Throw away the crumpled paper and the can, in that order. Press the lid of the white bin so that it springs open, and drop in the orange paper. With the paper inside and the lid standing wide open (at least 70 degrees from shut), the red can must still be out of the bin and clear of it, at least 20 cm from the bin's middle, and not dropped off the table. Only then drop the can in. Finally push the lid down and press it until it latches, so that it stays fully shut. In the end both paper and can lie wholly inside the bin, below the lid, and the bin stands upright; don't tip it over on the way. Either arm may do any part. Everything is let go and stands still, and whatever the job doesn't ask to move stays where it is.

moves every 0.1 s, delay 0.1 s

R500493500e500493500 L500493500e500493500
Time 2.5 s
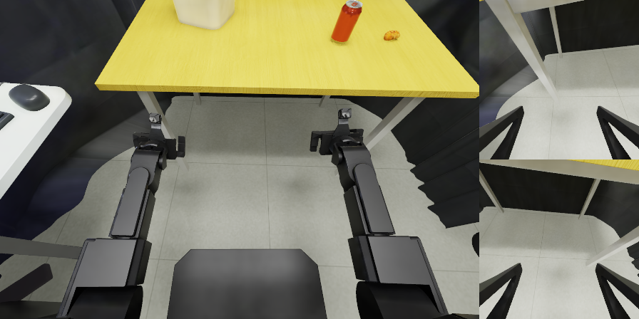C560 R570630353508553585599489498100e575607235 L433633351490554584599516502099e428606234

R499486501e499486500 L500487499e500486500
R499479501e499479500 L499481499e500479500
R499474500e499473500 L499475500e500473500
R499469500e499469500 L499470500e500469500
R499465500e499465500 L500466499e500465500
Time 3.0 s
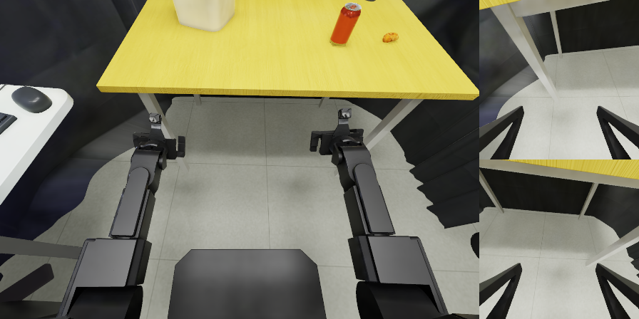C560 R570630353508553584599489498100e575607235 L433633351490554584599516502099e428607234

R499462500e499461500 L500463499e500461500
R499458501e499457500 L500459501e500457500
R499457501e499453500 L498458501e501453500
R499457501e498450500 L499459500e502450499
R499457501e497446499 L500458501e503446499
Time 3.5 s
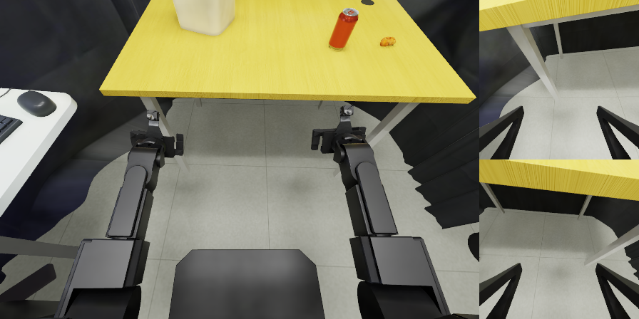C560 R570626353508554584599489497100e576607235 L433629351489555583599516502099e427606234

R498458501e496442499 L500459501e504442499
R499458502e495439499 L500458501e505439499
R498457502e493435499 L500458502e507435499
R499462503e492438499 L500464502e508439499
R499468503e492442498 L500471503e509442499
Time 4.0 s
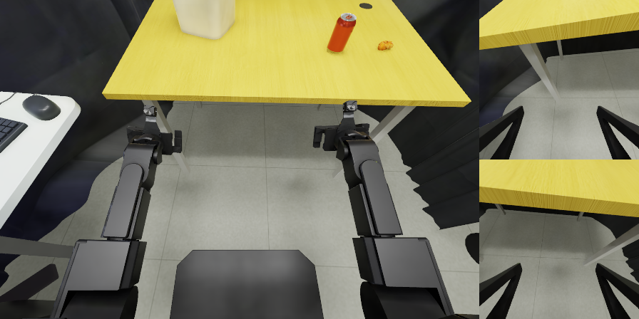C560 R570623352508554584599489497100e577607235 L433625350489555583599516502099e426606234

R499467503e491438498 L500469502e509438499
R500471502e491441499 L500472501e509441499
R500467503e491437498 L500467502e509437499
R500470502e491440498 L499471501e509440499
R500466503e491436498 L500467502e509436499
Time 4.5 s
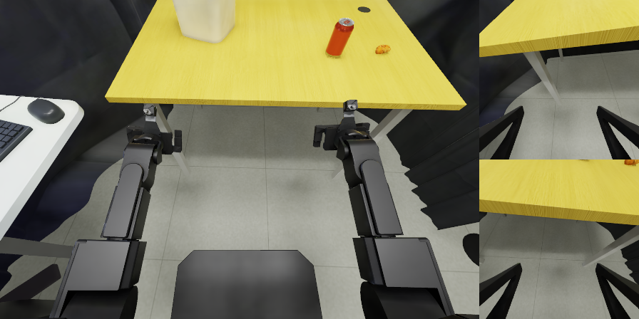C560 R570622352508554584599489497100e577607235 L433625350489555583599516502099e426606234

R500469503e491439498 L500470502e509439499
R499471503e491442499 L500472502e510442499
R500467503e491438498 L499469502e510438499
R500470502e491441498 L499472501e510441499
R500466503e491437498 L500468502e510437499
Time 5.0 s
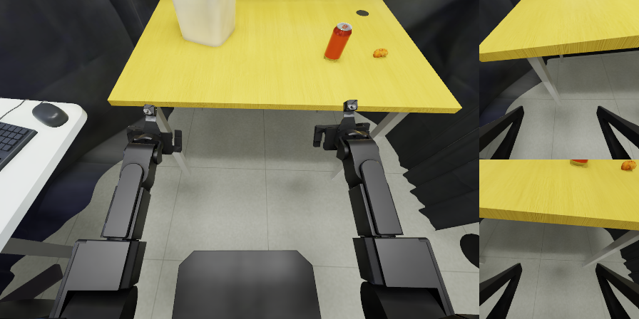C560 R570622352508554584599489497100e577607236 L433625350489554583599516502099e425606234

R500470502e491440498 L499472501e510440499
R500465503e491436498 L499467502e510436499
R500469503e491439498 L499471501e510439499
R500471503e491442498 L499473502e510442499
R500467503e491438498 L499469502e510438499
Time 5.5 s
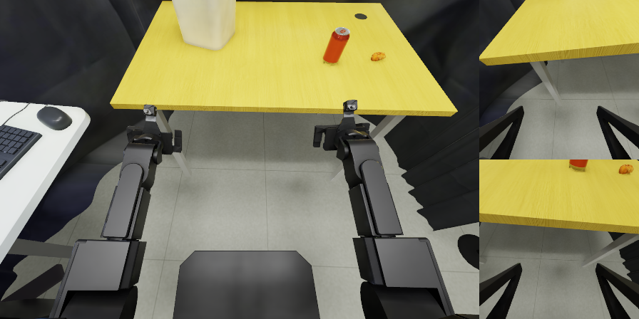C560 R570622352508553584599489498100e577607236 L433625350489554583599516502099e425606234

R499470502e491441498 L499472501e510441499
R499467503e491437498 L499467502e510437499
R500470502e491440498 L499472501e510440499
R499466503e491436498 L500467502e510436499
R500469503e491439498 L499471501e510439499
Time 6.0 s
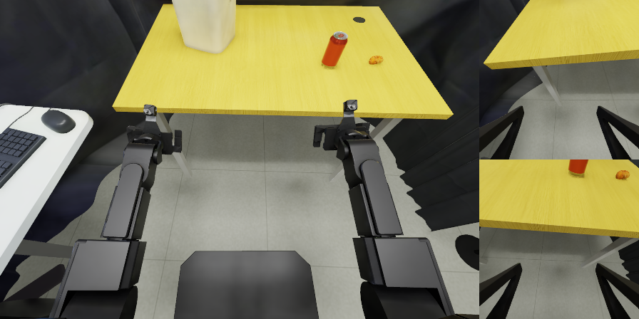C560 R570622352508554584599489498100e577607235 L433625350489555583599516502099e425606234

R499471503e491442498 L499473502e510442499
R500468503e491438498 L499469502e510438499
R500470502e491441498 L499472501e510441499
R500466503e491437498 L499468502e510437499
R500470502e491440498 L499472501e510440499
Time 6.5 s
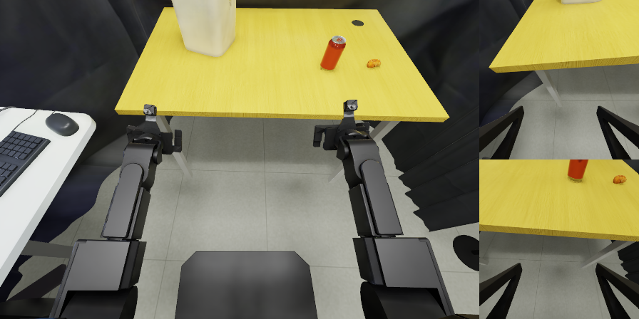C560 R570622352508554584599489498100e577607235 L433625350489554583599516502099e425606234

R500466503e491436498 L499468502e510436499
R500469503e491439499 L499471501e510439499
R500471503e491442498 L499473502e510442499
R500468503e491438498 L499470502e510438499
R500470502e491441498 L499472501e510441499
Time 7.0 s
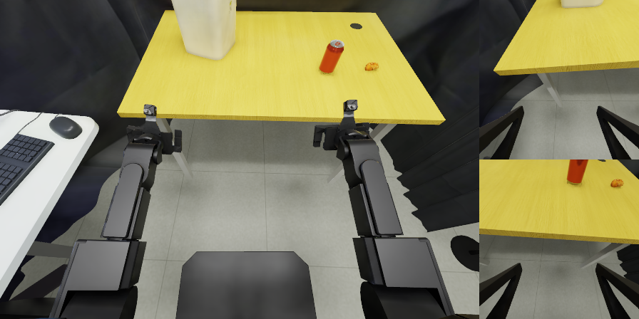C560 R570622352508553584599489498100e577607235 L433625350489554583599516502099e425606234

R499466503e491437498 L499467502e510437499
R500470502e491440499 L499472501e510440499
R499466503e491436498 L500468502e510436499
R500469503e491439498 L499471501e510439499
R499471503e491442498 L499473502e510442499
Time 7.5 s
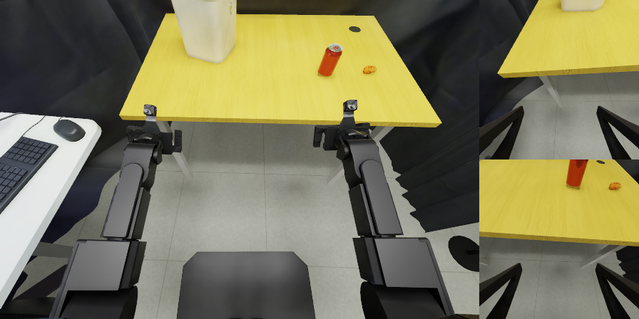C560 R570622352508554584599489497100e577607235 L433625350489555583599516502099e425606234

R500468503e491438498 L499470502e510438499
R500470502e491441498 L500472501e510441499
R500466503e491437498 L499468502e510437499
R500470502e491440498 L499472501e510440499
R500472503e491442498 L499474502e510443499
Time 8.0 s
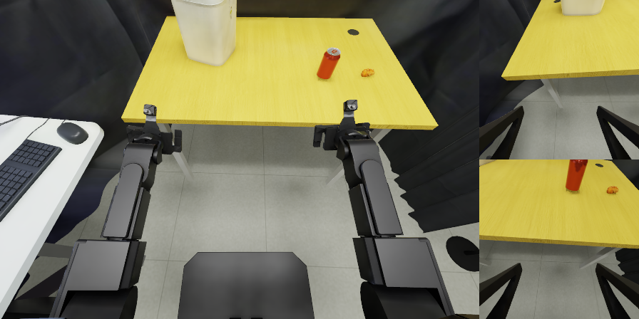C560 R570622352508554584599489497100e577607236 L433625350489554583599516502099e425606234

R500476503e491445498 L499477501e510446499
R500478502e491448498 L499479501e510449499
R500482501e492451499 L499483500e509451499
R500482501e492454499 L499485500e508454499
R501482501e493457498 L499484500e508457499
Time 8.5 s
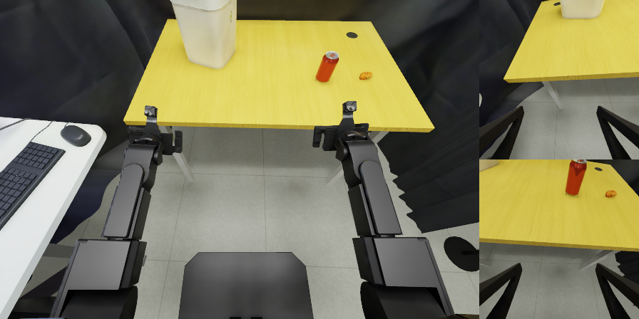C560 R570624353508553584599489498100e577607235 L433627351490554584599516502099e426606234

R500482501e493460498 L500483500e508460499
R499482500e493463499 L501482500e507463499
R498483500e494465499 L500483500e506465499
R499483500e495468499 L500483500e505468499
R501484499e497471499 L500483499e504471499
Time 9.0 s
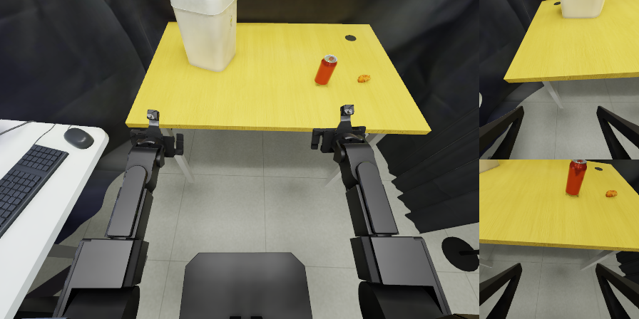C560 R570627353508553585599489498100e576607235 L433630351489554583599516502099e427606234

R500483499e497473499 L500483499e503474499
R500483499e498476499 L499483500e502476499
R500484499e499479499 L500483500e501479500
R500484500e499482500 L500484500e501482500
R500487500e500485500 L501486500e500485499
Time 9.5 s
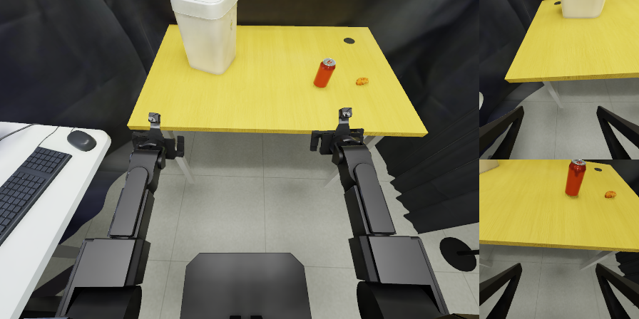C560 R570629353508553585599489498100e575607235 L433632351489555583599516502099e427607234

R500489500e500488500 L501489500e500488500
R499492500 L501492500
R499494500 L500495501
R499496500 L500496501
R499496500 L500496501
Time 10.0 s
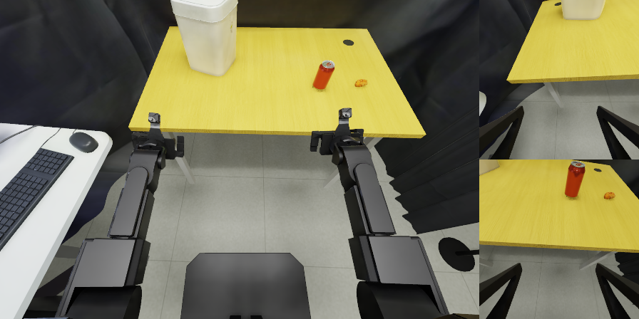C560 R570630353508553584599489498100e575607235 L433633351489555583599516502099e427607234

R499495501 L500496501
R499495501 L500497501
R500495500 L501497500
R500496500 L500497500
R500496501 L500497501
R500498501 L500498500
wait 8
R510496489498504501500 L509487499499502499492
R520493478496507503500 L519475499498504499492
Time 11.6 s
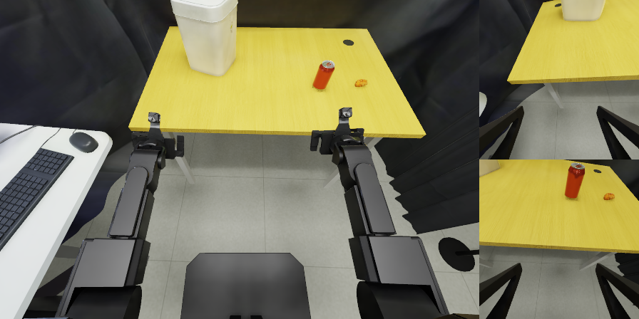C560 R570629353508554584599489497100e575607235 L433632351489555583599516502098e427607234

R517491482498506502500 L517475501501504499496
R521493480498507502500 L519475501501505499488
R525492477496508503500 L522474499498505498488
R530489471496510504500 L527465501500506498494
R521493480498506502500 L519472504502504499500
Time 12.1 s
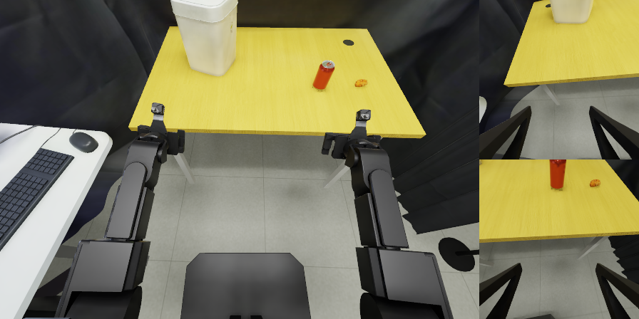C560 R580626342516561578599494484100e576608228 L441621349496559581599515494079e428607235

R521491482499506502500 L520473503502504498489
R525491477496508503500 L523473500499505498489
R532489471496510502500 L529464501500506498493
R521492481498506501500 L521471504502504498500
R520492481498506502500 L520473503501504498488
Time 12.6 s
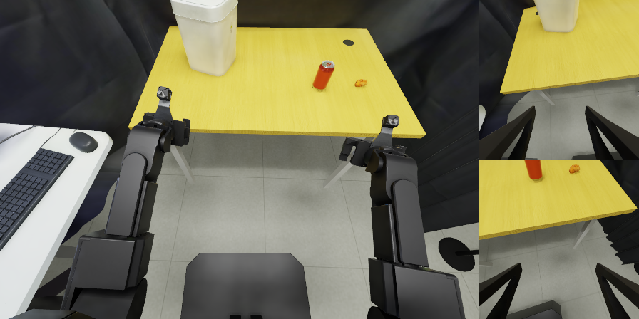C560 R589623334522565573596497474100e576607222 L449610349501560580598513488067e429607238

R524492476496508503500 L523474499498505498488
R532489470496511503500 L529463501500507498494
R522492480498507501500 L520471503502505498500
R520491482498506501500 L519474502502504498489
R524491476496508503500 L522475499498505498489
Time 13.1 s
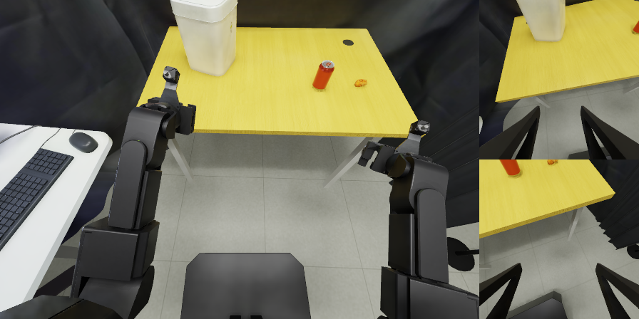C560 R598620324527571566593500462100e578607217 L458599348508562578598511481053e431606245

R532489470496510503500 L530464501500506498494
R522491480497506501500 L519470504502504499500
R520492481497506501500 L519474501501504498489
R523491477496508502500 L521475498498505499489
R531488471496510502500 L529464500500506498493
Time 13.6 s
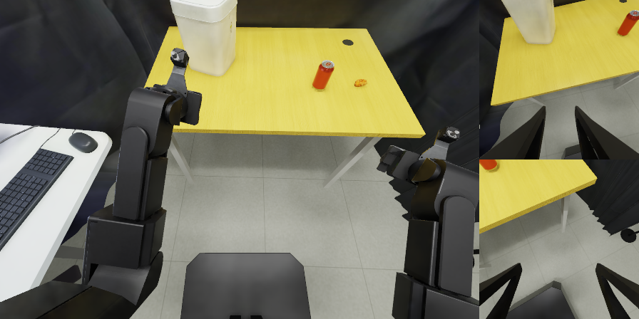C560 R609617313531577555586501450100e580606214 L468589347515565574596508474032e435605253

R522491481498506501500 L520471502502505498500
R521492481498507501500 L519475501501505498488
R523492475496508503500 L521475499498505499488
R530489470495510503500 L529463501500506498494e505485533
R522490480497506500500 L520471501502504498500e496487525
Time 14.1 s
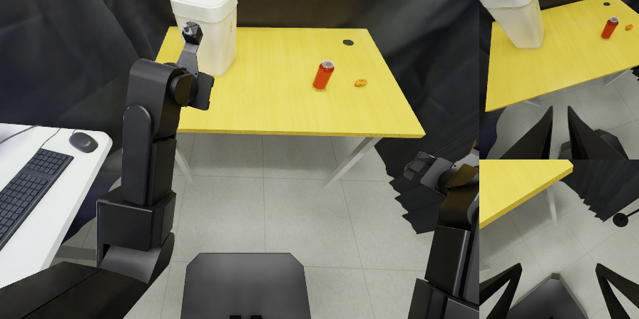C560 R620614302534583545578502438100e584604211 L478576347523566572594503467019e437600264

R520491482498506501500e518490489 L517476500501505500489
R521493477496507503500e521487487 L516479498498504500489
R526490475495507500500 L517470501501505502494
R521490481498506501500 L511473501503505505500
R515493484498505501500 L511483499501504502492
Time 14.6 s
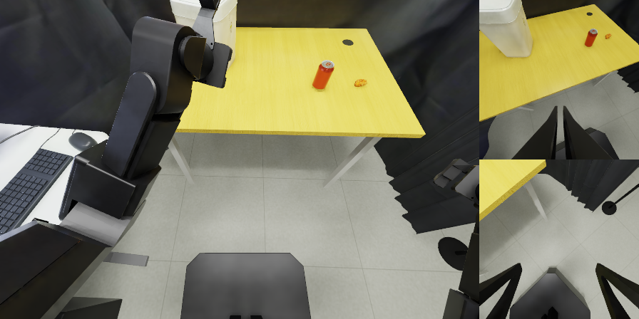C560 R629610294535586538571502430100e592600207 L486564347529565570592501462007e424586281

R514495485497505501500e518487488 L514488498499504501492
R513494487498504500500e522484488 L509487500e487470521
R511495489497501499500 L503487502501502502500
R506498492 L504491500
R505498493499501501500 L505493499e493481511
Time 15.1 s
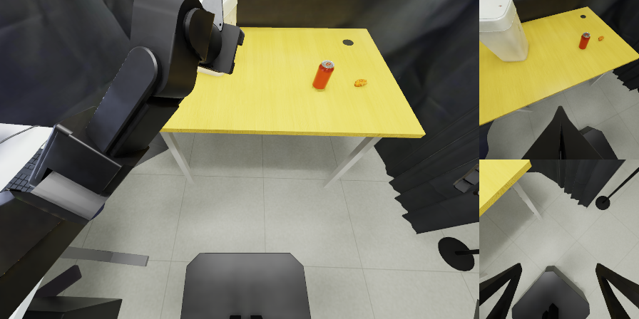C560 R634609289536587533567500426100e598595204 L491560346532566567590499457000e419574290

R506498491498502501500e516486490 L505491500e491476513
R507498490498503501500e521482489 L502489501502502502500
R508496492497500498500 L503492500
R503498496 L502496500e495485507
R500499498e505495497 L501496501e494486506
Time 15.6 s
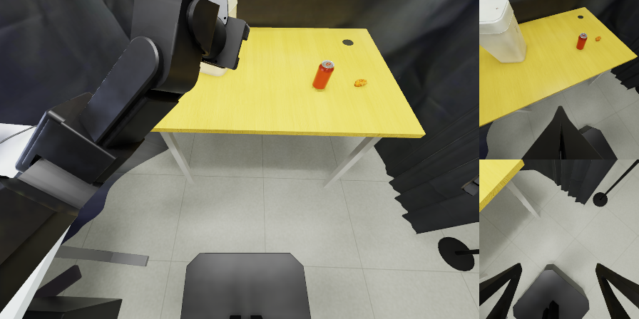C560 R637608286536588530565499424100e603592201 L494558345534567566590498456000e417569294

R500499498e504495497 L498496501
R500500498 L498498501
R501498499 L498498501
R501498499 L498498501
R501498498 L499498501
R500498499 L499498501
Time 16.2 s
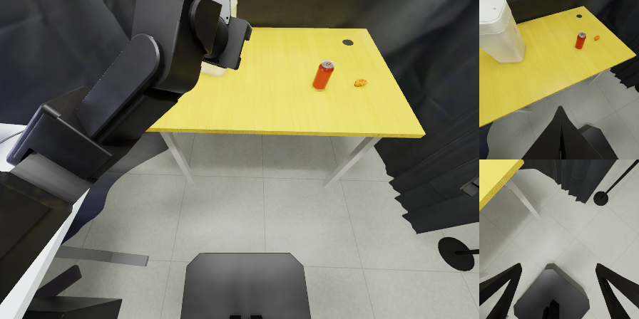C560 R636608286536588530565500424100e603591201 L494557345534567566589500455000e416566295

L499498501
L499498501
L500498501
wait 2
B505500501
B510500502
B515499502
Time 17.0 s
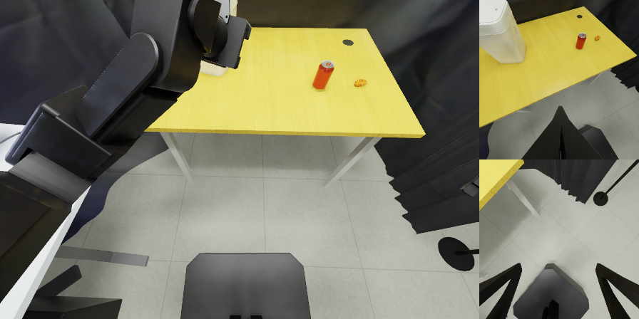C560 R636608286536588530565500424100e603591201 L494557346533567566589500455000e416566295

B519499502
B520499503
B521498503
B521498503
B521498503
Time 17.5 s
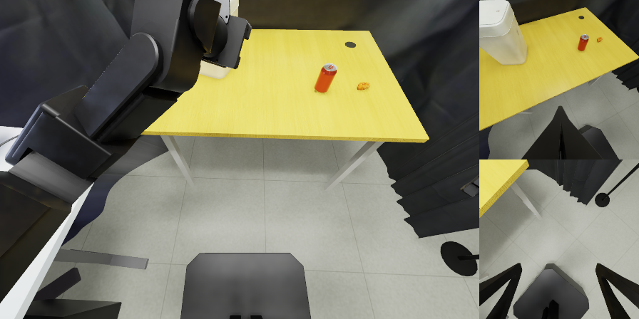C560 R636608286536588530565500424100e603591200 L494557346533567566589500455000e416566295

B521498503
B520497503
B520497502
B520497502
B520497503
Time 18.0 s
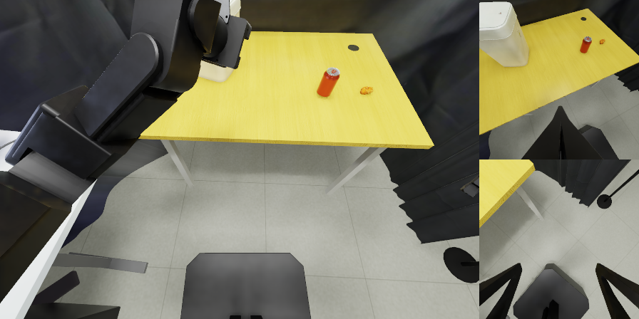C560 R636608286536588530565500424099e603591200 L494557346533567566589500455000e416566295

B520498503
B521498503
B521498503
B521497503
B521497503
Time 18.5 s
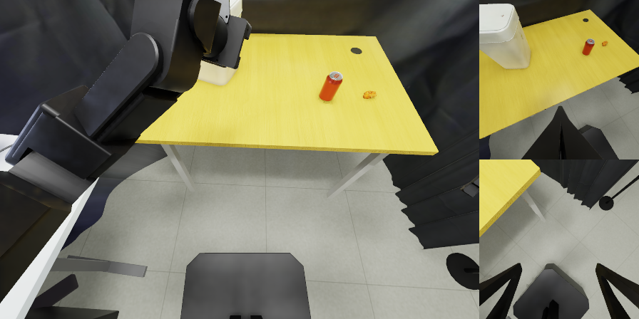C560 R636608286536588530565500424099e603591200 L494557346533567566589500455000e416566295

B520497502
B520497502
B520497503
B520498503
B521498503
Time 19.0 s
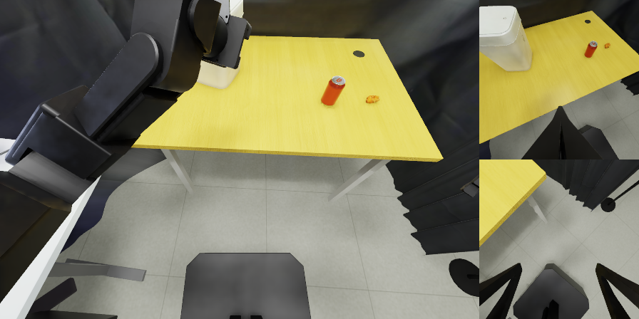C560 R636608286536588530565500424099e603591200 L494557346533567566589500455000e416566295

B521498503
B521497503
B521497503
B520497503
B520497503
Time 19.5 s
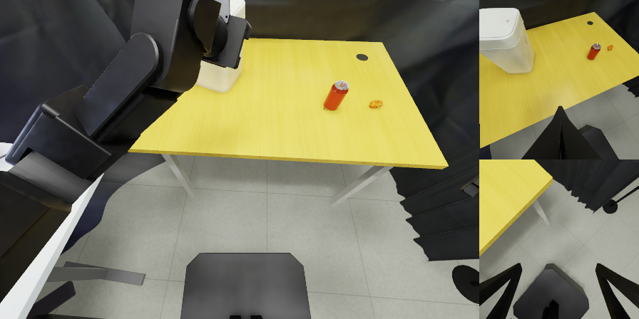C560 R636608286536588530565500424099e603591200 L494557346533567566589500455000e416566295

B520497502
B520498502
B520498503
B521498503
B521498503
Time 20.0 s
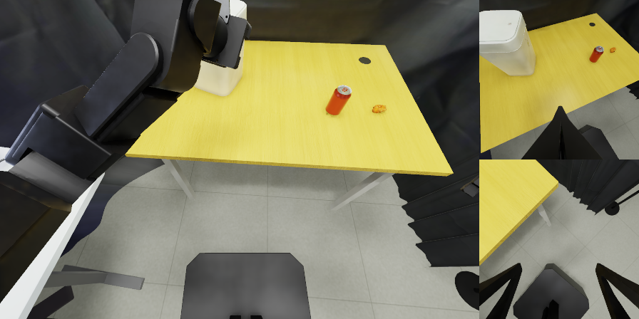C560 R636608286536588530565500424099e603591200 L494557346533567566589500455000e416566295

B521497503
B520497503
B520497503
B520497503
B520497503
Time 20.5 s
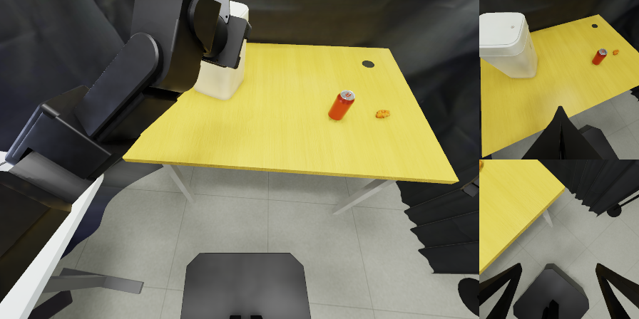C560 R636608286536588530565500424099e603591200 L494557346533567566589500455000e416566295

B520498502
B521498502
B521498503
B521498503
B521497503
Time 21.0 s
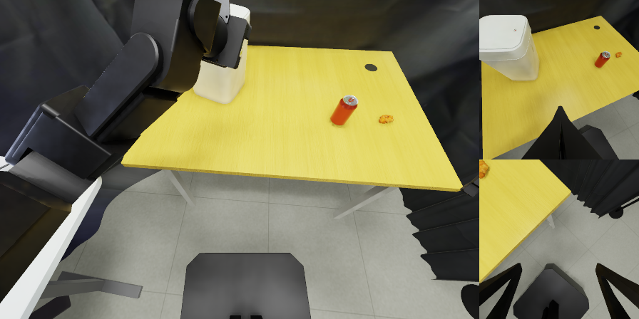C560 R636608286536588530565500424099e603591200 L494557346533567566589500455000e416566295

B520497503
B520497503
B520497503
B520498502
B520498502
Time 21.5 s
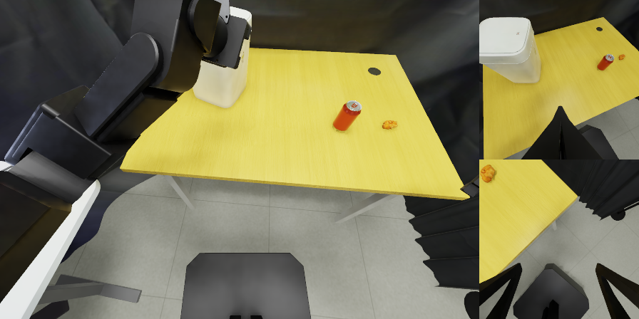C560 R636608286536588530565500424099e603591200 L494557346533567566589500455000e416566295

B520498503
B521498503
B521498503
B521498503
B521498503
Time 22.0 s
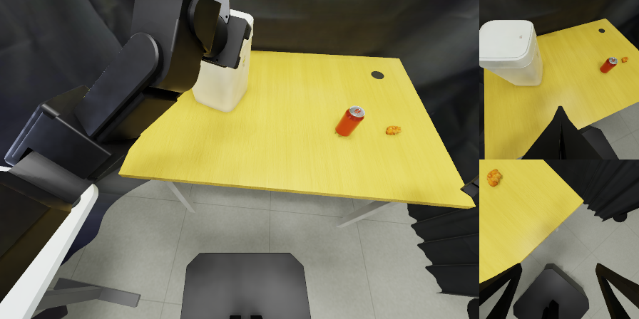C560 R636608286536588530565500424099e603591200 L494557346533567566589500455000e416566295

B520498503
B520498503
B520498502
B520498502
B520498503
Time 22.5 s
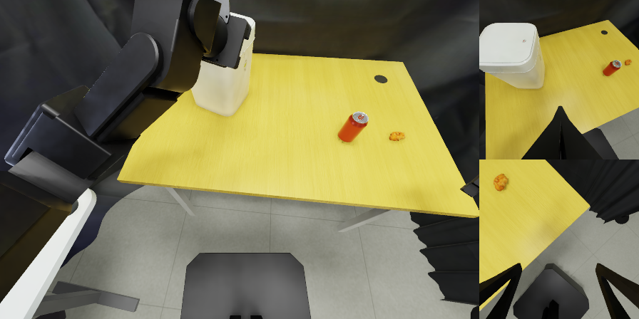C560 R636608286536588530565500424099e603591200 L494557346533567566589500455000e416566295

B521498503
B521498503
B521498503
B521498503
B520498503
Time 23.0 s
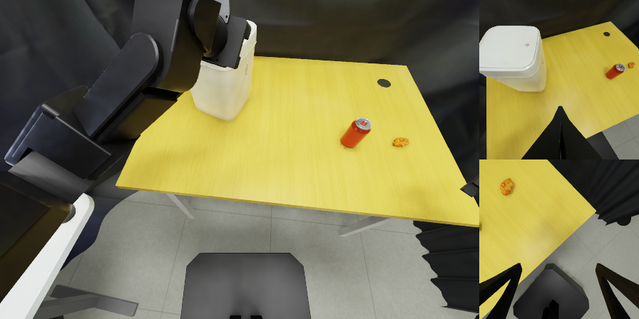C560 R636608286536588530565500424099e603591200 L494557346533567566589500455000e416566295

B520498502
B520498503
B520498503
B520498503
B521498503
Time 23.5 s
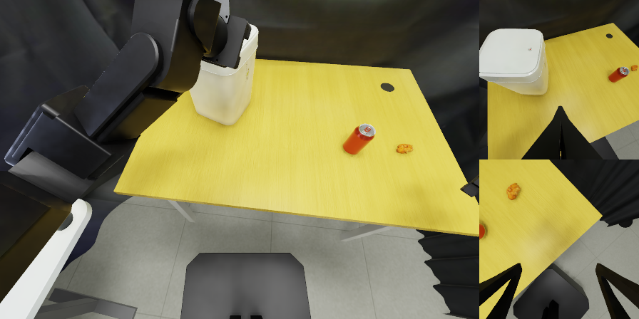C560 R636608286536588530565500424099e603591200 L494557346533567566589500455000e416566295

B521498503
B521499502
B521499502
B520499503
B520499503
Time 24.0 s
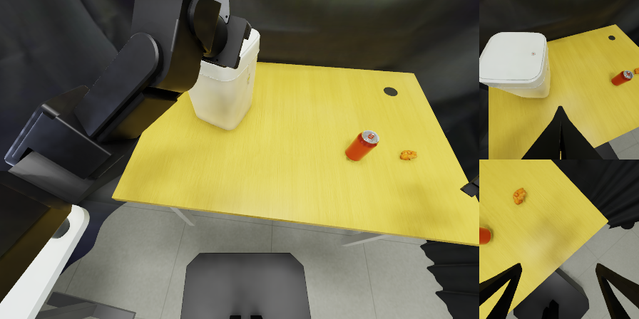C560 R636608286536588530565500424099e603591200 L494557346533567566589500455000e416566295

B520499503
B520499503
B521499503
B521499503
B521500503
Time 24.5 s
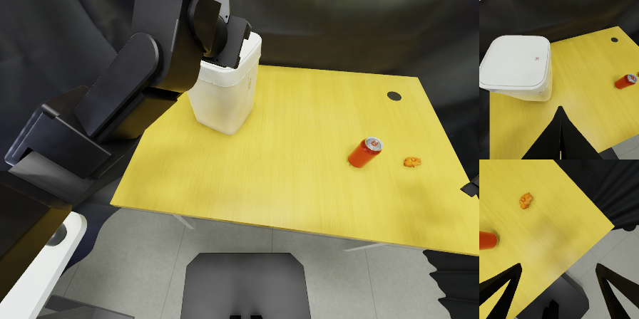C560 R636608286536588530565500424099e603591200 L494557346533567566589500455000e416566295

B521500502
B521500502
B521500503
B520500503
B520500503
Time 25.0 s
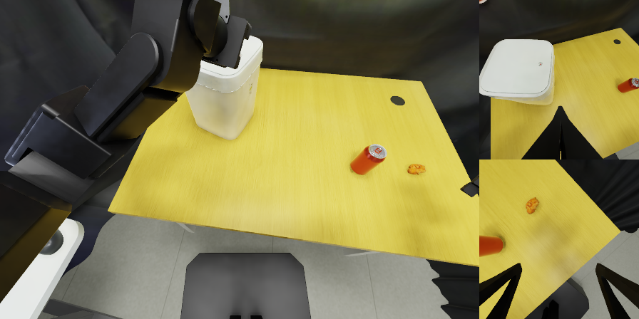C560 R636608286536588530565500424099e603591200 L494557346533567566589500455000e416566295

B520500503
B520500503
B521500503
B521500503
B521500502
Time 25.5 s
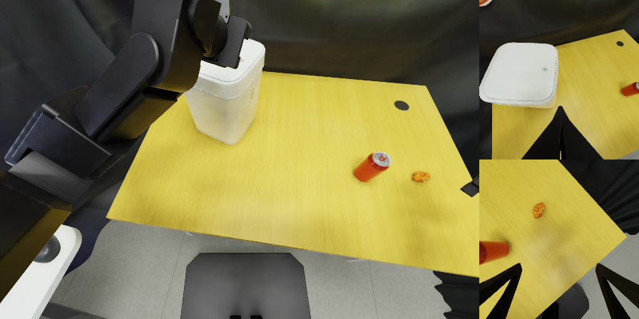C560 R636608286536588530565500424099e603591200 L494557346533567566589500455000e416566295

B521500502
B521500503
B521500503
B521499503
B520499503
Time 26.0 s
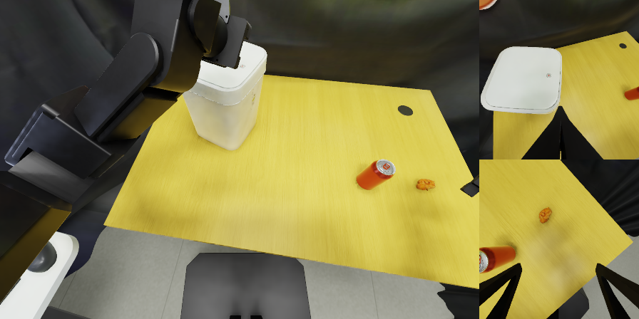C560 R636608286536588530565500424099e603591200 L494557346533567566589500455000e416566295

B520499503
B520500503
B521500502
B521500503
B521500503
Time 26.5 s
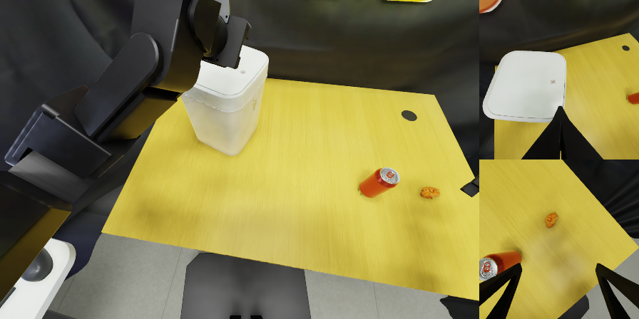C560 R636608286536588530565500424099e603591200 L494557346533567566589500455000e416566295

B521500503
B521500503
B516500502
B511500501
B506501500
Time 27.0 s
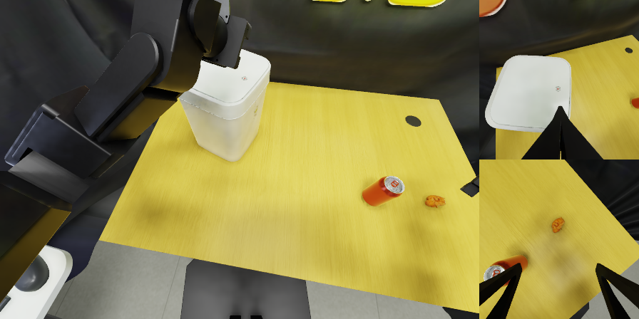C560 R636608286536588530565500424099e603591200 L494557346533567566589500455000e416566294

hold
hold
hold
R501501501 L504510508498499500500
R502503502500501500500 L508521516497497501500
R502506502e510491500 L510532521496496502500e508497505
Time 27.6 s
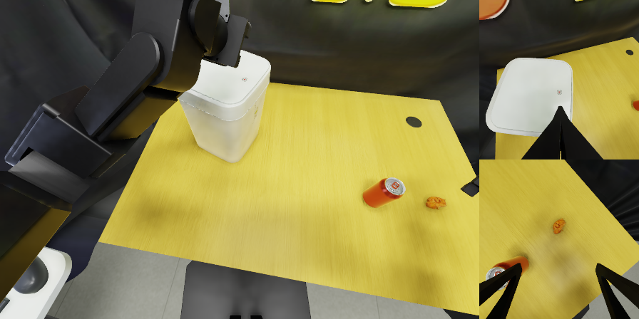C560 R637608286536588531565500424099e604590200 L494558349532566568590500457000e417566295

R502509502e514488499 L513537520495497502500e509496506
R503508500497500500500 L509534517495497503500
R504511499498502501500 L506527517497496501500
R503514502e508493502 L508528513497498501500
R504516503498502501500e511491503 L504532506496499501500e503504498
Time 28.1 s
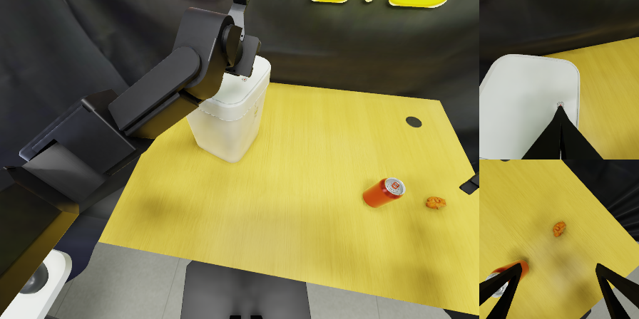C560 R638611288537587532563502422099e607588201 L499571358528568567592500461000e421567296

R506515503497501500500 L501534500496499501500e499505495
R507516502498503501495 L499526498
R505518503498503502495 L497522498
R504516506499503501495e506496508 L497520499
R503516507500503502500e507496508 L498520499
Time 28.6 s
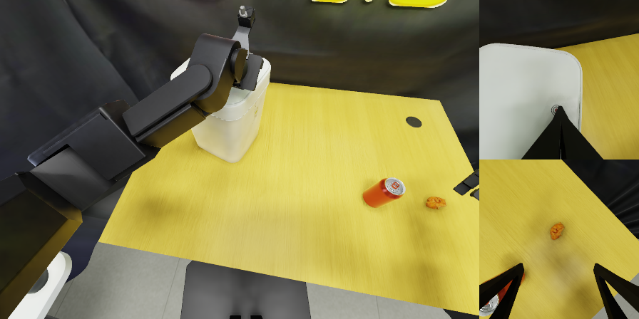C560 R641616289538588528560499420094e610587202 L501580358529569566592499461000e422569295

R504515506 L497516499
R508513506499502500500 L496514498497500501500
R506513507500503501500 L496501498497500501500
R504515507500503501500 L496489498497499501500
R504514506500503501495 L508486489e505487511
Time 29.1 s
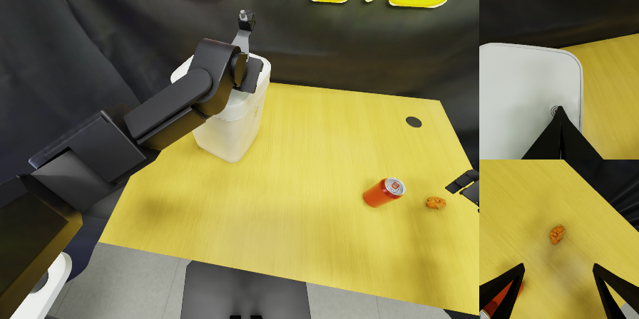C560 R644622292540587527558499418092e611587206 L500581358528571565592499461000e423570296

R500515505499502502495e501500508 L521488481e513489512
R500514505499502502500e502499507 L531494472500503501500
R502512505 L528495464500504500514
R506509507500502501500 L519494459501504499509
R504508506 L511494465501503499507
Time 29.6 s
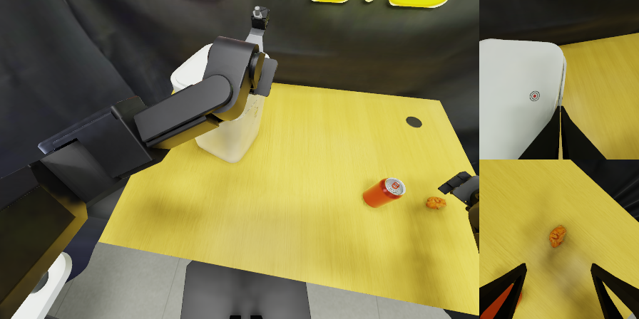C560 R645628294540588526555499417087e610588208 L507576347526569567593500464009e425566299

R502510505500502501500 L494497472500502499512e487490501
R502511505 L478499477501502499512e471487496
R502511505500502502500 L466496480503502500508
R500512505500502502500 L464494483503500499515
R499512505500502502500 L469496480502501498514
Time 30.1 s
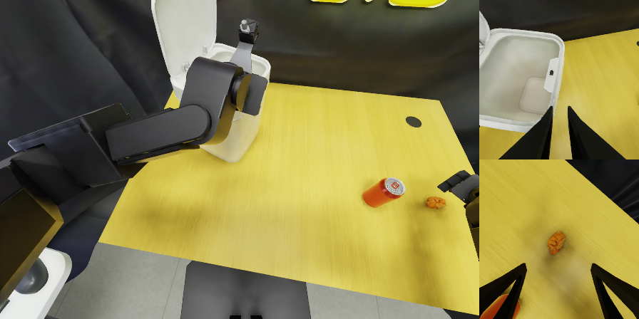C560 R648631295541588525554499416087e610589211 L499575338527568568593501462023e417564297

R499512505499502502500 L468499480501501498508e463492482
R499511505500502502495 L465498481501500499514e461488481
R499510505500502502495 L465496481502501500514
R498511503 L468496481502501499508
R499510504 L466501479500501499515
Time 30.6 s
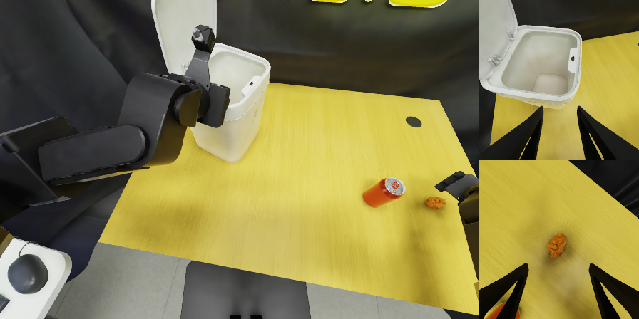C560 R649634297542588524552499414081e609590213 L483574330528564571593501463046e400561287

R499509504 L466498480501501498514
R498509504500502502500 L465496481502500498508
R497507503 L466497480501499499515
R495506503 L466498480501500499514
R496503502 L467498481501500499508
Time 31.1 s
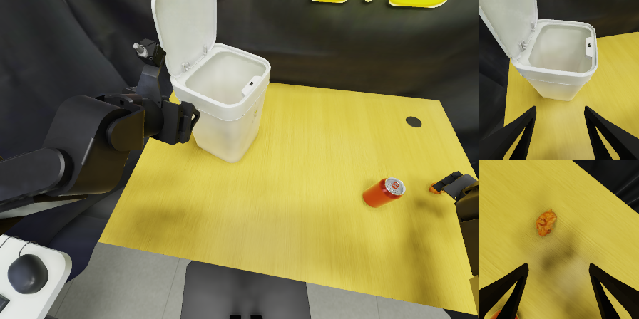C560 R650636297541588523551499414081e609591215 L465573322531561573592499462072e381556267

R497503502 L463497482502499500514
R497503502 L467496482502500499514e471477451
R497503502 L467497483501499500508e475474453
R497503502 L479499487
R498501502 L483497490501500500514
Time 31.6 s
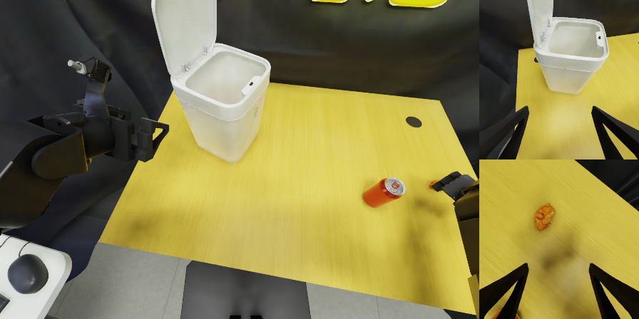C560 R649637298541588523550499414081e608591215 L449573315529559576593501464085e369546248

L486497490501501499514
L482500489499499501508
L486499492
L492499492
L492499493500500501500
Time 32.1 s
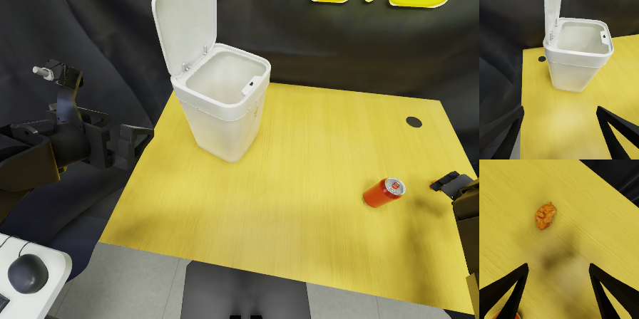C560 R649637298540589523550500414081e608591215 L443572312530557576593500463098e364536239

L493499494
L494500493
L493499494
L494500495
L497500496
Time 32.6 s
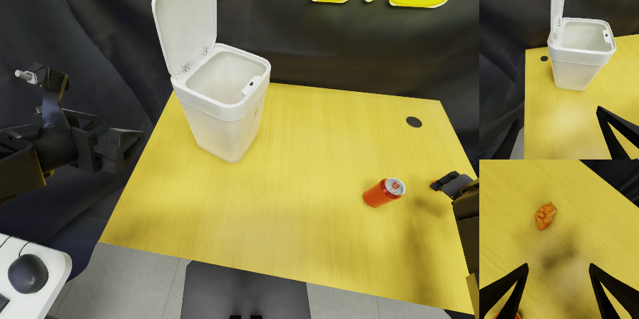C560 R649637298540589523550500414081e608591216 L440572311530556577593500463098e363530236

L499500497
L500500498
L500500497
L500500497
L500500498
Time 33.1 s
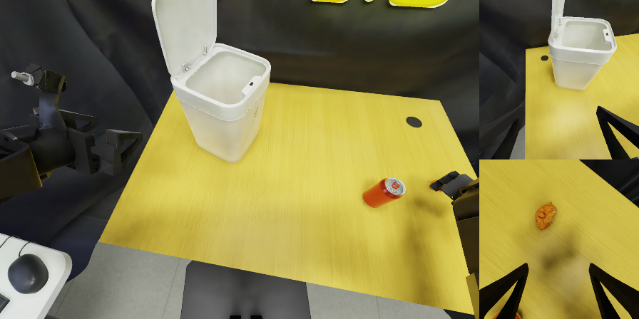C560 R649637298540589523550500414081e608591216 L440572310530557577593500463098e363529236

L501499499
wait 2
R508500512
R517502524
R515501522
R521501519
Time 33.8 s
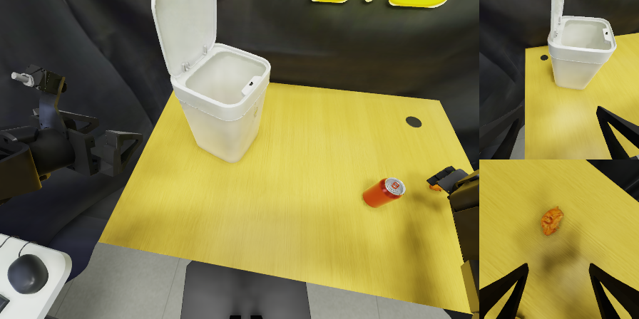C560 R651638306539589524550502413081e609591223 L440572310530557577593500463098e363529236

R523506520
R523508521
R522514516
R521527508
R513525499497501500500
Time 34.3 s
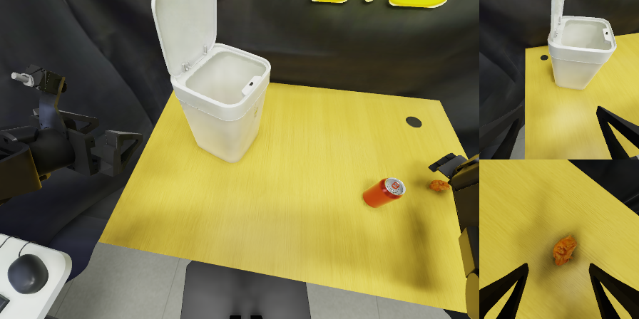C560 R660643316540588526551502414081e611589234 L440572310530557577593500463098e363529236

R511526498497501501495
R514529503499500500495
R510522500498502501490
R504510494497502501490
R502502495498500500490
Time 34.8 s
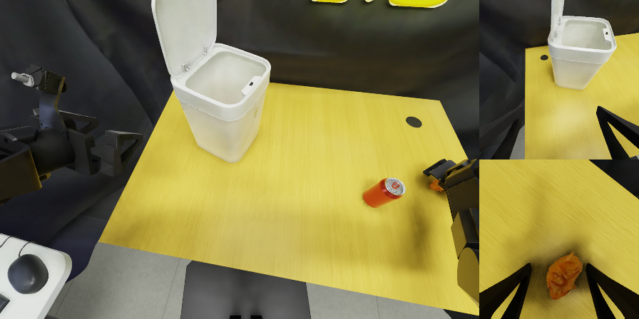C560 R665654318540588524550501414067e611588242 L440572310530557577593500463098e363529236

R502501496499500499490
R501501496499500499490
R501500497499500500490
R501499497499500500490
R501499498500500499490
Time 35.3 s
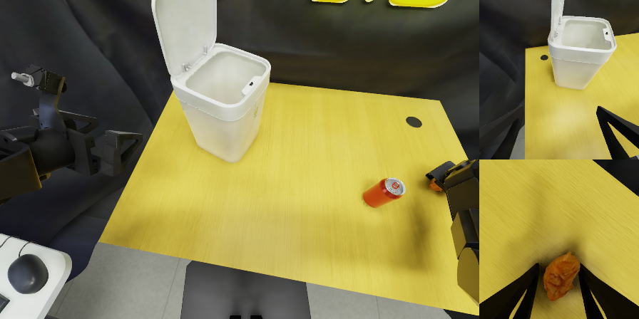C560 R665654317540589524550500414047e611588243 L440572310530557577593500463098e363529236

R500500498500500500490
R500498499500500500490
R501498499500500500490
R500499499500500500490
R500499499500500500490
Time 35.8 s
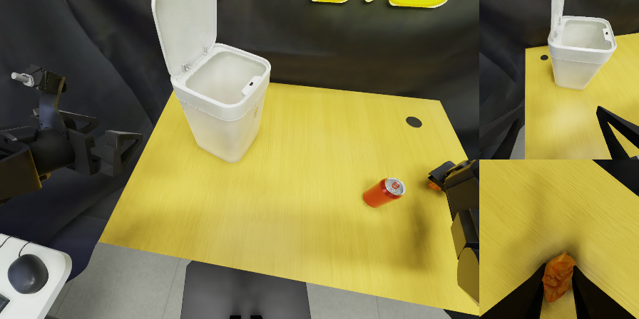C560 R665654317540589524550500414033e611588242 L440572310530557577593500463098e363529236

R500500499500500500495
R501499499500500500495
R500485499500500500495
R500470499500500500505
R502452503
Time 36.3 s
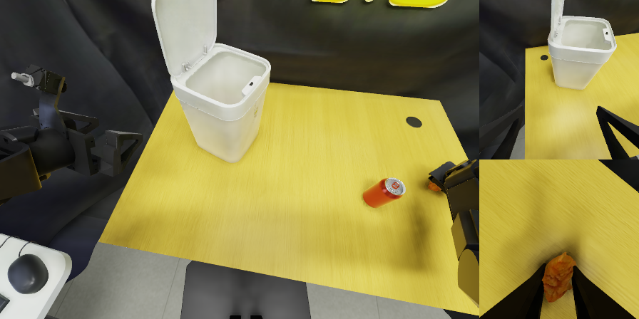C560 R663652315537590521549500413033e612587241 L440572310530557577593500463098e363529236

R507439507502499496500
R507454509503498496500
R504477509503498497500
R500496502
R498500501
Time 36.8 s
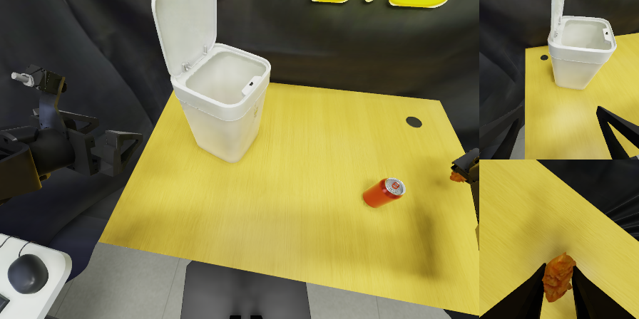C560 R666636317541588523550500413033e615585237 L440572310530557577593500463098e363529236

R498501501
R498501501
R498500501
R498499501
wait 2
R487492504501495500500
R474485508502490500500
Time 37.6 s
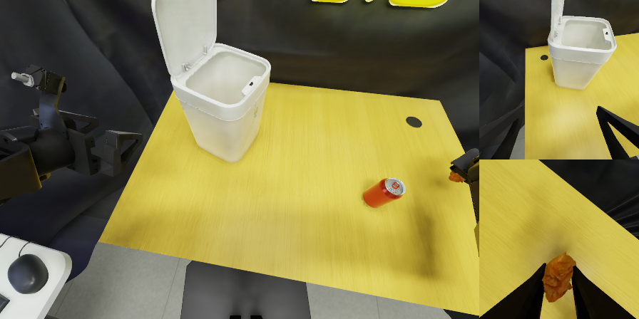C560 R665636317540589523550500414033e615585237 L440572310530557577593500463098e363529236

R478486508502492499500
R477484510502491499500
R473480511502489500500
R468476512503487499500
R479482508503492498500
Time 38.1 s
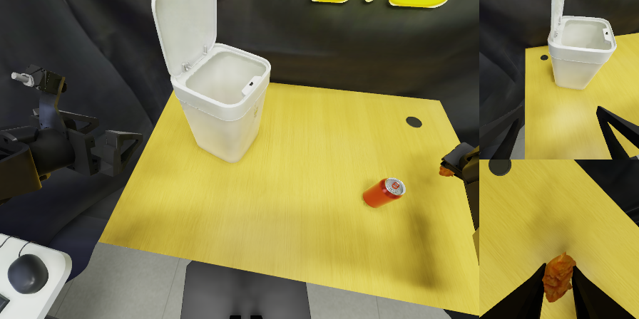C560 R651630321534589532565502424032e615586233 L440572310530557577593500463098e363529236

R478482509503492498500
R472481509502489500500
R465479511502486500500
R478483508502491499500
R479482508503491499500
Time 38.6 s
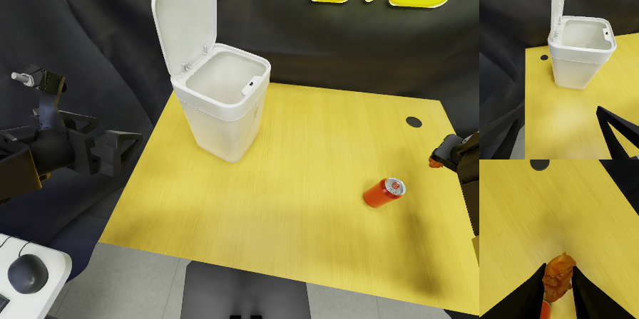C560 R639623325529587539576504435032e615586231 L440572310530557577593500463098e363529236

R474482508502489500500
R467478509503487499500
R466476511503486499500
R466476510503486500500
R469477510503487500500
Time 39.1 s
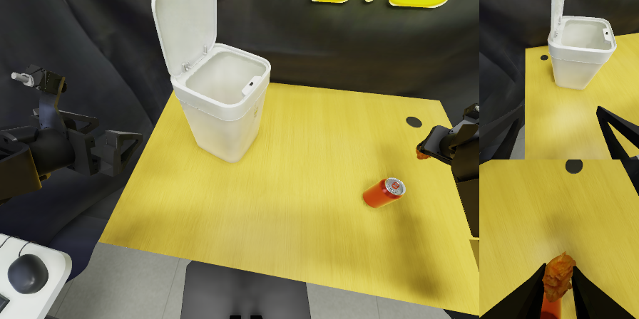C560 R624616329520586546588505452032e615586231 L440572310530557577593500463098e363529236

R470475511504487499500
R469473512504486499500
R469473512503486500500e511487509
R470471514504487500500e512485513
R471468515505486498500
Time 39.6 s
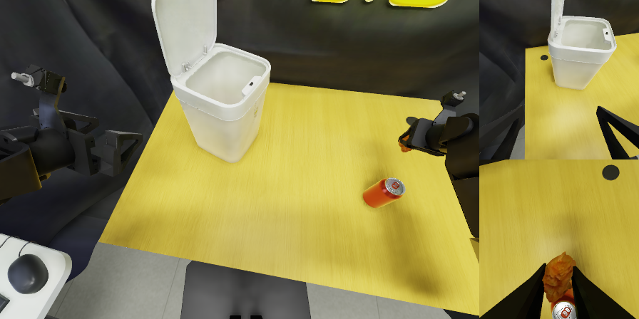C560 R609609332509585551596506472032e617584233 L440572310530557577593500463098e363529236

R469471514505487499500
R468473513504487500500
R468472513504486500500e509486518
R469472513504487500500e511483518
R472471513504487498500
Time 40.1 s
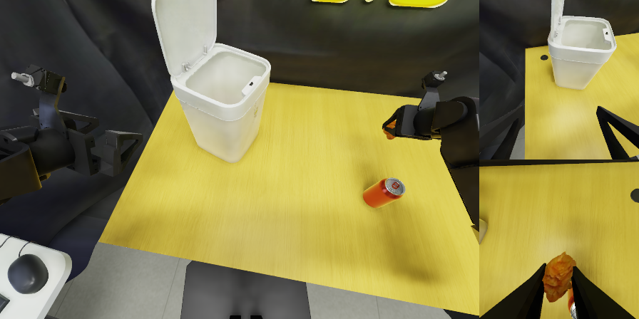C560 R594600337497583555600507495032e619581240 L440572310530557577593500463098e363529236

R469471513504486500500
R468473512504486501500
R469474512504487500500e506484522
R467474512504487500500e507482524
R469472511504487498500
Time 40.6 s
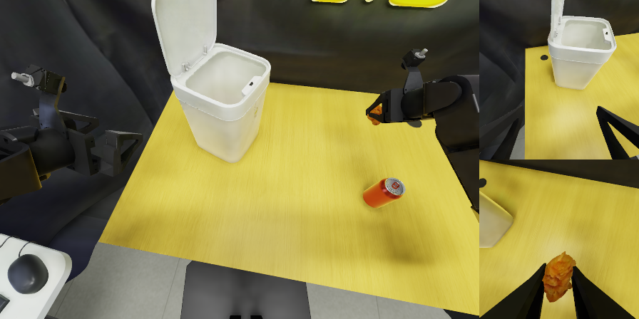C560 R579592342485582556598508516032e620577248 L440572310530557577593500463098e363529236

R470472511504488500500
R467474511504487501500
R465475512503487501500e500483528
R477482509502492501500e504480521
R481482510503493499500
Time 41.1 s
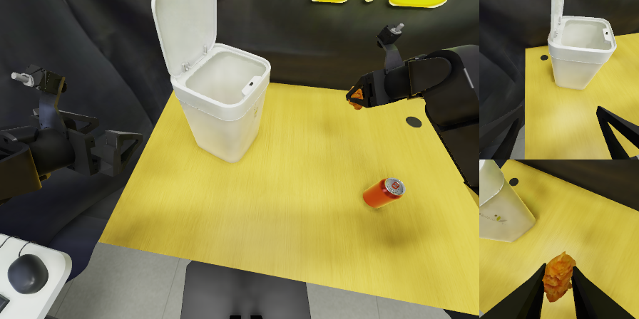C560 R563583346472579555593507537032e619572259 L440572310530557577593500463098e363529236

R479483509502492499500
R469480513502489500500
R477483511502493501500e498483522
R479487511501494501500e499480522
R479488511501492498500
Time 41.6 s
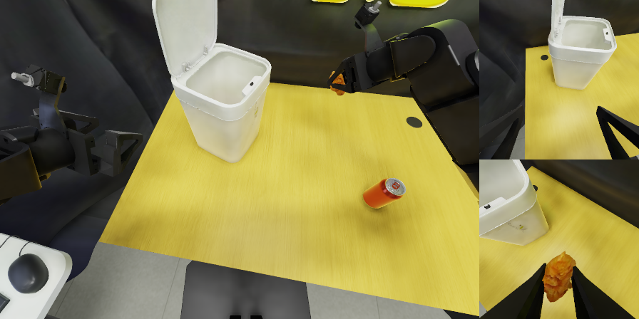C560 R550577350464578552586505551032e616567271 L440572310530557577593500463098e363529236

R472483516502492500500
R478486512501495501500
R476490511500494501500e492485521
R475490513501493500500e492481524
R472486518502493499500
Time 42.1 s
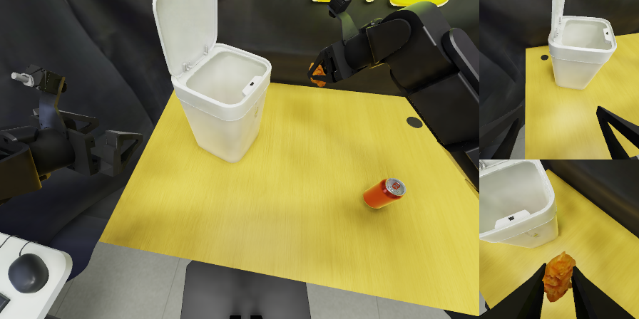C560 R538573354459577549579505561032e612564279 L440572310530557577593500463098e363529236

R481488513501496500500
R476493512500495501500
R474493515501494500500e485485521
R469490520501494500500e481481526
R478490513501496500500
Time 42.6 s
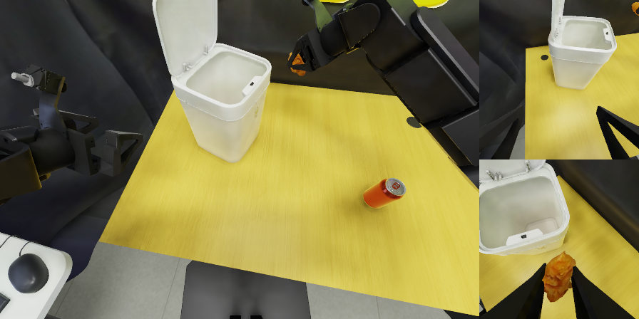C560 R524570361454576545571502570032e604559290 L440572310530557577593500463098e363529236

R479494513500497501500
R475498515500496500500
R469496521500496500500
R476492515501497501500
R480494515501497501500
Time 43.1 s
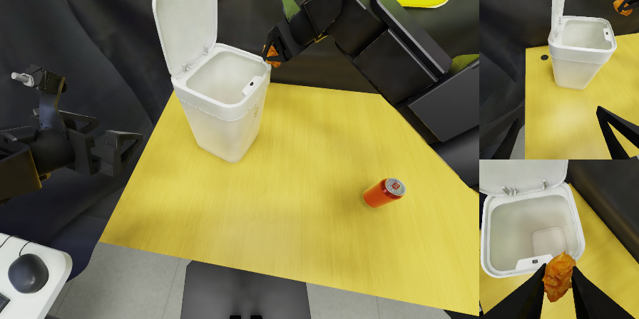C560 R509569366449575541565503576032e594555299 L440572310530557577593500463098e363529236

R478497517501496500500e481484516
R472496522500497499500e474482520
R478493515
R478498515501498501500
R480506515501497500500
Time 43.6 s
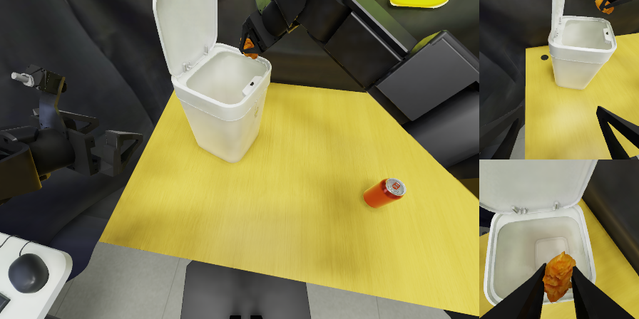C560 R497569371445574539559501581032e583552305 L440572310530557577593500463098e363529236

R483508518500498499500
R483501513
R494503510
R501507507
R504510506
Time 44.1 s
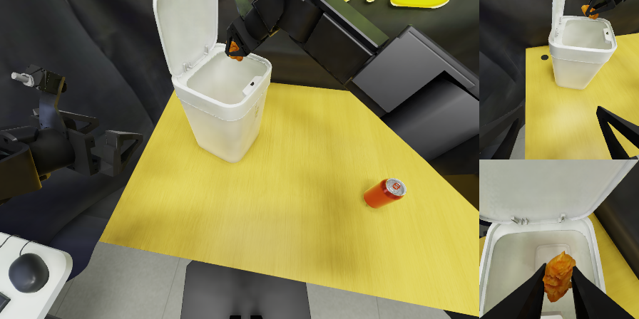C560 R490573375444574537557501582032e577551308 L440572310530557577593500463098e363529236

R503510504
R502510502
R501511501
R501512500
R501512501499500500500
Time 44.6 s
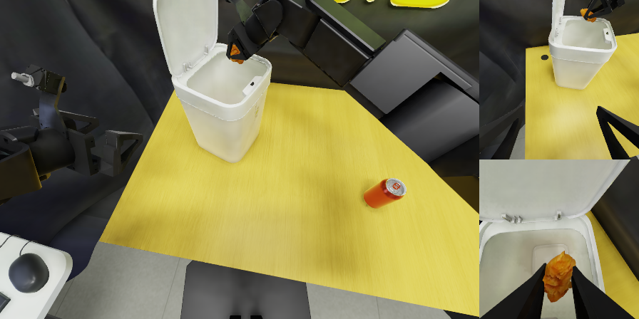C560 R490577377445574539557500582032e577552308 L440572310530557577593500463098e363529236

R501510501
R502507501499500499529
R502504500499500499529
R501503501499501500519
R501502501
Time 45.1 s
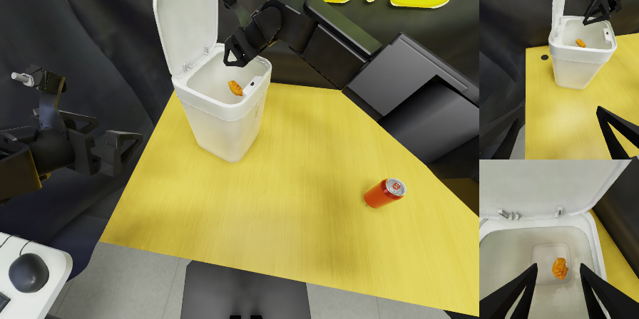C560 R490579377444574538556500583058e576552308 L440572310530557577593500463098e363529236

R501502501
R501502501
R501501500
hold
hold
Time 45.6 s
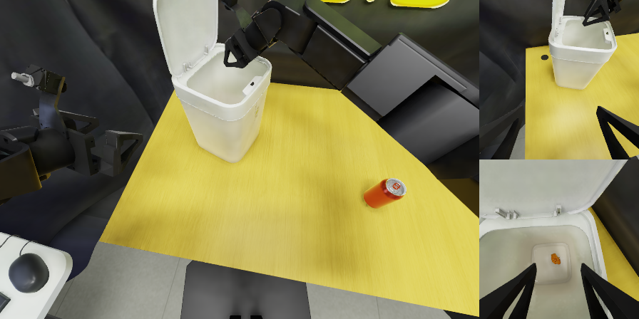C560 R491580377445575538557501582059e576553308 L440572310530557577593500463098e363529236

R500498500
R500497500
R500497500
R500497500
R500497500
R500498500
R500498501
hold
R500498500
R500497500
R500498500
hold
R504486489
R507473477
R512463463502498501500
R521463457502498501500
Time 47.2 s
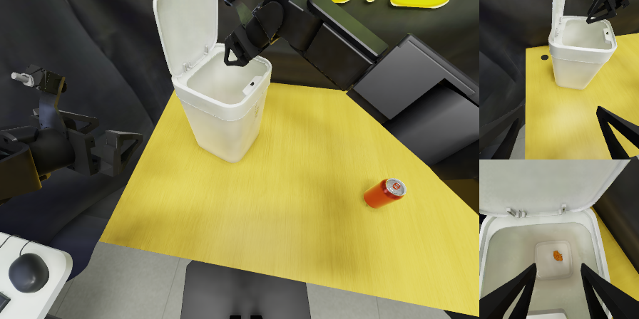C560 R493573370447576538558500581059e581553305 L440572310530557577593500463098e363529236

R526478460502497501513
R526490467502497502513
R528499471500499501508
R520500480
R520498481500499500511
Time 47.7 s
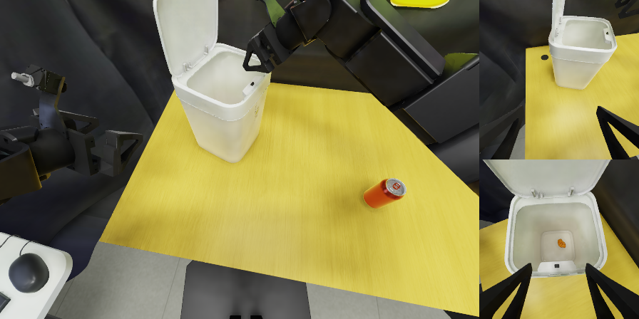C560 R506568356446575538557500582072e596556297 L440572310530557577593500463098e363529235

R524499478500499501511
R530503474500500500506
R525504482e527495482
R521502482500500500509e525493483
R523503479501501500509
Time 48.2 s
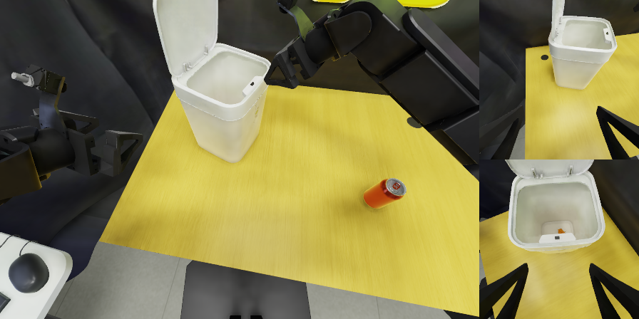C560 R517570348446575538558501582085e608557288 L440572310530557577593500463098e363529235

R530504475501502500505
R521507480
R520506481500503500506
R522504481500505501506
R529511474500505500500
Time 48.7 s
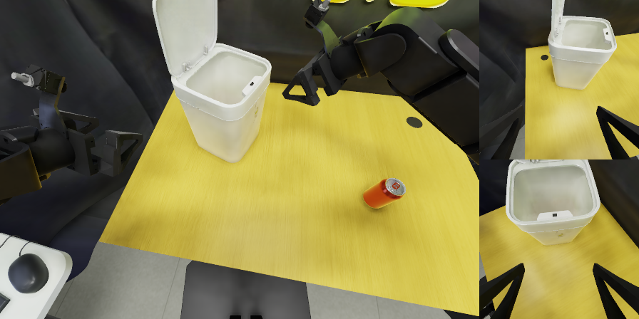C560 R527572341447574541562501578093e617556279 L440572310530557577593500463098e363529236

R523508483500504499500
R520507482500505499500
R522507482501507500500
R528514474500508500500
R523510482500506499500
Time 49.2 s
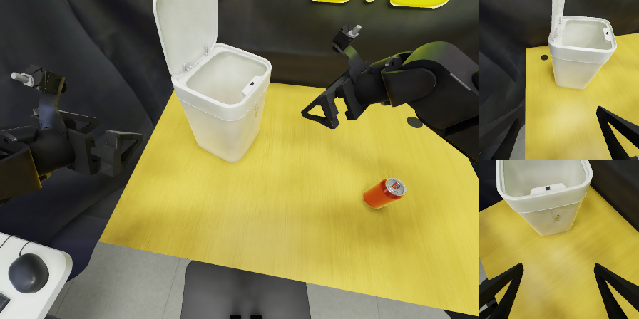C560 R539578332452574546571502571095e626556267 L440572310530557577593500463098e363529236

R519508483501507499505
R521509484501511500505
R525517474499511499500
R527517476500512499500
R526515477500512499500
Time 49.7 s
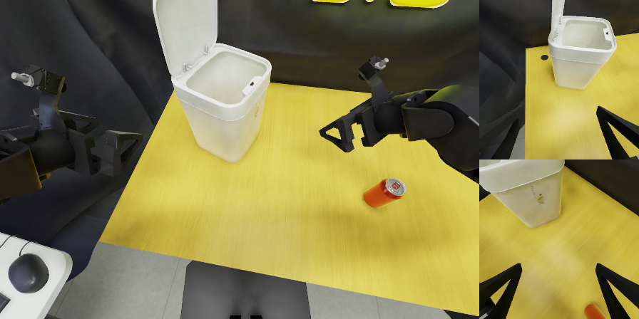C560 R553586323464574556585501553099e633554252 L440572310530557577593500463098e363529236

R520514480499510499500
R521513480500511499500
R523513481501513500500
R521515479499510500500
R521514480499510499500e504498477
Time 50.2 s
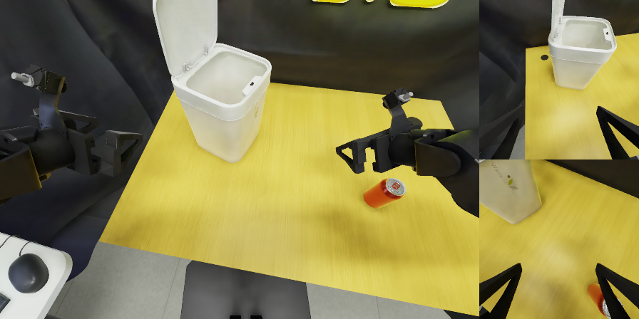C560 R565595315477575562594502533099e636552241 L440572310530557577593500463098e363529236

R524512482500513499500e503500477
R520514481499511500500
R520513481500511500500
R525512482501513499500
R521514480498511500500
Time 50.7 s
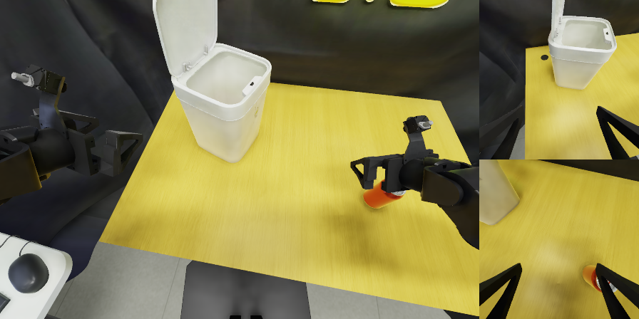C560 R576602308491574566599501512099e638552232 L440572310530557577593500463098e363529236

R520514481499511500500
R524513483500513500500
R521516481498511500500
R522516482499511500500
R524516484499512500500e496506476
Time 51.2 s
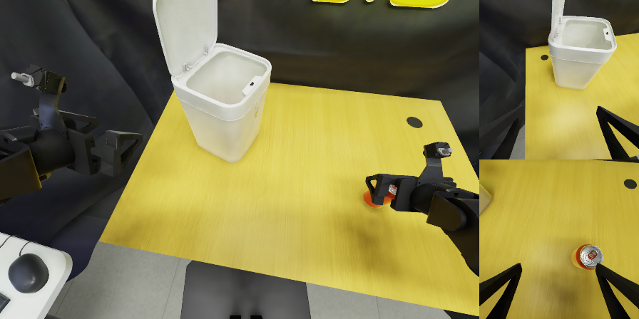C560 R587609300505574567600500492099e638552224 L440572310530557577593500463098e363529236

R523518483498512500500e494508476
R517514488499509500500
R514510491499507500500
R513508492499507500500
R511509491499506500500
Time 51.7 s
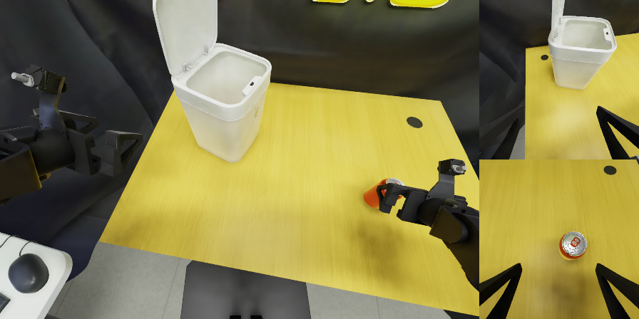C560 R596615294516574565597500476099e636555216 L440572310530557577593500463098e363529236

R509508492499504500500
R509507493498504500500
R509506494499504500500
R508506495499504500500
R508508493498504500500
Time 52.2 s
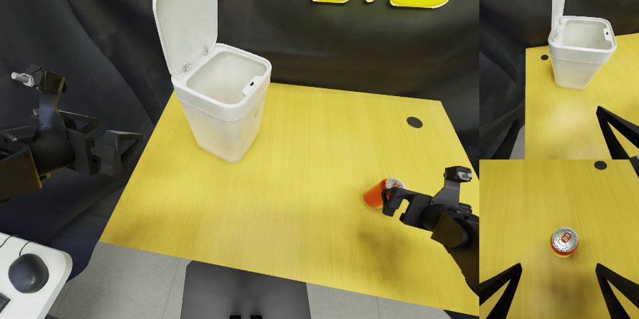C560 R599617292520574564596500471099e635555212 L440572310530557577593500463098e363529236

R506506495499503501500
R504504496
R503503497
R502502498
R502502498
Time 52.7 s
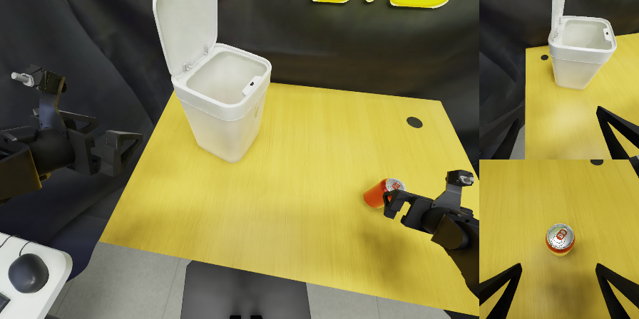C560 R600618291521574564595500469099e635556211 L440572310530557577593500463098e363529236

R502502498
R502501498
hold
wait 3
R502507507
R505515515
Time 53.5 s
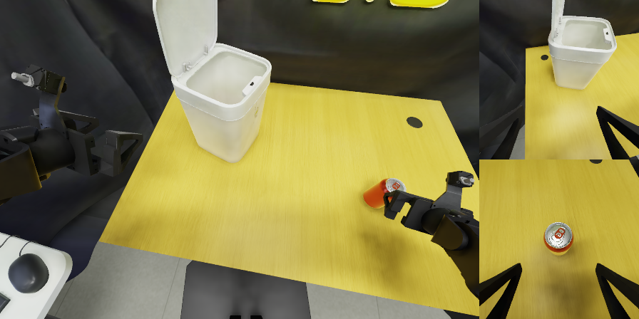C560 R600620291520575563595500469099e634557211 L440572310530557577593500463098e363529236

R508521522
R508520526
R508522524
R508523524
R508522524
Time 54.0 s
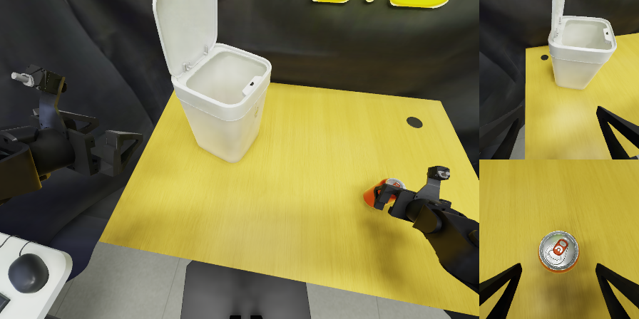C560 R603631300520575563595501469099e632564215 L440572310530557577593500463098e363529236

R509520524
R506510516500501499495
R504502508500501499495
R499497505501499499490
R498496505501499499490
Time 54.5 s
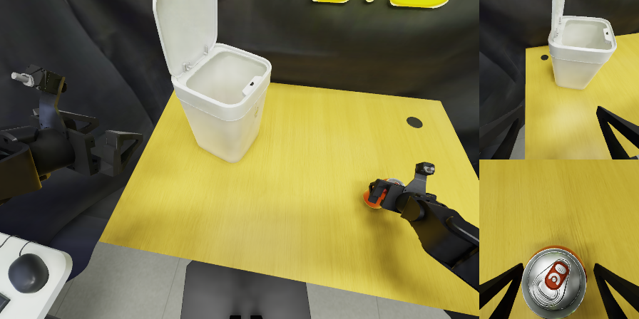C560 R606637305522575562594500467093e630568219 L440572310530557577593500463098e363529236

R498496505501499500490
R498495506501499500490
R500495505501500499490
R499497502501500500490
R499499500500499500490
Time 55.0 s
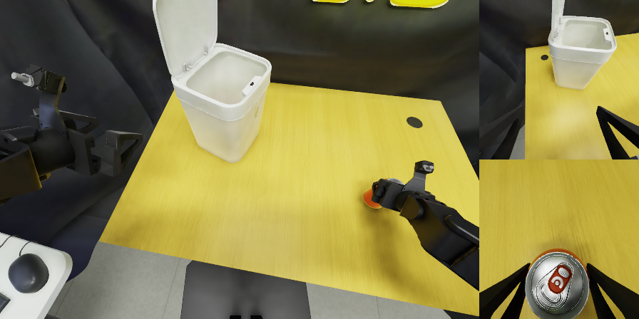C560 R606637306522575563594500467070e630568219 L440572310530557577593500463098e363529236

R499499499500500500490
R500499499500500500490
R499499500500500500490
R500499499500500500495
R500499500500500500495
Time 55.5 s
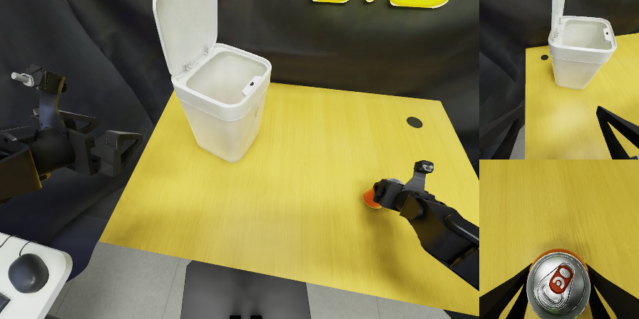C560 R605637306521575563595500468064e630568220 L440572310530557577593500463098e363529236

R500485499500500500495
R500470500500500500505
R497451503
R499437507504498500500
R498453507504498500500e509481498
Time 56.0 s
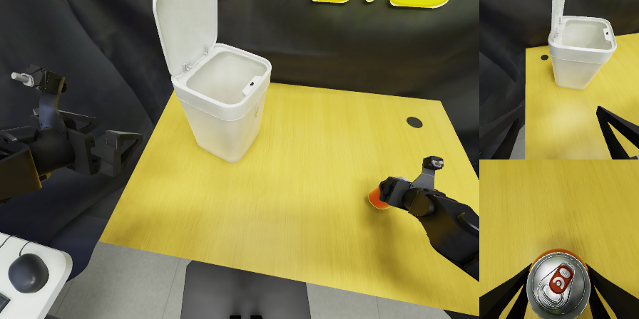C560 R606625305523577560594499466064e632564220 L440572310530557577593500463098e363529236

R496477504503498500500e502494496
R496494501
R496496500
R498494502
R498494502
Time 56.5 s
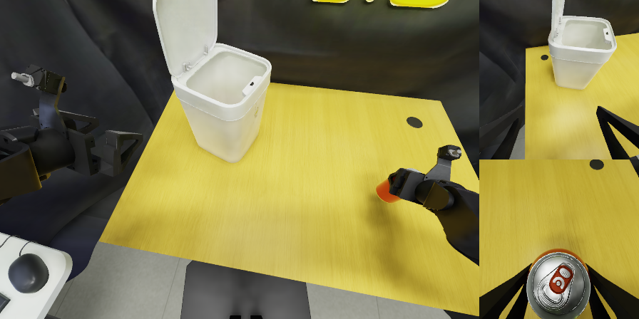C560 R606621306522576561594499467064e634560220 L440572310530557577593500463098e363529236

R498494502
R499494502
R500496501
R500497500
hold
hold
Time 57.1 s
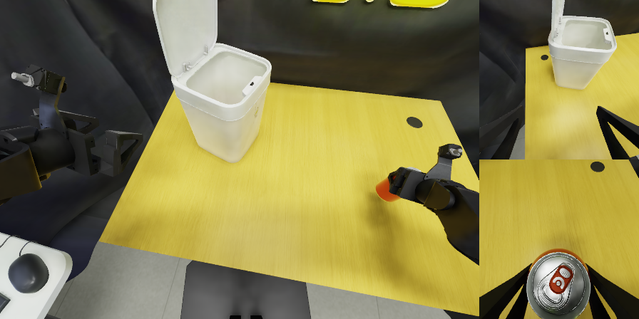C560 R605620306522575562594500467064e634560220 L440572310530557577593500463098e363529236

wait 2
R489488506500495500500
R478478512500490500500
R465464521501484500500
R462453528503482500500
R460451528503481500500
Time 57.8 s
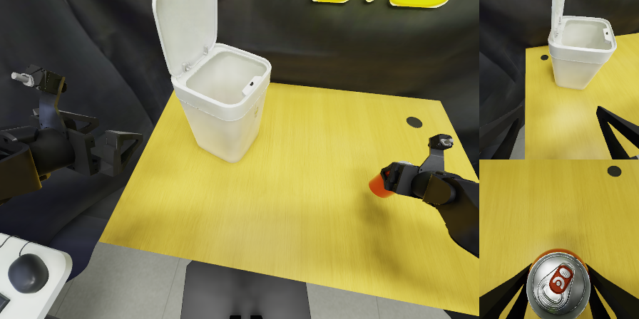C560 R596613310512577563598500481064e635558225 L440572310530557577593500463098e363529236

R460454525502481500500
R460456524502482500500
R462455525503482500500
R461455526503482500500
R461456525502482501500e491504533
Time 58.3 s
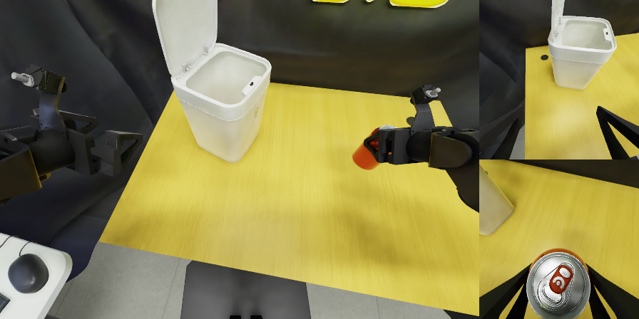C560 R575590322489577563598500517064e635554241 L440572310530557577593500463098e363529236

R457457525502482502500e488507536
R460457526502484502500
R462457528502484501500
R462461529501485500500
R460465529500485501500
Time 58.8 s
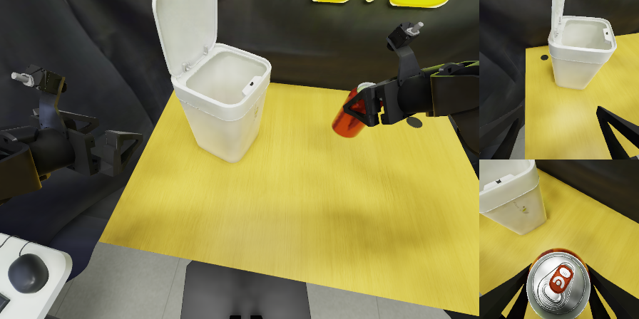C560 R556572330470575559589499546064e630556257 L440572310530557577593500463098e363529236

R456466529500485501500
R464473526500489500500
R468478523499492501500e482480539
R471484520498493501500e485476534
R483488516500495499500
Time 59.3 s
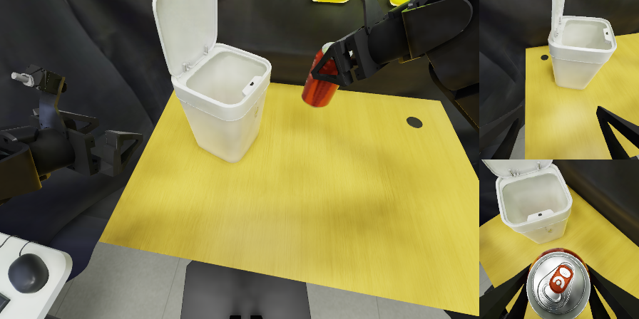C560 R536560339456574551576500565064e619554278 L440572310530557577593500463098e363529236

R480488516500496500500
R473491516498495500500
R465486520499493500500e477478533
R476487515499496501500e487475523
R481490516500498499500
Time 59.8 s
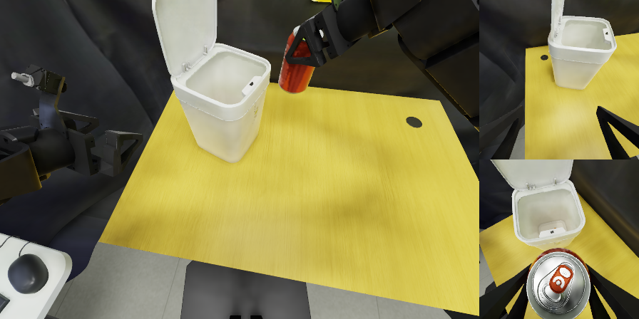C560 R521554346450574546568500574064e610548290 L440572310530557577593500463098e363529236

R476495517499497499500
R465495520499496499500
R474492514499497500500
R478493515500498500500e483481518
R475496518500498499500e480479519
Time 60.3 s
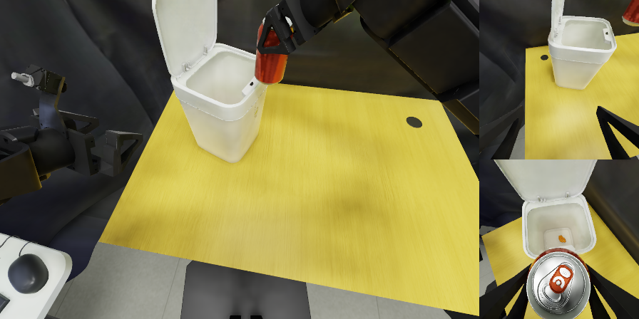C560 R509554350447573542563501578064e601544299 L440572310530557577593500463098e363529236

R470496521499498498500
R474494515
R475498514499498500500
R474501517500498499500
R470503522499499499500
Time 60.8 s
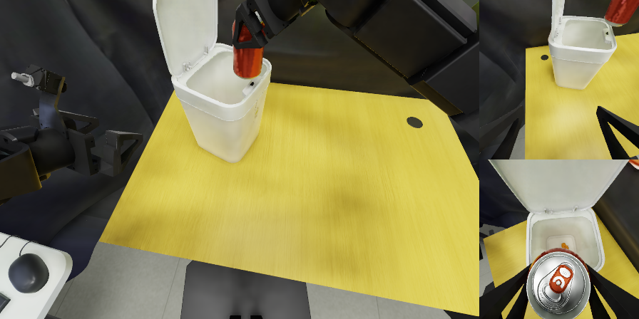C560 R496555356446575539559501581064e591541306 L440572310530557577593500463098e363529235

R476499514
R484509512500500499500
R488520513501500499500
R490526513
R492533506
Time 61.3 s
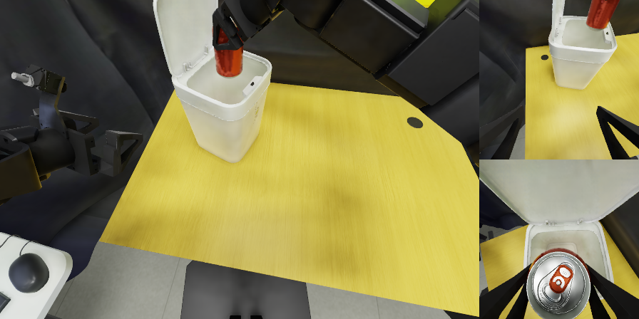C560 R487561361445574539557500582064e583542309 L440572310530557577593500463098e363529236

R496536502
R501534502
R503523504
R502517504
R502513505
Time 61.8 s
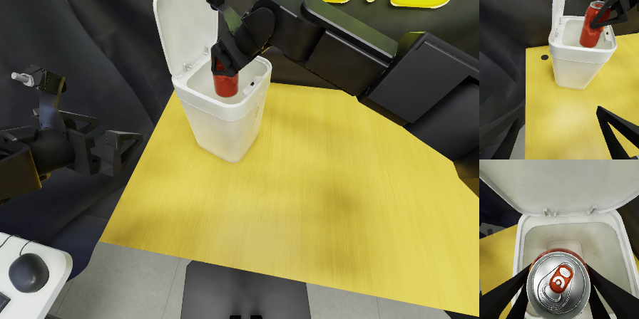C560 R485573360444574537556501583064e581548308 L440572310530557577593500463098e363529236

R502515504
R503516503
R502514503
R502511503
R502510503
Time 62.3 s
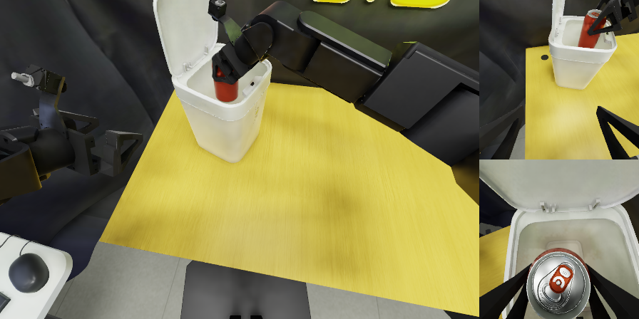C560 R485579361444574537557501582064e581550307 L440572310530557577593500463098e363529236

R502510504
R502509504
R503507504499501499537
R502505502499500499537
R503505502499501499526
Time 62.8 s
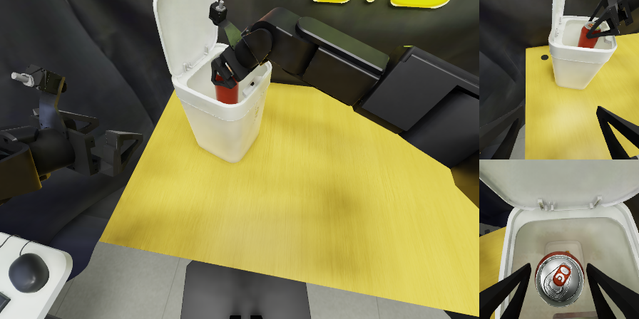C560 R485580361444574538556500583084e581551307 L440572310530557577593500463098e363529236

R503505503499501499507
R503505502
R503505502
R503505502
R502503502
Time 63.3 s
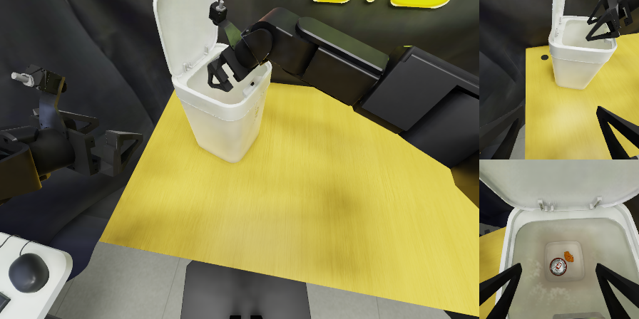C560 R485580362444573538556500583100e581551307 L440572310530557577593500463098e363529236

R501502501
hold
hold
hold
hold
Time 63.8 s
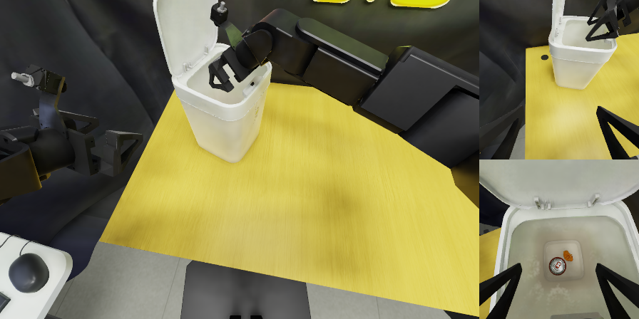C560 R486581362444574538557500582100e581549307 L440572310530557577593500463098e363529236

hold
R502482502500500500495
R505465505500500500495
R505442509501500501490
R505424514504500502490
R501421514505500503490
R499427511504499504490e495472508
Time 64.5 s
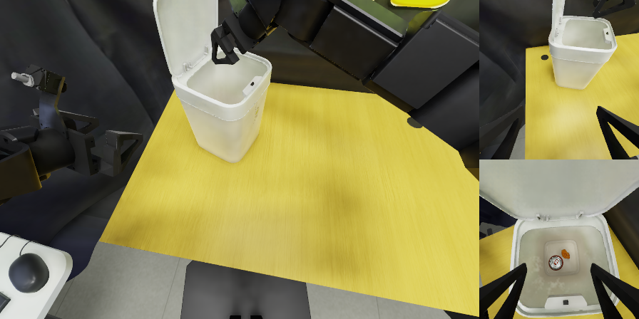C560 R488564365446576537557501582084e581542310 L440572310530557577593500463098e363529236

R494431511504499505490e491474508
R487433512504500507490
R480434513505500506490
R476434515506500507490
R471454518504500505490
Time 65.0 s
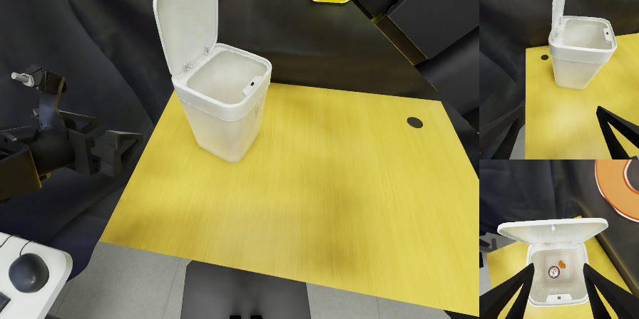C560 R483535371440569541557500582063e576529314 L440572310530557577593500463098e363529236

R469473519502501504490
R469485520500501503490
R481489514500501502490
R482494515501501500490
R475500517501500500490
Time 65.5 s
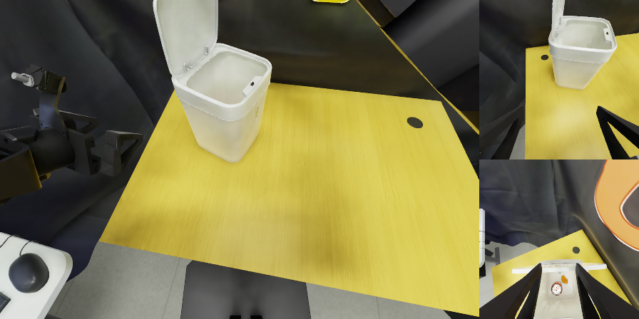C560 R469525378436564542555501583041e560521317 L440572310530557577593500463098e363529236

R471506522500502499490
R477517512500501499490
R491526506501501500490
R501521504500501500490
R513522497498501499490
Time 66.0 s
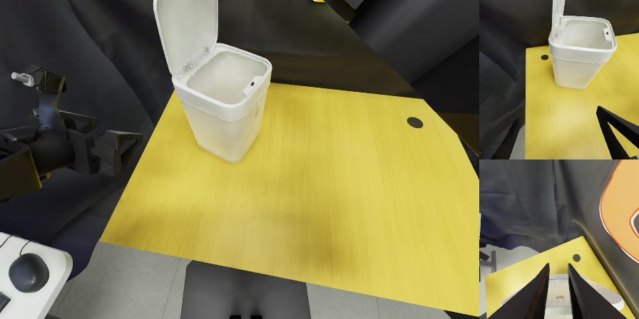C560 R459534383436564542556501583020e553521317 L440572310530557577593500463098e363529236

R519513492500501500490
R525508487502499500492
R523508484501498500495
R524512481500499500495
R526516480
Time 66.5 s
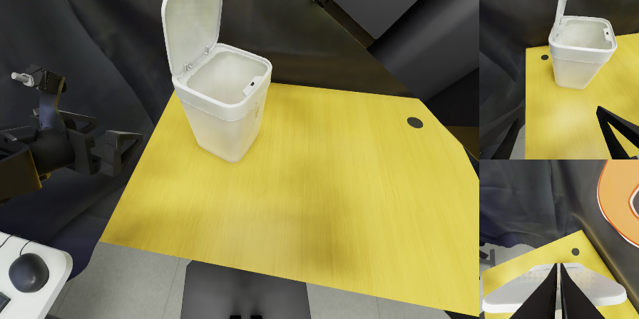C560 R469537380437564544557501582002e562527316 L440572310530557577593500463098e363529236

R528522478
R527526478
R527531479
R525535480
R516528485
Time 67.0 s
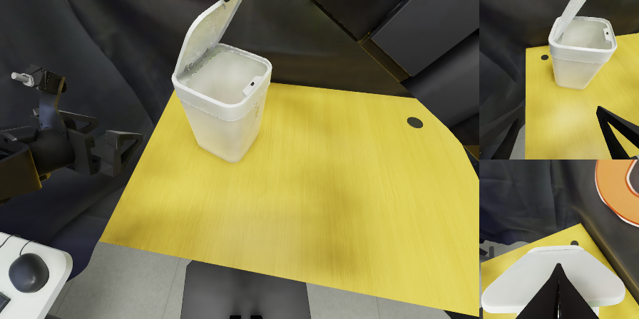C560 R482545372436563544557500582000e577537312 L440572310530557577593500463098e363529236

R515528486
R516528485
R517527484e517522487
R516531484e516524485
R515530485
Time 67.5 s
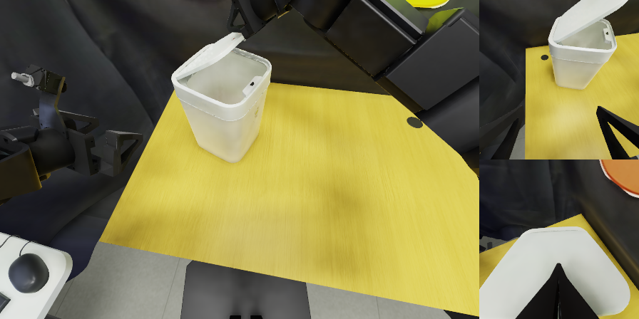C560 R490558367437564544557501582000e586546307 L440572310530557577593500463098e363529236

R515528486
R514531487
R512533489
R511532490
R509531491
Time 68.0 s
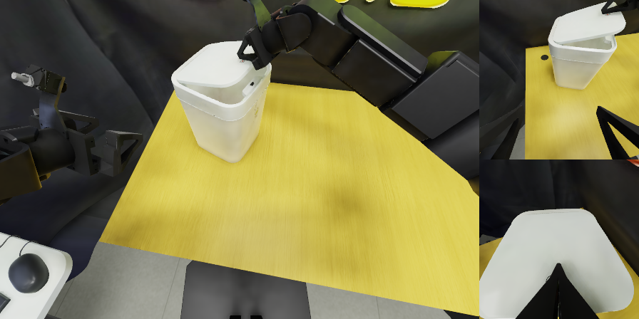C560 R496572363436563544557501582000e592554301 L440572310530557577593500463098e363529236

R508529492
R506527493
R504525494
R503522496
R503522498
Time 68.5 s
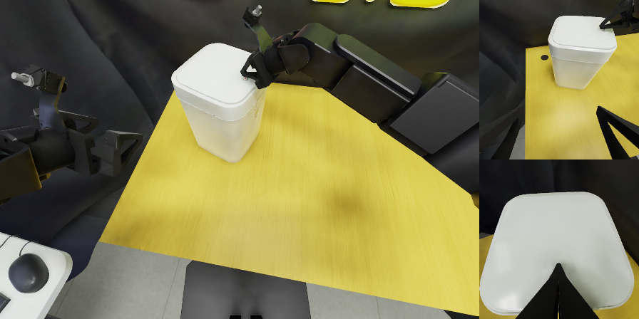C560 R497581361435562544556500583000e593558298 L440572310530557577593500463098e363529236

R503518497
R504517497497501497500e499508495
R504516497497500497500e499508495
R505516497496501498500
R504503497497501498500
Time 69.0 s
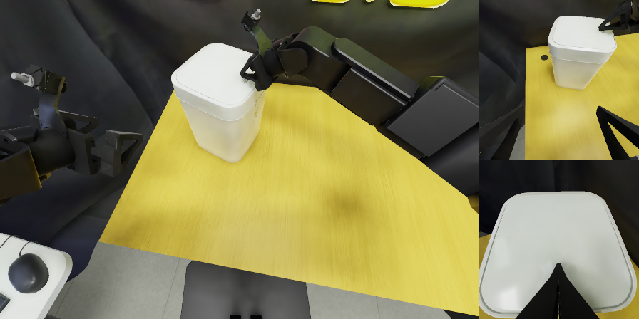C560 R497581361435562544555499583000e593559297 L440572310530557577593500463098e363529235

R505490497497501498500
R509474494498500499516
R512459492500500500516
R523452487503500501540
R530447482505499502540
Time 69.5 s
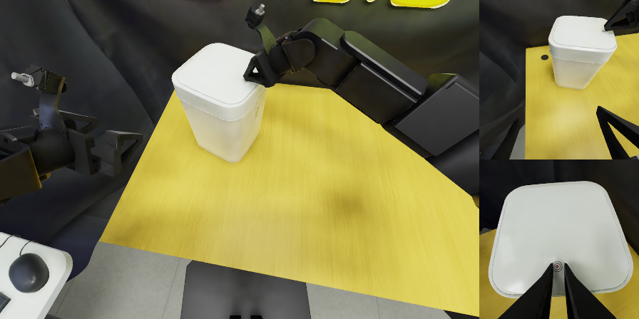C560 R502576357438568540557503582027e597558295 L440572310530557577593500463098e363529236

R532452478506498502540
R530457478505498502540
R515468485504498502540e516495489
R503478493504499501527e504499496
R495486497503499502511
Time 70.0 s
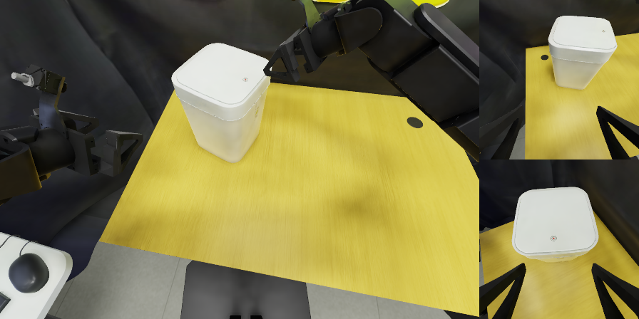C560 R516564351439567542558502581093e609553290 L440572310530557577593500463098e363529235

R493490495503498502500
R494491496503498501500
R495490496503498501500
R496490498
R498493500
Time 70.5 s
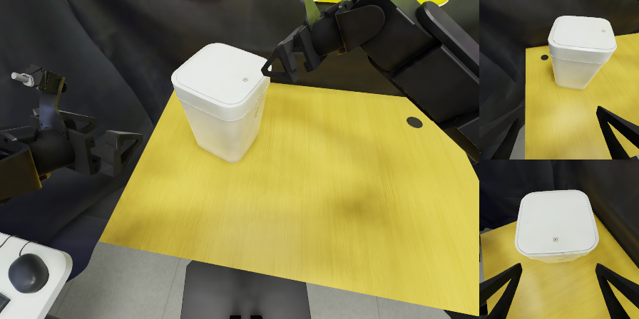C560 R515563350438566542557501582099e608554290 L440572310530557577593500463098e363529236

R499495500
R500496501
R499496500
R500497500
hold
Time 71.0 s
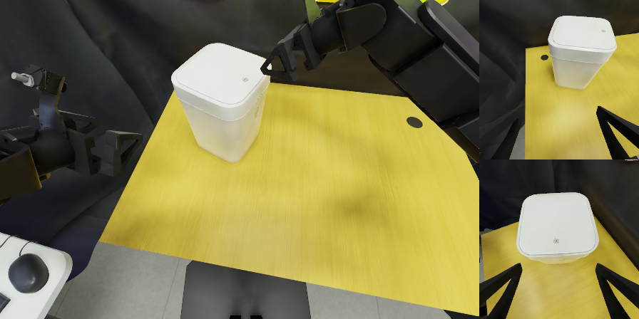C560 R514562350437565543557501582099e608554290 L440572310530557577593500463098e363529236

hold
hold
hold
hold
hold
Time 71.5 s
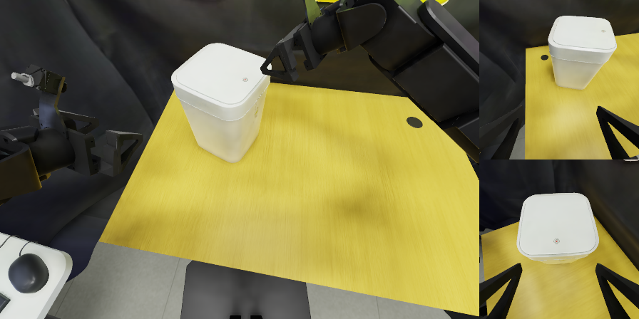C560 R514562350437565543557501582099e608554290 L440572310530557577593500463098e363529236

hold
hold
hold
hold
hold
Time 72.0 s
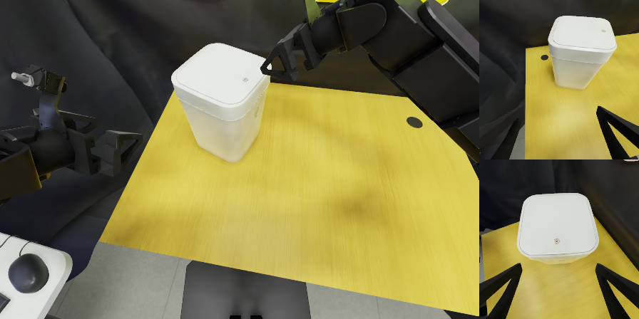C560 R514562350437565543557501582099e608554290 L440572310530557577593500463098e363529236

done
